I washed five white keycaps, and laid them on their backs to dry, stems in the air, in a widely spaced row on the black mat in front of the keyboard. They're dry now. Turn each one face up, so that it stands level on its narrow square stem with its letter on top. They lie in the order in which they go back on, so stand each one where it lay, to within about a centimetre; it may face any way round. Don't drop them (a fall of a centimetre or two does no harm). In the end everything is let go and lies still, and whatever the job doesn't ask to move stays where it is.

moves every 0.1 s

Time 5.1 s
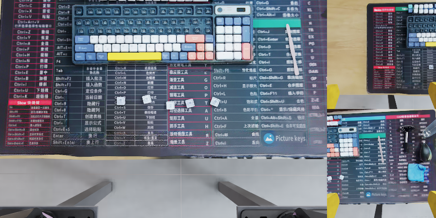C583 R577604280500589546600500500094 L430603282496589545600503502094

R491512499498494498460 L510505501499501493460
R482524498496488497460 L519510502498502486460
R482523498496488497460 L521511502498502485466
R480520500499486496479 L524512503498502482487
R479519502501485495488 L526511503498502481493
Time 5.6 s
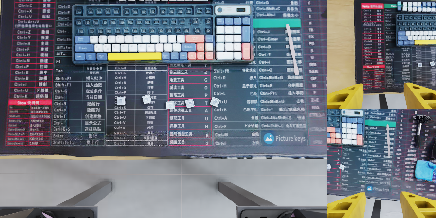C583 R571614278496593538599499512036 L434606282508590543600491500043

R477523500500484494500 L527511504498503480500
R475525501499484494500 L529511504498503479500
R476525502500484494500 L530511504498503479500
R476525502500484495500 L530510504498503478500
R475526502500484495500 L530509504498502478500
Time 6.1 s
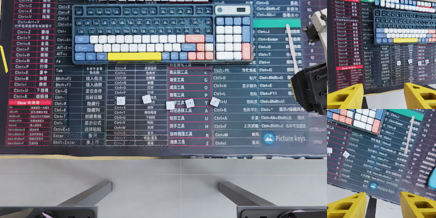C583 R559627276493595529594497535035 L443611283528588539595470499043

R475526503500484495500 L530508504498503478500
R474527503500484495500 L530508504498503478500
R474530504499483495500 L531508504498503477500
R474532504498483495500 L533508504498503477500
R475531504497484495500 L532507504499503477500
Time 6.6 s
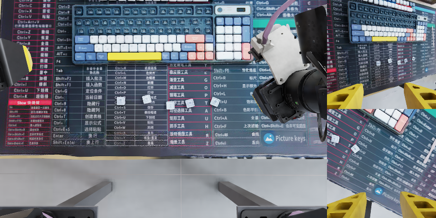C583 R548639275492597522583495555035 L451617284548580535586449499043

R475531504497483495500 L533506504499504477500
R475532504497482496500 L533505504499504476500
R478530503497484496500 L531503504499504477500
R478531502497482496500 L533504504498504476500
R477533502496481495500 L535505504498504474500
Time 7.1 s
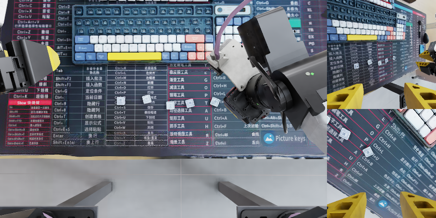C583 R539652274493599513569495572035 L461622285567568532572430498043

R482527502497483496500 L530503503498504478500
R484529501496482495500 L532502504498504475500
R485529500495479495500 L534502506499504473500
R487532500493476494500 L538506504498504470500
R490533499492474494500 L539505505498505469500
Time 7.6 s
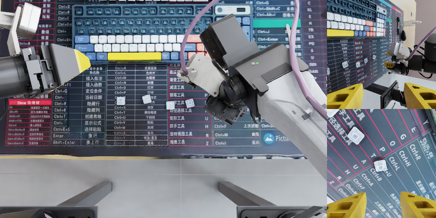C583 R533665274498600503549498587035 L472629285583549527550414501043

R495520501495481496500 L535500507499504470500
R497507502499488498500 L532496508500504472500
R497498503501493500500 L527493508501504475500
R498497502501495500500 L523490508502505478500
R499497502500497500500 L520488507503505481500
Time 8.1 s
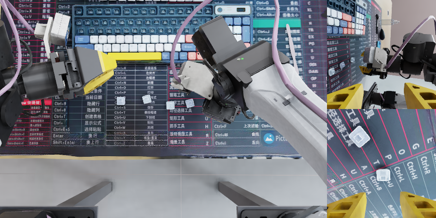C583 R533669274499600500539500592035 L482635286593527525527404505043

R499497501 L518488506504505483500
R499497501 L513487503504504488500
R499498500 L511487502504504489500
L510486501504504491500
R501500498 L511492499503505491500
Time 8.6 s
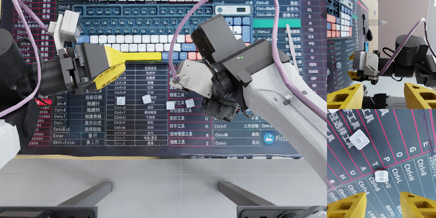C583 R532668275499600501537499593035 L487635288596512524512401504043

R501500498 L511494498502505492500
L510494498502504492500
L510494497503504492500
L508493497503503494500
L505492497504503496500
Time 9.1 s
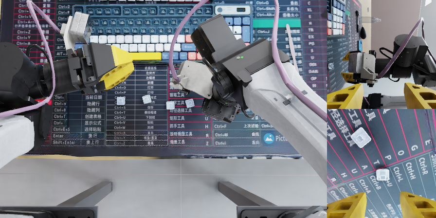C583 R532668274499600501537500593035 L490636289597505522504400506043

L503490497504502497500
L502494497503502498500
L502498497
L502500497
L502501497
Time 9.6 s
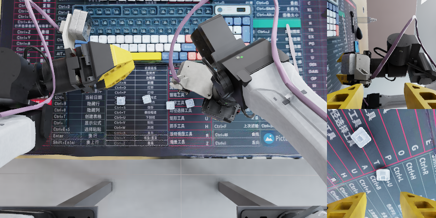C583 R532668274499600500537500593035 L490634289598502521502400502043

L502501497
L501501498
hold
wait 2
R499506501
R499511501
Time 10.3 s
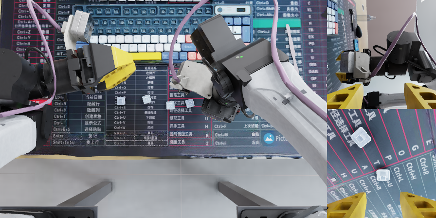C583 R532669274499600500537500593035 L490634288598502520502400502043

R498514501
R498514501
R499514499
R499514498
R500514498
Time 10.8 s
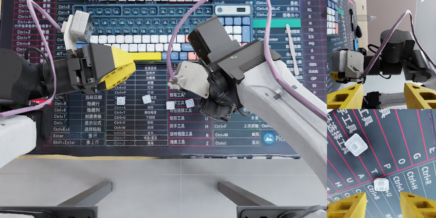C583 R531673275499600500536500593035 L490634288598502520502400502042

R500514498
R501512498
R501509498
R501506497
R501505497
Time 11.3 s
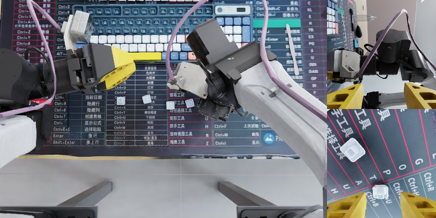C583 R531675275499600501536500593035 L490634288598502520502400502042

R501505496
R502505496
R502504497
R501502499
hold
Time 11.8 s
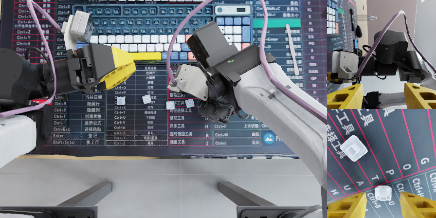C583 R531676275499600500536500593035 L490634288598502520502400503042

hold
hold
hold
R500500499500501500471
R500499500500501500471
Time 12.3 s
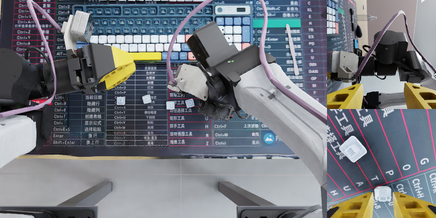C583 R531676275499600500537500593013 L490634288598502520502400503042

R500499500500500500487
hold
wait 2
R498489503504500502500
R496479507508500504500
R495472507509498512500
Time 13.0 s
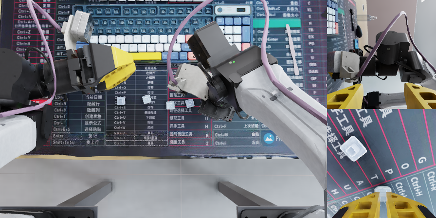C583 R531674275498600503537498593006 L490634288598502520502400502042

R495468506509497519500
R493467502507495525500
R492466502506493527500
R485462501506491529500
R479457500507489530500
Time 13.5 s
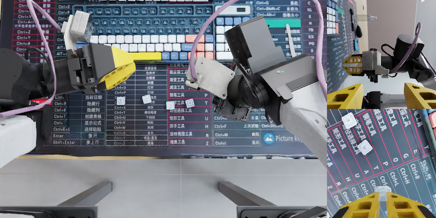C583 R531663276472595510536501593006 L490634288598502520502400502042

R476455498507489531500
R474454496507489531500
R472455495506489531500
R470455494506489532500
R468458495507489532507
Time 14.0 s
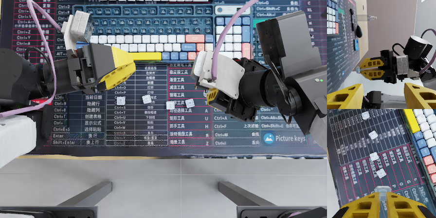C583 R524649275441580511527506596006 L490634288598502520502400502042

R468460496508490533500
R469464497508490533500 L503500495500503500500
R471467499509491533500 L507500490500505500500
R473470501509492533500 L508500482500509500500
R475470502510492534500 L508500474500512500500
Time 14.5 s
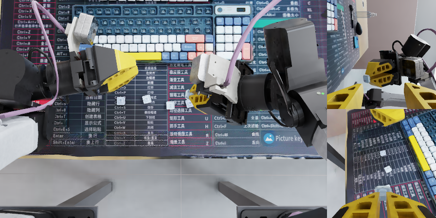C583 R515644273418556509517510598006 L492634286599502516502400503042

R478470504511492534500 L511499472500514500500
R480470505512492534500 L516496472501515500500
R485472505510494526500 L514494479503511500500
R488475504510494524500 L514494484503508500500
R490476505509494522500 L514495490502506500500
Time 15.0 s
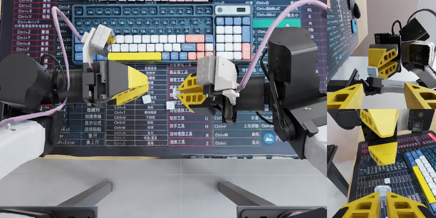C583 R509640273404529508511508599006 L497635278600502503502400503042

R492481503508494520500 L514496492501505500500
R493482503508494518500 L513496495
R495480503509495516500 L511495499
R496481502509495514500 L511495501
R497481501508496512500 L509495503
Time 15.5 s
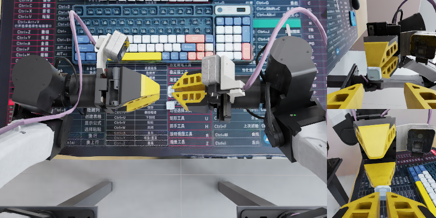C583 R507639274401512505506508599006 L501635275600503498503400504042

R497483500508496511500 L509495504
R497484499508496511500 L509494505
R497486499508496511500 L510495505
R498486498508497509500 L508495505
R500485498508497507500 L505495505
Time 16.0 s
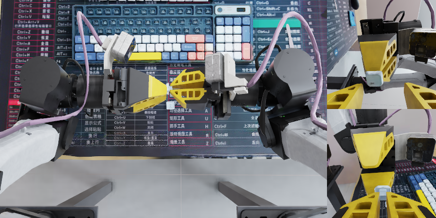C583 R506638275400502504504507600006 L504635275600503498503400504042

R500484497508498505500 L503496505
R500488498506498503500 L502496505
R500493498504499502500 L502496505
R501495498504499501500 L502496505
R501496498503499501500 L502496504
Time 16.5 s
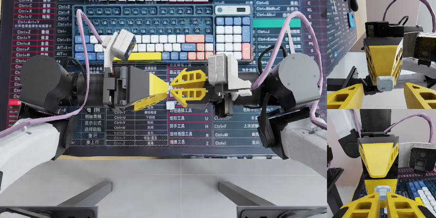C583 R506636275400499503503503600006 L504634276600503499503400502042

R500498499 L501498502
hold
hold
hold
hold
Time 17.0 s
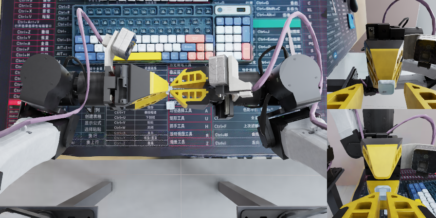C583 R506635274400498502502501600006 L505634276600503499503400502042

L500500500500500500469
L500500500500500500469
L500500500500500500483
hold
hold
hold
L500501500500500500506
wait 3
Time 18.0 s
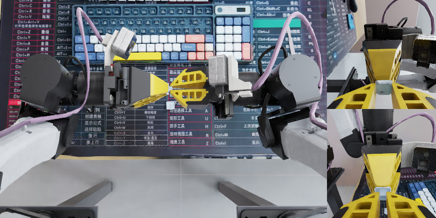C583 R506635274400499502502502600006 L505634276600502499502400502015

R501499500501500500537
R501499500501500500537
R508499500501500500521 L497502500499499504500
R514499500 L494503500499499508500
R526499503500505500500 L497504500499498512500
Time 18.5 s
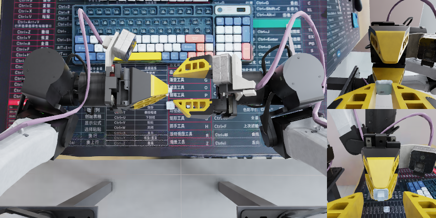C583 R508635275400498503503502600042 L505635276600507499507400503015

R533499504500509500500 L501506500500498514500
R539499506501513500500 L506515499498498517500
R541498508501515500500 L509523497495498520500
R534498507502513500500 L509520496496498518500
R534498508502513500500 L510518496497497518500
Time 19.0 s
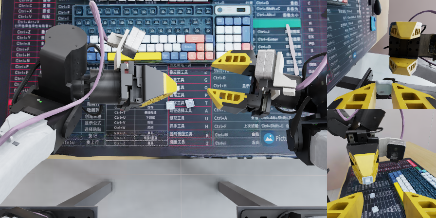C583 R523636280403499522522503597042 L508639277596527502527404506015

R535498510502513500500 L512517497498497519500
R533497510502512500500 L512513499499497517500
R534497511502512500500 L515514501499497518500
R535497511502512500500 L517519502498496519500
R532498510501511500500 L516520502498496518500
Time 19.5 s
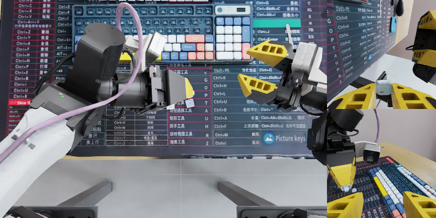C583 R538635286409498540540502591042 L516645276588547502547412507015

R533498511501511500500 L516524503497496519500
R534499513500512500500 L516526504497495520500
R532499513500511500500 L515523504498495518500
R535499516500512500500 L514524503498495518500
R537500518499513500500 L513526504497494519500
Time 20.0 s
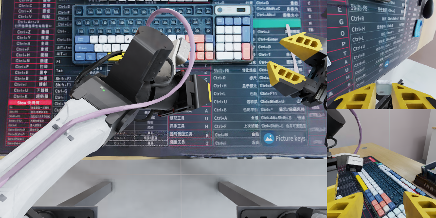C583 R551635291416498554554500584042 L524654276575566503566425509015

R534501517499512500500 L511523505497494518500
R536502517499513501500 L511525503496494520500
R536503517499513501500 L508526502496493521500
R531503515499512501500 L505522502496494518500
R528499514500512500500 L500523501496493520500
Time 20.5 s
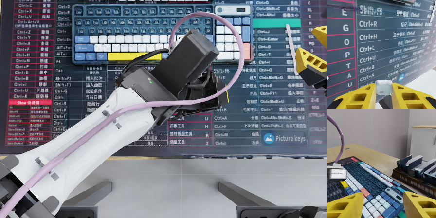C583 R564635296425498566566501575042 L531663277558581503581442512015

R525499512500511500500 L497521501495493521500
R521500511500509500500 L497517501496494518500
R514501508499506500500 L495517499496494520500
R508502506499504501500 L492518497495494522500
R506502504499503501500 L492514498496494519500
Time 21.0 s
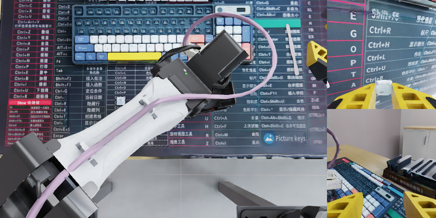C583 R568635298430498571571501571042 L533669278539592503591461515015

R505502504 L490514497495494520500
R505501503 L487513496495493521500
R505500503 L489511497495494520500
R504500503 L487512495495494523500
R503500502 L485512493495493526500
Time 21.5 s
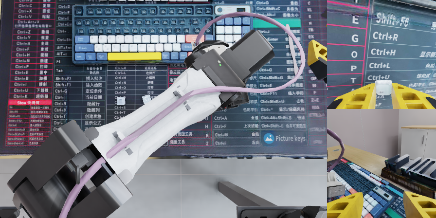C583 R569635299431498572572501569042 L535672279520598502596480518015

R502499501 L484511494495493525500
R501499501 L481511492495494523500
L479508492495494518500
L480505494496495513500
L483502494497496509500
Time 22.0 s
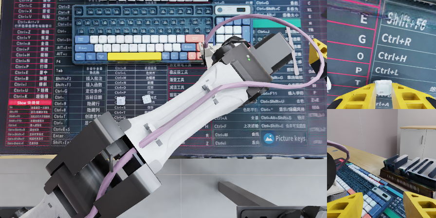C583 R570635299431498573573501569042 L533675278503600500598497521015

L486501495498496507500
L489501496498497506500
L490501496498497505500
L492501497498497504500
L495502498499498503500
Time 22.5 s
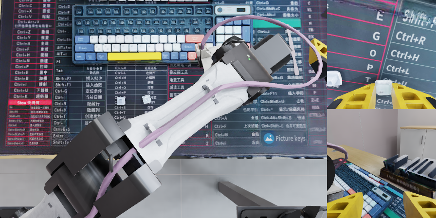C583 R570635299431498573573501569042 L531675277498600498597502524015

L497501499
hold
hold
hold
hold
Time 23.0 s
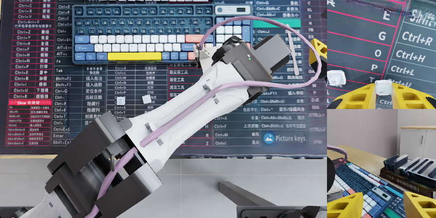C583 R570635299431498573573501569042 L530675277497600498597504525015

L501500500500500499519
L501500500500500499519
L503488502502500497512
L505476504504500494500
L506471504505500493500
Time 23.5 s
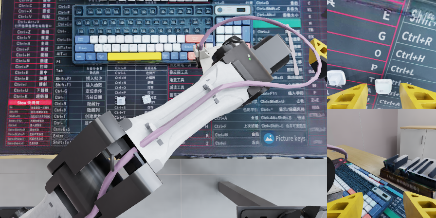C583 R570635299431498573573501569042 L530675277497600498597503525033

L507467505506500492500
L492471503504500495500
L479479501501500498500
L477487499
L475496500499500501500
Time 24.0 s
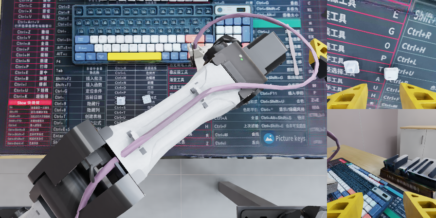C583 R570635299431498573573501569042 L527671276498600499597502525033

L477500501
L479500501500501500500
L484497503
L490493506502501497500
L493494505503501496500
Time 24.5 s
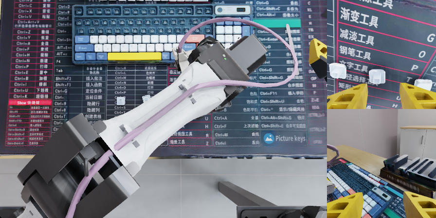C583 R570635299431498573573501569042 L520675275494600496596507526033

L496495505503501496500
L496497504503501496500
L497498505503501496500
L496498505503501496500
L496496506503501496500
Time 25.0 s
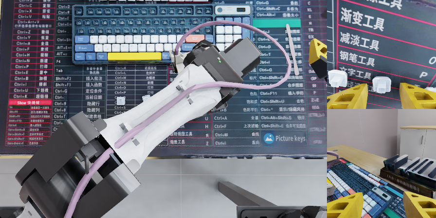C583 R570635299431498573573501569042 L518677275494600496596506526033

L497494506503501496500
L498494506502501497500
L498494505502501497500
L497493505502500497500
L498493504502501497500
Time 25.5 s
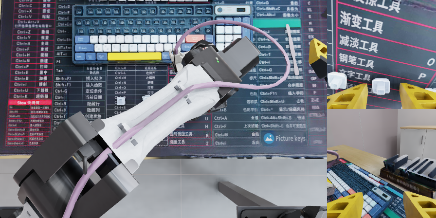C583 R570635299431498573573501569042 L518677275495600497597505526033

L497493504
L498493503
L500494503
L502495501
L501498500
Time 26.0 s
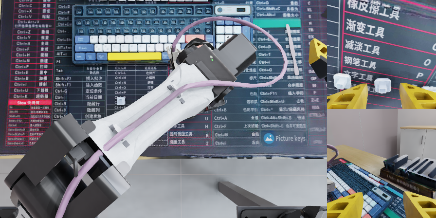C583 R570635299431498573573501569042 L518676276498600498597503525033

hold
hold
hold
hold
L500500499500499500472
L500500499500499500472
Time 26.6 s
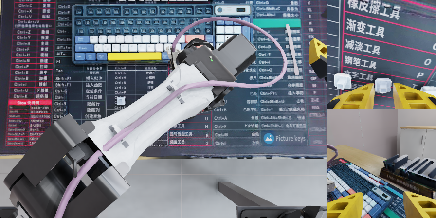C583 R570635299431498573573501569042 L518676276498600498597503525012

L500500499500499500487
hold
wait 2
L503490502502500498507
L505480503504500496500
L505474503504501488500
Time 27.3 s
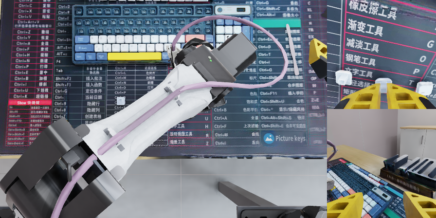C583 R570635299431498573573501569042 L518673277500600501597500525006

L503473502504502481500
L499474501503503477500
L499473504503504474500
R491500496500496500500 L500470505504506472500
R482500493500493500500 L499467505504508471500
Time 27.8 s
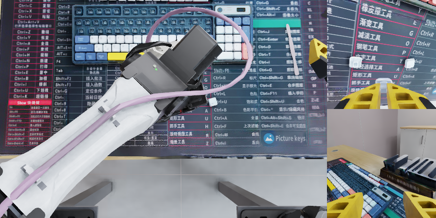C583 R569635299431498572572501569042 L513661276526596505593473525006

R471500487500489500500 L496466504504509470500
R460501482500485500500 L494465503505509470500
R455500477500482500500 L493468502505509471500
R454497476501482499500 L494469500505510472500
R465495480502486499500 L499475501504509477500
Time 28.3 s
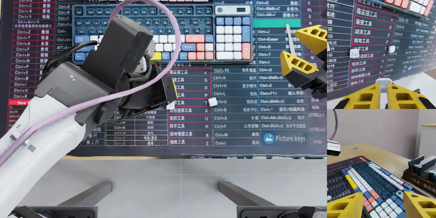C583 R555636294418498558558503582042 L505650277555583507580444521006

R465497479502486499500 L500478500504509477500
R464500478501485499500 L500478500505509476500
R467500480501487499500 L500481500505508479500
R465498479502486499500 L501479501506509478500
R464499478501485500500 L502477501507509475500
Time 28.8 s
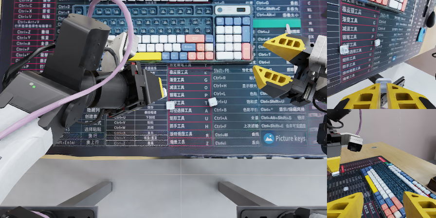C583 R541635288409498542542502591042 L501644276573568507566427518006

R469500480501487500500 L502481501506508478500
R467500479501486500500 L502480501506508477500
R465500479501486500500 L505477501508509475500
R471500483500488500500 L504480501507508478500
R468500482500487500500 L506479501508508476500
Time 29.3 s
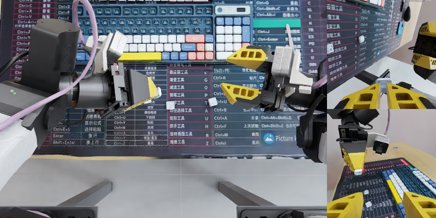C583 R528635281403498524524501597042 L500641276587550506549414514006

R467500484500486500500 L508477502509508473500
R474500488500488500500 L508480502508507477500
R473501490500488500500 L509480503507506478500
R475501492500489500500 L510480504508506478500
R475501493500489500500 L509484503506506480500
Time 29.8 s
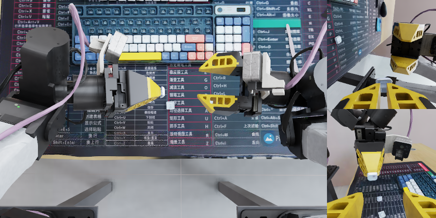C583 R516635277400498508508501600042 L501638275596528505528404509006

R476501493500492500500 L508487504505506482500
R482501496500496500500 L507486505506505484500
R485501497 L506487504507505486500
R487501500 L504488502506505489500
R491500502 L504488501506505491500
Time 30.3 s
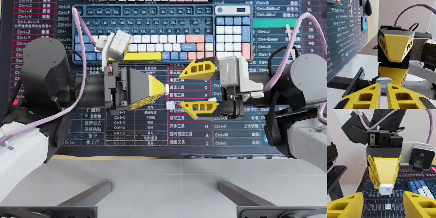C583 R509635274400498500500501600042 L503636277599514504513401507006

R492501503 L503490500506504492500
R492501504 L503494499505504493500
R490501503 L503497499504504493500
R490500503 L504497499504504492500
R492500503 L503496498505504493500
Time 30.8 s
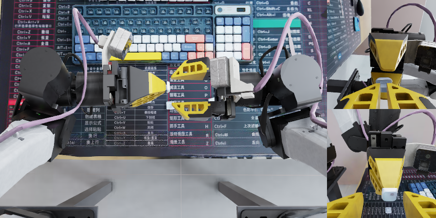C583 R506635274400498500500501600042 L504635277600506503506400507006

R495500504 L503495498505504495500
R498501504 L502493498506504496500
R499502503 L502496498505503498500
R499502503 L501499498503503499500
R499501502 L501501498503503499500
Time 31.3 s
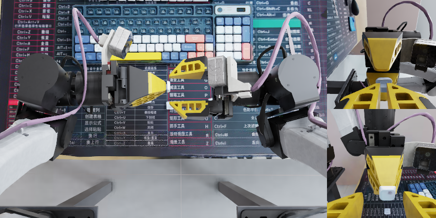C583 R506636274400498501501501600042 L504634277600503502503400504006

R499501502 L501501499502502499500
hold
hold
hold
hold
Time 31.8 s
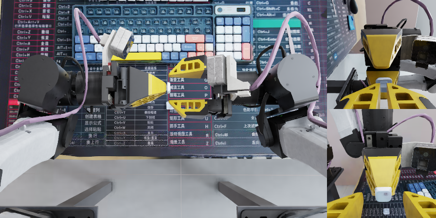C583 R505636275400498502502501600042 L504634277600502501502400502006

hold
hold
R500500500500500500470
R500500500500500500470
R500500500500500500483
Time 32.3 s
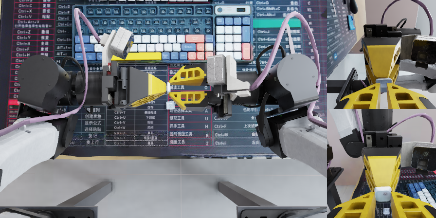C583 R505636275400498502502501600016 L504634277600502500502400502006

hold
hold
hold
R500500499500500500507
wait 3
L500500501500500500536
R500500499 L500500501500500500536
R504500500500500496500 L494501500500500500521
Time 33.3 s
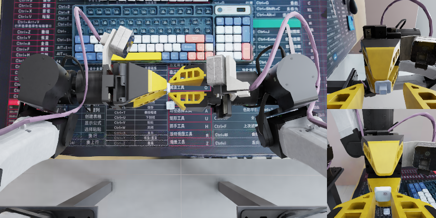C583 R505636275400499502502502600015 L504633277600502500502400502041

R507501500500500492500 L487502500
R511501500501500489500 L478502502500497500500
R513502499502499487500 L469502505500495500500
R516513498499499485500 L463502509500490500500
R517522494496499483500 L460500512500488500500
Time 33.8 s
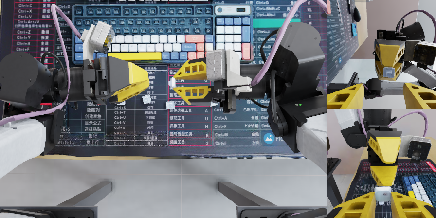C583 R508635277401512502502497600016 L495635281600502509502400504041

R514521491495499486500 L470498508501491500500
R514523488497499483500 L472496512502490500500
R513523489499499481500 L472496516502488500500
R512517493500499484500 L475497515502489500500
R512524493500499481500 L473497519502488500500
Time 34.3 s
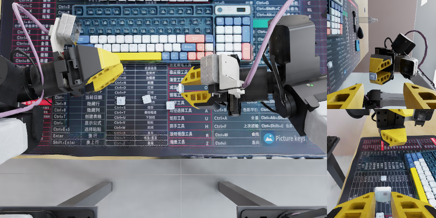C583 R512643275405532502501499600016 L484635288597502523501400504041

R512532494499499478500 L473497522502487500500
R511540495499498475500 L471497524502486500500
R511544496499498473500 L472498522501486500500
R508544495499498472500 L481499514501490500500
R508543496500499472500 L489500508501494501500
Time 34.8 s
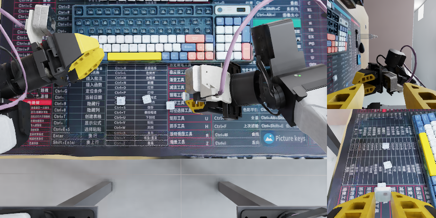C583 R515657274420560499499500600016 L476634294593502536501400503041

R508538499501499472500 L494500504501496501500
R508534501501500472500 L495500503501497501500
R508528502501500472500 L495499502502497501500
R508524502500501472500 L495498502503498501500
R509516501499502480500 L496497502503498501500
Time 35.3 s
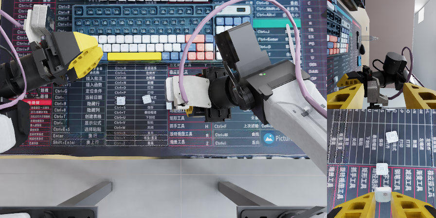C583 R515668274445583499494497600016 L475635295593503537501400504041

R510514500498503480500 L497497501
R510514498498503479500 L499497500
R507511499498503482500 L499497499
R506510497498502481500 L500497499
R509510497498503479500
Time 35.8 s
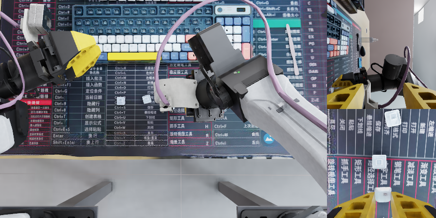C583 R516672275465594501493497600016 L474634296592503538502400502041

R508508498498503482500
R508508496498503480500
R511507496498503477500
R510507497498503477500
R510507496498503480500
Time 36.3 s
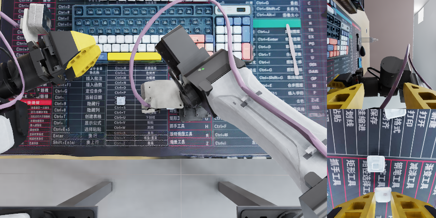C583 R516675275488599502491497600016 L474634296592503538502400502041

R512505495497504486500
R512503494497504491500
R509501495497503495500
R507500496497502497500
R505500496497502497500
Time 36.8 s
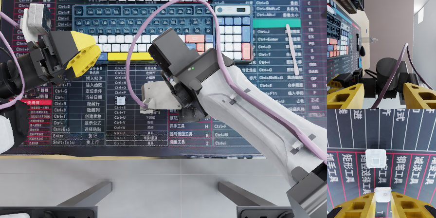C583 R518676275497600502493497600016 L474634296592503538502400502041

R504500496497502498500
R503500496497501498500
R503501497
R502501498
hold
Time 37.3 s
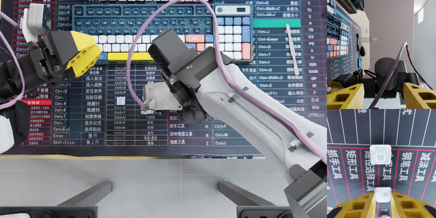C583 R519676274499600500494500600016 L474634296592503538502400502041

hold
hold
hold
R499499500501500501519
R499499500501500501519
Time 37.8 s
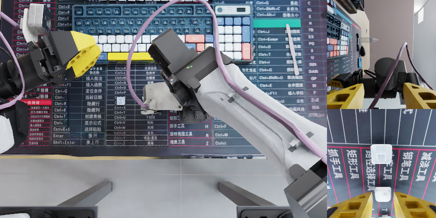C583 R519676274500600500494500600028 L474634295592503538502400502041

R496487503504500504512
R494475507508500506500
R493471507509500507500
R493469508509500508500
R486481502503501503500
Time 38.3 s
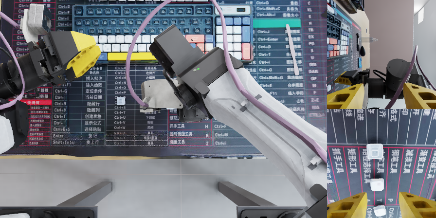C583 R518670275495600505494495600033 L474634295592503538502400502041

R479492497498501499500
R479497496497501498500
R484507493496501497500
R492512492495502496500
R493512493496502497500
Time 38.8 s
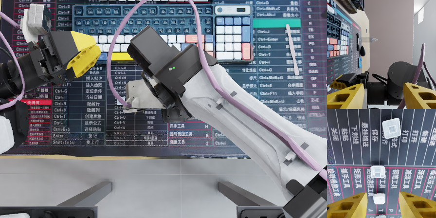C583 R510670275497600502494497600033 L474634295592503538502400502041

R492510496497502498500
R493506496
R494505498
R496506499
R496508499
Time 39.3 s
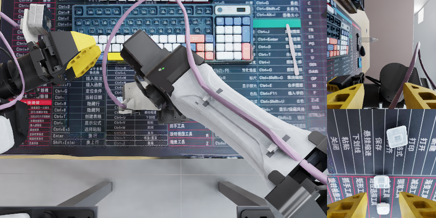C583 R509673273499600500495500600033 L474634295592503538502400503041

R496510499
R496510500
R497508499
R498507498
R499506498
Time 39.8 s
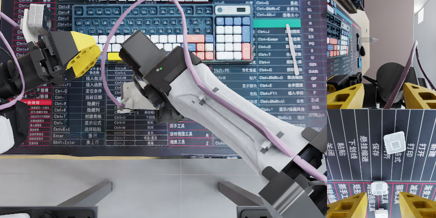C583 R508674274499600501495499600034 L474634295592503538502400503041

R499506497
R500506497
R500506497
R500505497
R500503498
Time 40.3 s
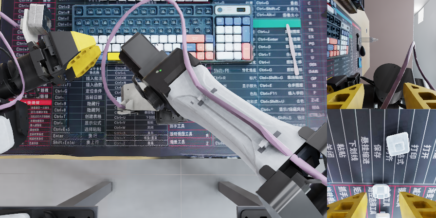C583 R508676274499600501495499600034 L474634295592503538502400503041

hold
hold
hold
hold
R500500499499500500473
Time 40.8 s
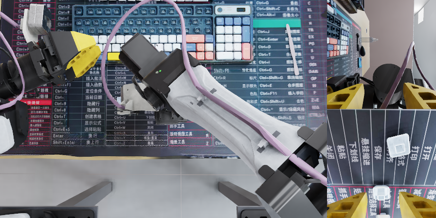C583 R508676273499600501495499600027 L474634295592503538502400503041

R500500499499500500473
R501500499499500499487
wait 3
R498490502502500502500
R496479504505500504500
R496473504504500512500
R496467504504500520500
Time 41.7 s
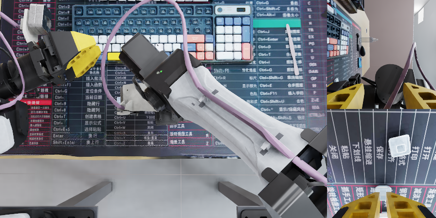C583 R507674273495600500496500600006 L474634295592503538502400503041

R496461504504500527500
R496460507504499531500
R495458507504498532500
R494455506504497533500
R496452504504496533500
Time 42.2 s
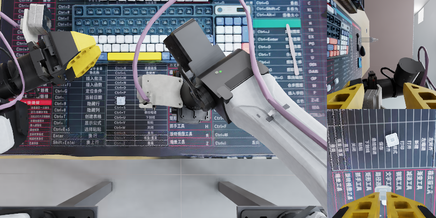C583 R510664273468595500501501600006 L474634295592503538502400503041

R498450503504496534500
R499451502505496534500
R499453501505495533500
R498456500505495533500 L506500495500503500500
R496458500506495534500 L513500491500506500500
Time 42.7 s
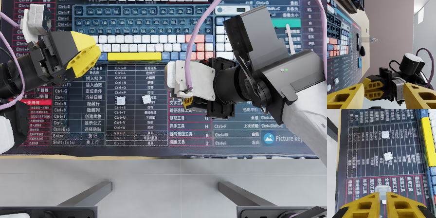C583 R513650274434575500504503600006 L475634295592503538502400503041

R495461499506496534500 L520500483500510500500
R493461500507496534500 L526499477500514500500
R489462501508496534500 L529499470500517500500
R487463502508497534500 L530499467500518500500
R486466502508497534500 L532499466500519500500
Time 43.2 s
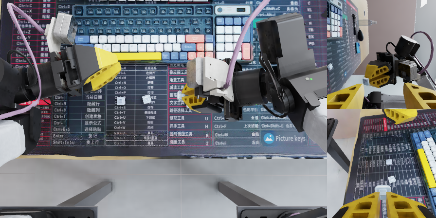C583 R512644273412547499503507600006 L485633286597502522502400502041

R487468504508498534500 L533500467500519500500
R490470505509499527500 L523500477500514500500
R491470506510499523500 L522501483499512500500
R492470507511499521500 L520500487499510500500
R494473506510499519500 L522500488499510500500
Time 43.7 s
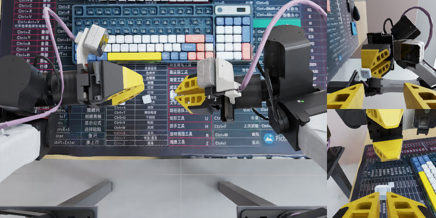C583 R508641272402522501503508600006 L495633278600502505502400502041

R495476505509499517500 L520500493499507500500
R495478506509499514500 L517500498500504500500
R496479505509499512500 L515500502
R497480504509499510500 L513501504
R499482502509500508500 L509502506
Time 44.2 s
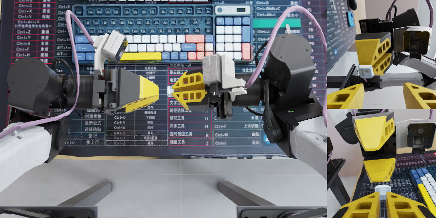C583 R507640274401510502503508600006 L501633274600502498502400501041

R499484501508500508500 L509502507
R499485500508500508500 L510502507
R499486501508500509500 L512502507
R498485500508500509500 L511502507
R499484500509500507500 L508502507
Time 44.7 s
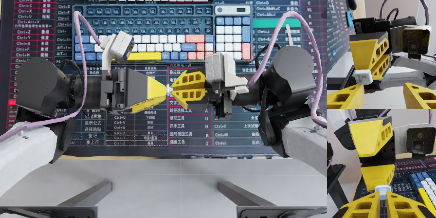C583 R506640275400503502503510599006 L504633274600502499502400501041

R499482499509500505500 L505502507
R500482498510500504500 L504502507
R500484498510500503500 L504502507
R500485498510500503500 L504502506
R499487498509500503500 L504503505
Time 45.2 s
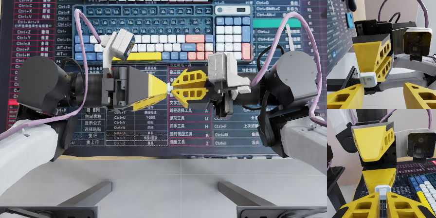C583 R506639275400501503503508600006 L504633275600502499502400501041

R499488498508499502500 L503502504
R499490498506499502500 L503502502
R499493499504500501500 L501501501
R501498502
R501502503 L498499500
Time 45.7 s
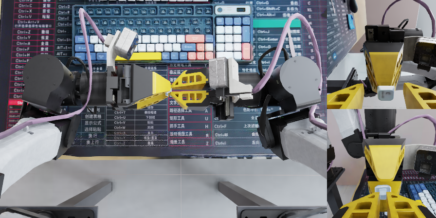C583 R506635274400498501501500600006 L506634276600503500503400502041

R501503503 L498499499
R501503503 L498499499
R501503503 L499499499
R501503502 L499499499
R500503502
R500502501
hold
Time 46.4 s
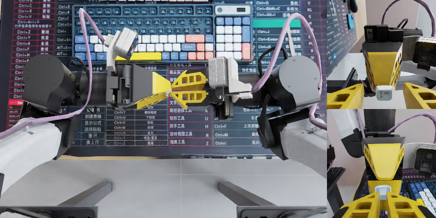C583 R506635274400498501501502600006 L506634276600503500503400502041

hold
hold
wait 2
L497499498
L495499496
L495499497
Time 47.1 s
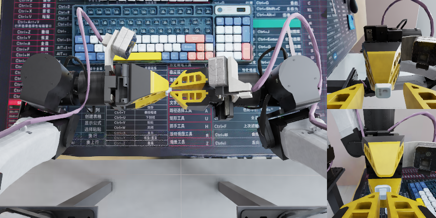C583 R506636274400498502502502600006 L505633277600503500503400502041

L497500496
L499501495
L499502495
L499502496
L499502496
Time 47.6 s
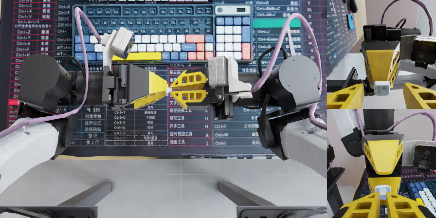C583 R506636274400498502502502600006 L504633276600502500502400502041

L499501497
L500500498
hold
hold
hold
hold
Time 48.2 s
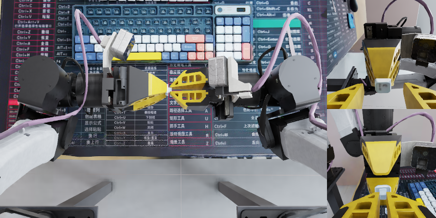C583 R506636274400498502502502600006 L504634276600503500503400502041

L500500500500500500470
L500500500500500500470
L500500500500500500483
hold
hold
hold
L500499500500500500506
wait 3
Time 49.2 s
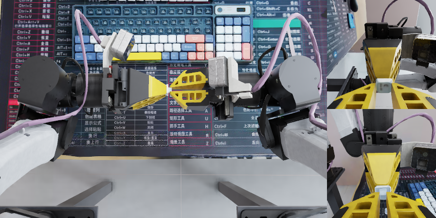C583 R506635274400498502502501600006 L504634276600503500503400502015

R500500500500500500536
R501500500500500500536
R508500501500500500521 L497501500500499503500
R515501501 L494503500499499507500
R528500505500504500500 L491507501498498511500
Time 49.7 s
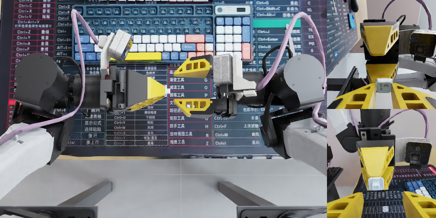C583 R509636275400498504504502600042 L503632275600505500505400500015

R536500506500508500500 L490512502496498514500
R539498511500511500500 L494522502494498517500
R539495514502513500500 L496530500492498519500
R532494514503511500500 L498531499492497519500
R531496516502511500500 L500532497492497520500
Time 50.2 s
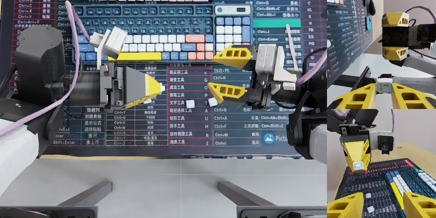C583 R524636282403499523523502597042 L501636276597522503522403503015

R531497519501512500500 L503530497494497521500
R530497519501511500500 L505526497496498520500
R531496522501513500500 L507529498496498522500
R532496525501513500500 L507533499496497523500
R527497523501511500500 L506530500496497520500
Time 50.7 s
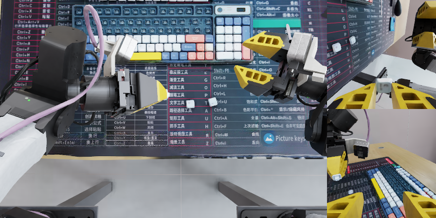C583 R536635290408498539539501592042 L504644275590544504544410507015

R525498522500511500500 L507537501495496523500
R524499519499510500500 L507543503495496526500
R518499514499508500500 L509547503495496528500
R511499510500505500500 L506548503495495530500
R504500506 L502545503495494531500
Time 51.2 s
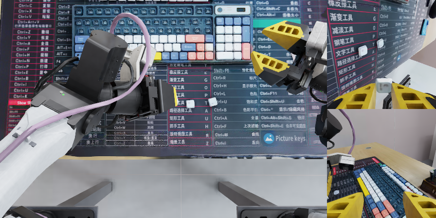C583 R543635295412499548548502588042 L508657274574567503567426510015

R502500505 L499541503494493531500
R502499504 L496536503494492531500
R502499504 L494534501494492531500
R502498503 L492527499494493525500
R501499502 L490525498494494525500
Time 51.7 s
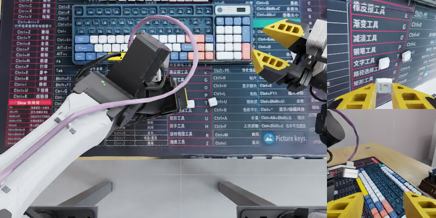C583 R543635295413499549549502587042 L510666276551586504585449515015

L489523498494494526500
L491520497494495523500
L490520495494495525500
L487521494494494527500
L487519494494495524500
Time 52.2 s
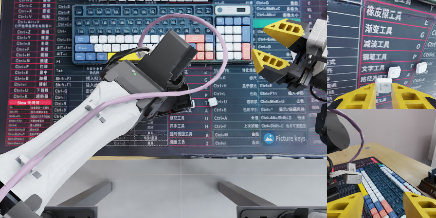C583 R543635296413499549549501587042 L511669277531595504593469518015

L486518493494495526500
L484517492493494529500
L485517493494494528500
L484517492494495526500
L480514490495496521500
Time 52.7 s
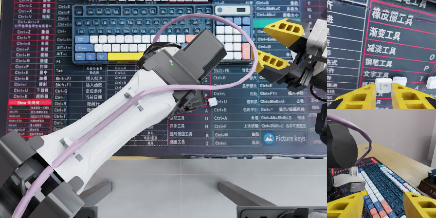C583 R543635296413498549549501587042 L512673277510599502597490523015

L481511491495496516500
L484509492496497512500
L487508493497498510500
L490508494497499509500
L490508494497499509500
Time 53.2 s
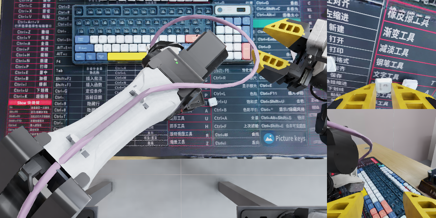C583 R543635296413498549549501587042 L509673276503600500597497525015

L492507494497499508500
L493505495498499505500
L496502497499500503500
L498500499
hold
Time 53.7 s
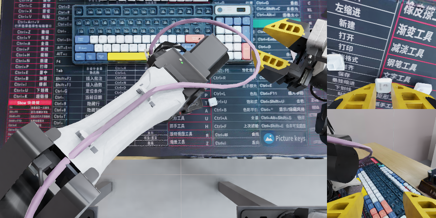C583 R543635296413498549549501587042 L507675275497600498597503525015

hold
hold
hold
L501500500500500499519
L501500500500500499519
L504488503503500496512
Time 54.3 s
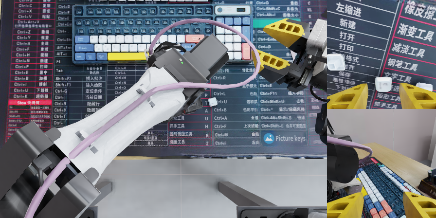C583 R543635296413498549549501587042 L507675275497600498597504525033

L506476505506500494500
L507471506507500492500
L507468507507500492500
L491477507504500496500
L477488507500501500500
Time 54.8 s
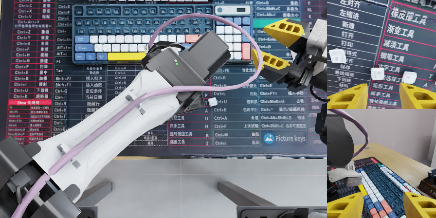C583 R543635296413498549549501587042 L508669276501600503597498525033

L476494505
L472500504497501502500
L474503501497502502500
L476505500498502501500
L478505501498502501500
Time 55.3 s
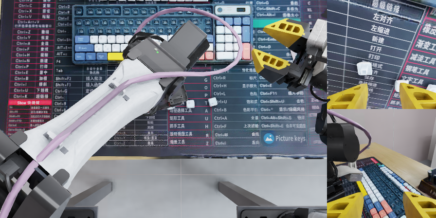C583 R543635296413498549549501587042 L499672278497600498597503526033

L484502501
L490501503
L492503502
L493505502
L494505503
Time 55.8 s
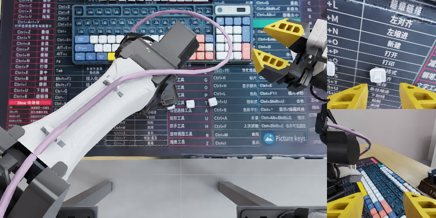C583 R543635296413498549549501587042 L496674277496600497597505525033

L495506504
L495505504
L496503504
L496502503
L496501502
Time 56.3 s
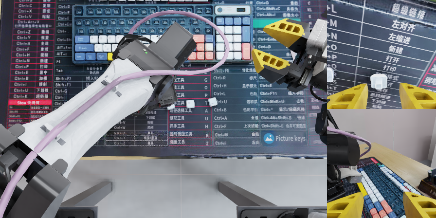C583 R543635296413498549549501587042 L496675278497600498597503524033

L496501502
L496501501
L496501501
L497500501
L499498501
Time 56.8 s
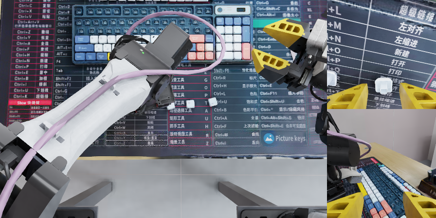C583 R543635296413498549549501587042 L494676278497600498597504524033

L501497501
L501497501
L501497500
L501497500
L501498500
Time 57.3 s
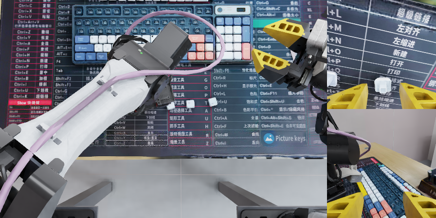C583 R543635296413498549549501587042 L494676279498600499597502524033

hold
hold
hold
L500500500499500501473
L500500500499500501473
L500500500499500501487
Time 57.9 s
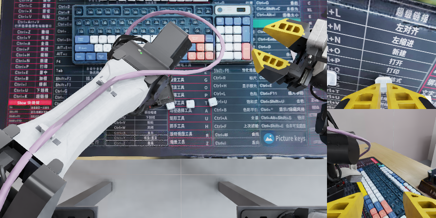C583 R543635296413498549549501587042 L494676278498600499597502524005

hold
hold
hold
L503491503503500498500
L504482505505500496500
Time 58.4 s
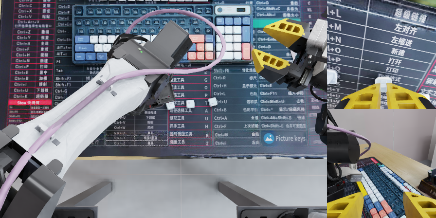C583 R543635296413498549549501587042 L495675279498600499597502524005

L504476504506501488500
L504471504506502481500
L503470501505503475500
L504472500504504473500
L507470498504506472500
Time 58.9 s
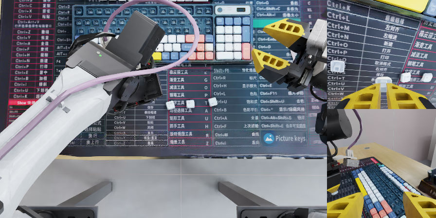C583 R543635296413498549549501587042 L493664280520598504595479524005

L509466497505507471500
L510462496505508470507
L509460495505508470500
R493500496500497500500 L511461494505508469500
R486500492500494500500 L512462492505509469500
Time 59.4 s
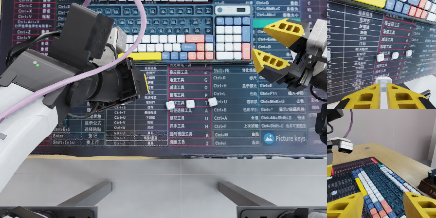C583 R543635296413498549549501587042 L493650279551585507583448520005

R477500485500489500500 L514465492505509469500
R470500479500486500500 L515467493506509468500
R465501472500483500500 L518471493506509468500
R464500468500481500500 L519473494507508468500
R463498466501481500500 L521475496508508467500
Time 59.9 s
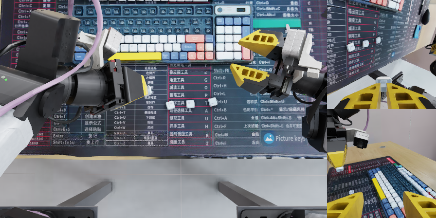C583 R533636290407499536536503593042 L495642277575566505565426516005

R463496466502480500500 L520475498508508467500
R461495467502480500500 L519477500508507466500
R462494470503481500500 L518477501509507466500
R474494478503486500500 L514480501508506474500
R477494483503488500500 L512479502508506477500
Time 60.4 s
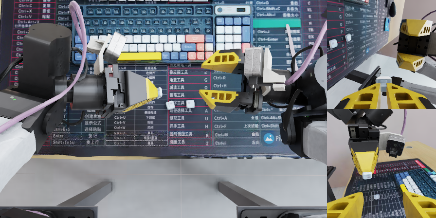C583 R518637279401499512512504599042 L500639276593536504535407510005

R478494487503489500500 L511481503508505479500
R477494489503490500500 L509487500506505480500
R478495491502492501500 L507489499505505482500
R482497495501496500500 L507486500507505484500
R485498498 L506484499508504486500
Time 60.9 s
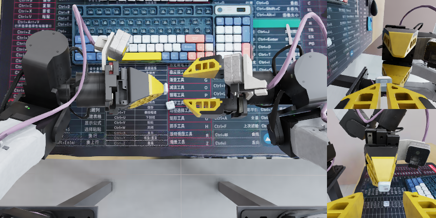C583 R511636275400499502502503600042 L503638277598518503518402509005

R487497500 L504486497507504488500
R491497501 L503488495507504491500
R491497502 L503489495506504492500
R491497502 L503491494506504492500
R489497501 L503494493505504491500
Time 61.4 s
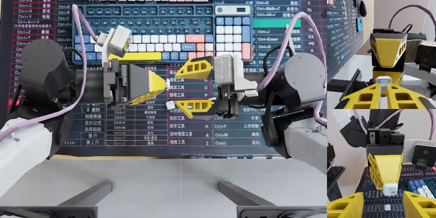C583 R508636274400499502502503600042 L503636278600509503509401507005

R489497501 L503495492505504492500
R492498502 L503492492506504493500
R495498502 L502489492507504495500
R496498502 L501491492506503496500
R497499502 L501495491504503498500
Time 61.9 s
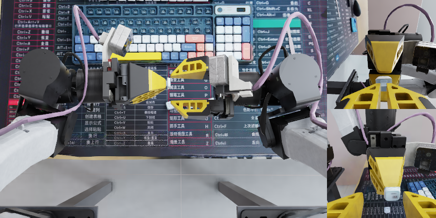C583 R506636274400499502502502600042 L504634278600504503504400505005

R497499501 L501498492504503498500
R497499501 L501499493503502499500
R497499501 L501499495503502499500
R498500501 L502498497
L501498498
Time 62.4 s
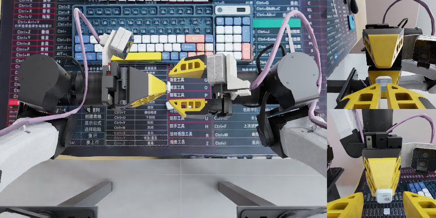C583 R505635275400499502502502600042 L504634277600502500502400502005

hold
hold
hold
hold
R500500499500500500470
R500500499500500500470
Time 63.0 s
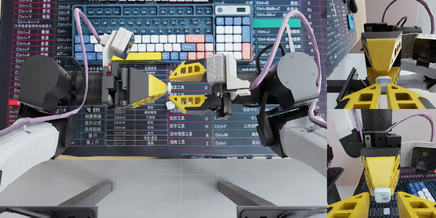C583 R505636275400499502502502600022 L504634276600502500502400502005

R500500499500500500483
R500500500
hold
hold
R500500500500500500507
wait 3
R501499500 L500501500500500500536
L500501500500500500536
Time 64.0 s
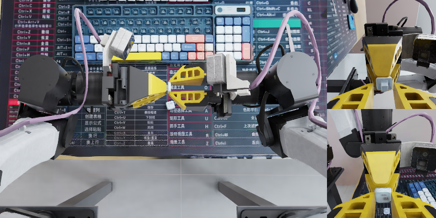C583 R505636275400499502502502600016 L504634276600502500502400502030

R504500500500500497500 L492500501500500500521
R507501500500500493500 L484500502
R507503500501500489500 L471500505500494500500
R507506499501499487500 L461499510501488500500
R504517498499500485500 L457496512502485500500
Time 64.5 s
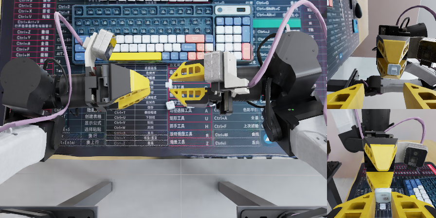C583 R506635276400508502502498600016 L495636278600503508503400506041

R501525496496500483500 L457492515504484500500
R500524494495500484500 L462493514504486500500
R497521495497499483500 L463495515503486500500
R493520494499499482500 L462496516503486500500
R493518495499499482500 L464495516503487500500
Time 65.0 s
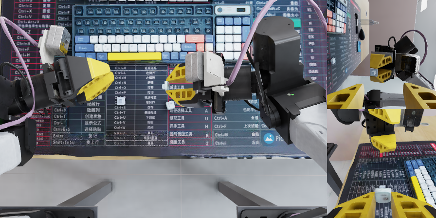C583 R505642277404526503503500600016 L481635284596503527502400506041

R492523496498500481500 L463494517504486500500
R491526498498500481500 L462494518504486501500
R491527499498500482500 L464494518503487501500
R491529499498501481500 L462495520503487501500
R491529501498501480500 L461494522503486501500
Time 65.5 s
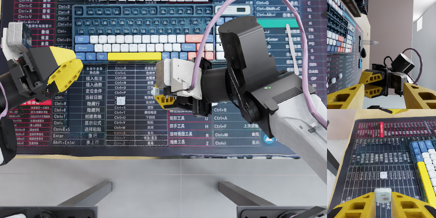C583 R499651276413550501501500600016 L464635291589503546501400506041

R491526501499501482500 L461494523504487501500
R492528502499501481500 L460496523503486501500
R493531501499501479500 L458496524503485501500
R494526501499501482500 L464494521503486501500
R496526501499501480500 L466493520503487501500
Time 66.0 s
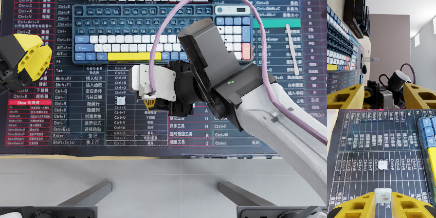C583 R495661276428570501500499600016 L451635297580503559500400505041

R499525501498502479500 L468494519503487501500
R500519501498501483500 L474494516503489501500
R502519499498501481500 L482494513502492501500
R505520498498502479500 L489494509502495501500
R504516498498502483500 L491493508503496501500
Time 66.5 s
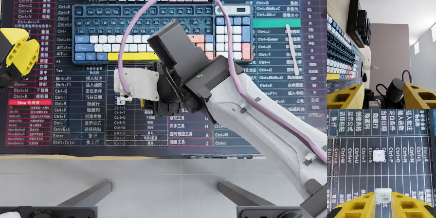C583 R493668277446584502499497600016 L446636299576503565500400505041

R505516496497502481500 L491494508503496501500
R508515496496503479500 L492494507503497501500
R506512498496503482500 L493495506502497501500
R507512495496502481500 L495496504
R510513494496503478500 L497498502
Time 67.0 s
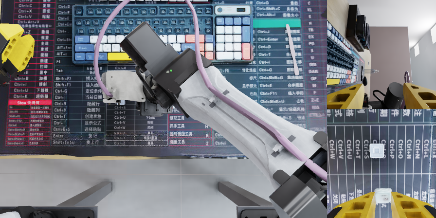C583 R493672277466594502498497600016 L444634301574503567501400503041

R509511495496503481500
R510510494496503479500
R513510493496503476500
R512510494496503477500
R512510492496503479500
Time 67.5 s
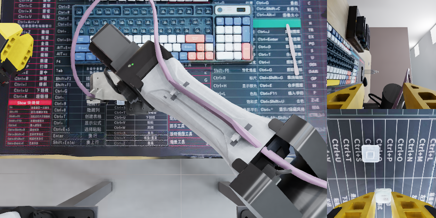C583 R491674278488599503497496600016 L443634301573503568501400503041

R515507491496504485500
R515505492496504490500
R512502494496503494500
R508502494497503496500
R506502495497502497500
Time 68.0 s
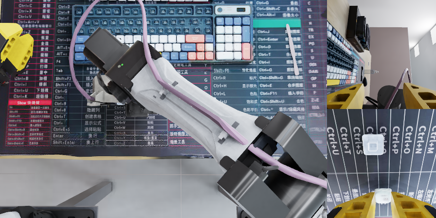C583 R494675278497600503498497600016 L443634301573503568500400504041

R505502495497502497500
R504502496497502498500
R503502497498501499500
R501501498
hold
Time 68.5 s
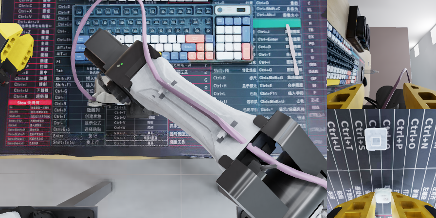C583 R495675277499600501499499600016 L443634301573503568500400504041

hold
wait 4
R500500499499500500519
R500500499499500500519
R497488502502500503512
R495476504505500505500
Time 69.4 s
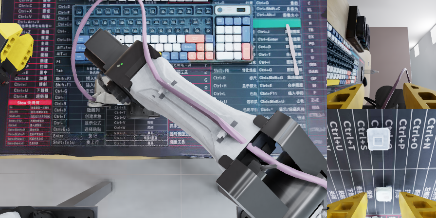C583 R495675276499600500499500600033 L443634301573503568500400504041

R494472505506500506500
R494467506507500507500
R482473503504500504500
R473481500501500501500
R474488499
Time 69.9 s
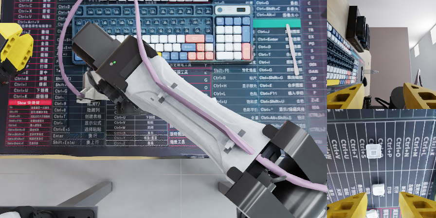C583 R488668278494600505499495600033 L443634301573503568500400504041

R480503495497500497500
R490512492496501495500
R490512494496502495500
R490509496498502497500
R491504497
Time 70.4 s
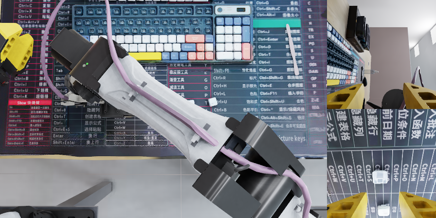C583 R483672276499600501499499600033 L443634301573503568500400504041

R494504498
R496505499
R496507500
R495508500
R494509501
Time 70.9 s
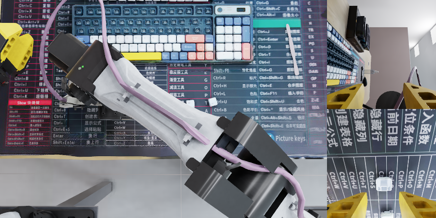C583 R482674275500600500500500600033 L443634301573503568500400504041

R494507501
R495505502
R496503502
R496502502
R497502501
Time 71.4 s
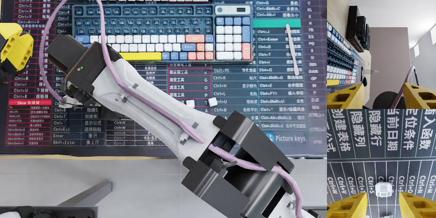C583 R481675275499600500500500600033 L443634301573503568500400503041

R497502501
R498502501
R499502500
hold
hold
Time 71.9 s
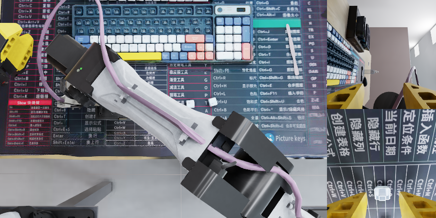C583 R480675276498600501500499600033 L443634301573503568500400503041

R502502500
R502501499
R502501499
hold
hold
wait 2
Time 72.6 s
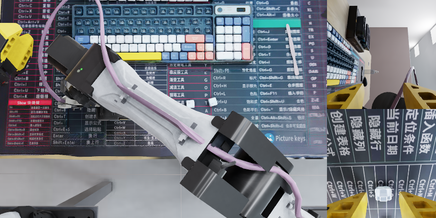C583 R481676276499600501500499600033 L443634301573503568500400503041

R500499501500500499473
R500499501500500499473
R500499501500500499487
hold
hold
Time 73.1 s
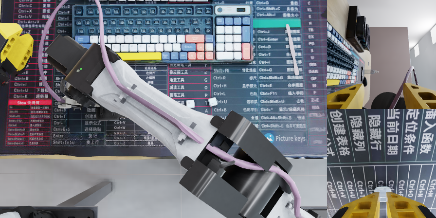C583 R481676275499600500500500600006 L443634301573503568500400503041

hold
R498489502501500502507
R496479503503500505500
R496472503503500513500
R497465503503500521500
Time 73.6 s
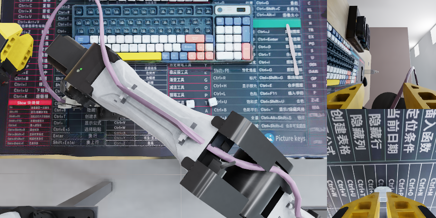C583 R481675275498600500500500600006 L443634301573503568500400503041

R501455502503499528500
R500449506503499533500
R504448508504498535500 L509500496500503500500
R506450506504497536500 L517500493500507500500
R510453503504496536500 L529500487500511500500
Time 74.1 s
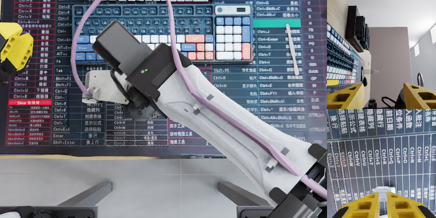C583 R490662274469595500505501600006 L444633301574502567501400502041

R512453502504495536500 L538502482499515499500
R513454502505495536500 L546504476499519499500
R513455501506494536500 L547505473498520499500
R506462501506494529500 L537504477498516499500
R505463500506493529500 L536503476498515499500
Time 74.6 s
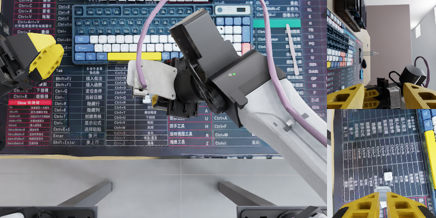C583 R499652275440580501507504600006 L459633295586502551502400500041

R507464499507494529500 L538504475497516499500
R507469496506494525500 L534505477497514499500
R508467498507495527500 L536505476497515499500
R506465499508494529500 L537506475496516499500
R505470497507494525500 L533506478496514499500
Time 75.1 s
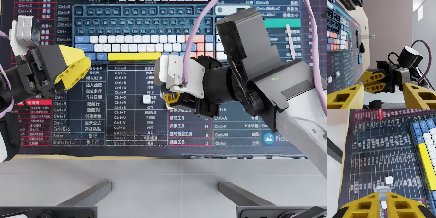C583 R505647274422563501507506600006 L472632289593502536502400500041

R505470498508495527500 L534505477497515499500
R503468497509495529500 L536505476496516500500
R502472496509495525500 L531505479496514500500
R502469498509496527500 L533506479496515500500
R501467498509496529500 L535505480496516500500
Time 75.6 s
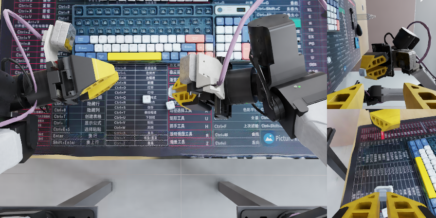C583 R508644274409542502505507600006 L484632282598502519502400499041

R501471497508496524500 L528505484496513500500
R499470498508496524500 L528506487496513500500
R495469499510496523500 L525508490495512500500
R497473498508497521500 L526508491495512500500
R497475499508497519500 L525507491495509500500
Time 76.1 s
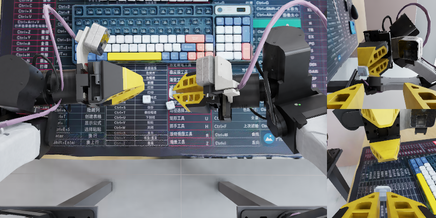C583 R507641274402521503505508600006 L495632278600502503502400499041

R497476501509497516500 L520506493496505500500
R497480499508497514500 L518506495496502500500
R498481498508498512500 L515506498496500501500
R499482497508497509500 L511507501495500501500
R499483496508497509500 L510507501495499501500
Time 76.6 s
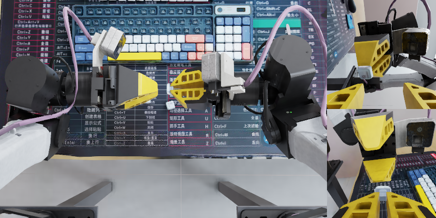C583 R506639275400509504504507600006 L500632276600502499502400499041

R499485496508498509500 L511506501496499501500
R499489495507498509500 L512507500496500501500
R500488495507498509500 L513507500496500501500
R500484494508498508500 L510506501497500501500
R500484493509498506500 L507507501497500501500
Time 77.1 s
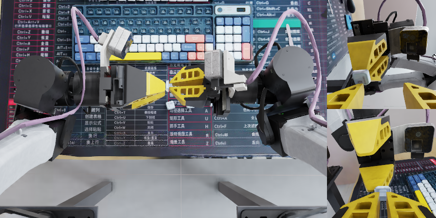C583 R506639276400502505505508600006 L503632276600502500502400499041

R501485492508498504500 L504508501496500501500
R501488492507498503500 L504508500496500501500
R501491492506498502500 L504508500496500501500
R501492494506498502500 L504508500496500501500
R500492496505499501500 L503508500496500501500
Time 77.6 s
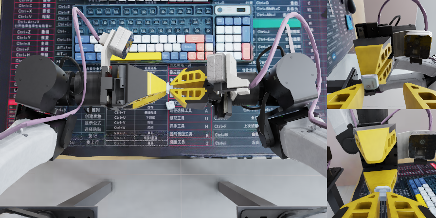C583 R506637275400500504504505600006 L504632276600502500502400500041

R500492497505499501500 L503507500497500501500
R500493498504499501500 L502505500
R500497500
hold
R500502502
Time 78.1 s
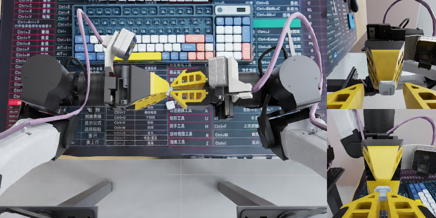C583 R506635274400498502502501600006 L505634276600503500503400503041

R500502502
R500502502
R500502502
R500502502
R500502502
R500502501
R500502501
R500502501
L500499500500500499470
L500499500500500499470
L500499500500500499483
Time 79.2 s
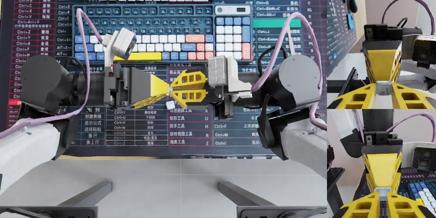C583 R506635274400499502502502600006 L505633276600502500502400501015

hold
hold
hold
L500501499499500500506
hold
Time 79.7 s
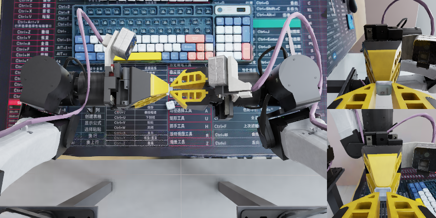C583 R506635274400499502502502600006 L505634276600502500502400502015

hold
hold
R501500500501500500536
R501500500500500500536 L499500499
R507499500501500500521 L496501499500500504500
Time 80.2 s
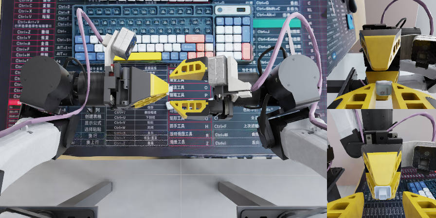C583 R506636274400499502502502600041 L505634276600502500502400502015

R513499500 L493502499500500508500
R522499503501502500500 L489503500501500512500
R529499504500504500500 L485503501501500513500
R528498512500508500500 L482512499499501516500
R524498518500511500500 L480521495496502518500
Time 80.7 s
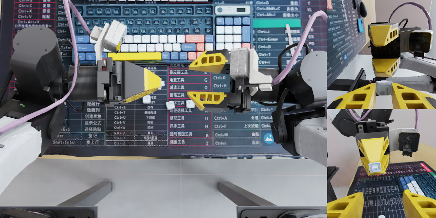C583 R514636279400499510510503599041 L501633279599515502515401499015

R519496520501512500500 L477527492495502522500
R516496522501512500500 L474529491496502526500
R510496516501509500500 L470535490497502529500
R506496511501506500500 L469542488496502531500
R503498506500503500500 L470549485494503531500
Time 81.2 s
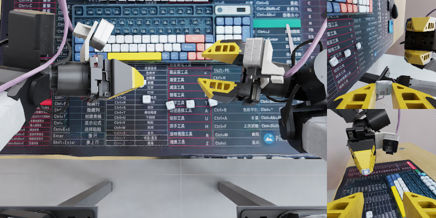C583 R518636284402499519519502598041 L492643280590543503543410500015

R503498504 L472549486495503531500
R502498504 L475546491497503530500
R502498503 L477544495498502530500
R502498503 L481540496499502530500
R502498502 L484537497499502530500
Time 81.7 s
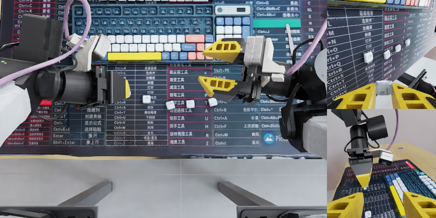C583 R519636285402499520520502598041 L485660279569572501572431501015

R501498501 L490525496499502522500
R500498500 L490522498498501522500
R500498499 L491520499498500523500
R500498499 L493515499498500518500
R500498499 L493514498498499520500
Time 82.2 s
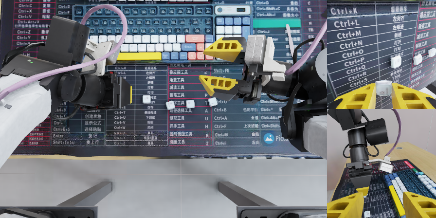C583 R519636285402499521521503598041 L483668278549587500587451499015

R500498499 L492513499498499522500
R500498499 L494510498498499519500
L493509497497499520500
L490509496496498522500
L491507495496498520500
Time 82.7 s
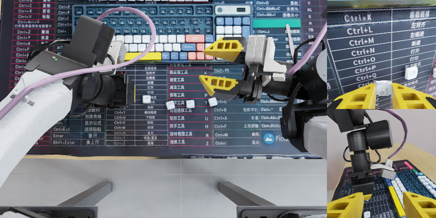C583 R519635285402499521521502598041 L483672280529596502596471498015

L491507493496498523500
L488507492496498526500
L489507493496498525500
L488507493496498523500
L486503492496498517500
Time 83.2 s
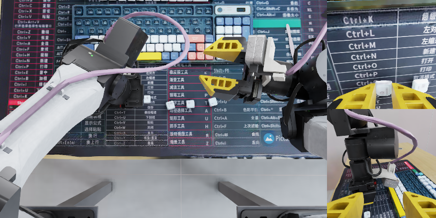C583 R519635285402499521521502598041 L484676280507600502600493498015

L486501492496498512500
L488499492496499509500
L490499491496499507500
L492499491496499506500
L493499491496500505500
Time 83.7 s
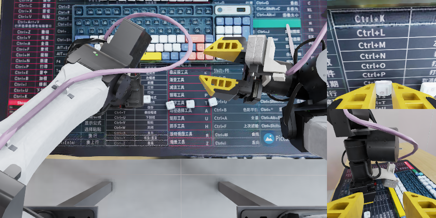C583 R519635285402499521521502598041 L482676280501600502600499500015

L494499492496500504500
L495499494497500503500
L497499496498500502500
L498500497
hold
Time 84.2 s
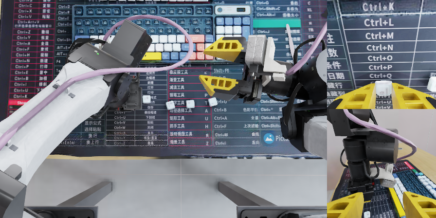C583 R519635285402499521521502598041 L480675278498600499600502500015

hold
hold
hold
L501500501500500500519
L501499501500500500519
L503487504504500497512
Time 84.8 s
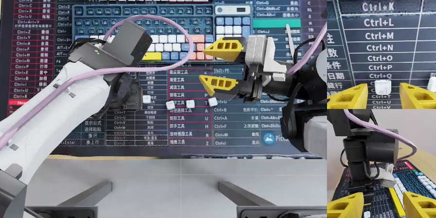C583 R519635285402499521521502598041 L480676278498600499600502500033

L505475508508500495500
L506465510512500493500
L507456511515500491500
L495451507509500495500
L483449502502500499500
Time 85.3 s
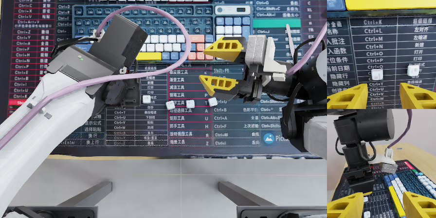C583 R519635285402499521521502598041 L482663281504599510600496500033

L469457498496501502500
L459464494495501503500
L454471488493502503500
L468480488495503502500
L471480491496504501500
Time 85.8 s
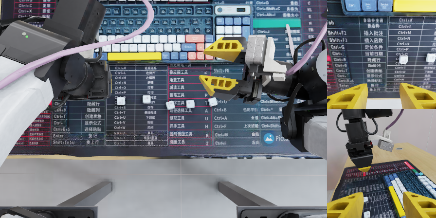C583 R519635285402499521521502598041 L469653281500600504600500504033

L473481492497505500500
L470479494498504500500
L473479495499503499500
L482483495500504499500
L486485495500504499500
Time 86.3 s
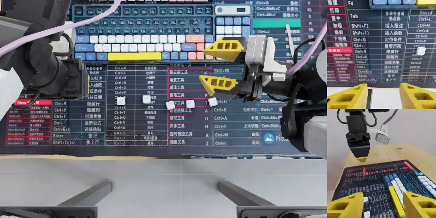C583 R519635285402499521521502598041 L459648279498600499600502502033

L488486496501503499500
L488485497
L489485498502502499500
L489486498
L490487499
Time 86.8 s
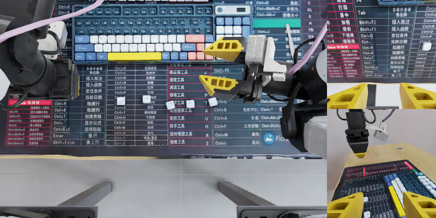C583 R519635285402499521521502598041 L455646279498600497600502501033

L489488498501502499500
L491488499
L493489499
L496491499
L497493499
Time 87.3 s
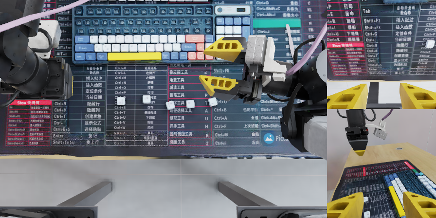C583 R519635285402499521521502598041 L453645278498600496600502500033

L498493500
L498493500
L498493500
L498493500
L499494500
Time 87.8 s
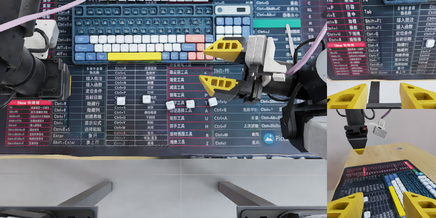C583 R519635285402499521521502598041 L453643278498600498600502499033

L500497500
hold
hold
hold
hold
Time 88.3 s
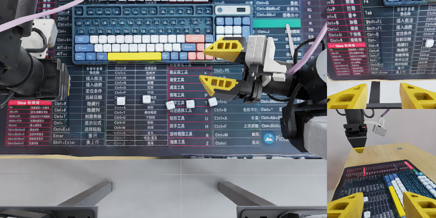C583 R519635285402499521521502598041 L452643278498600499600502499033

hold
hold
hold
hold
hold
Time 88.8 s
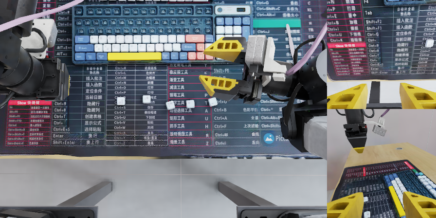C583 R519635285402499521521502598041 L452643278498600499600502499033

hold
hold
hold
hold
hold
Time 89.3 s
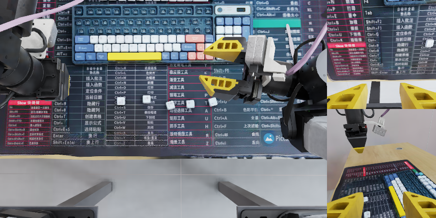C583 R519635285402499521521502598041 L452643278498600499600502499033

done
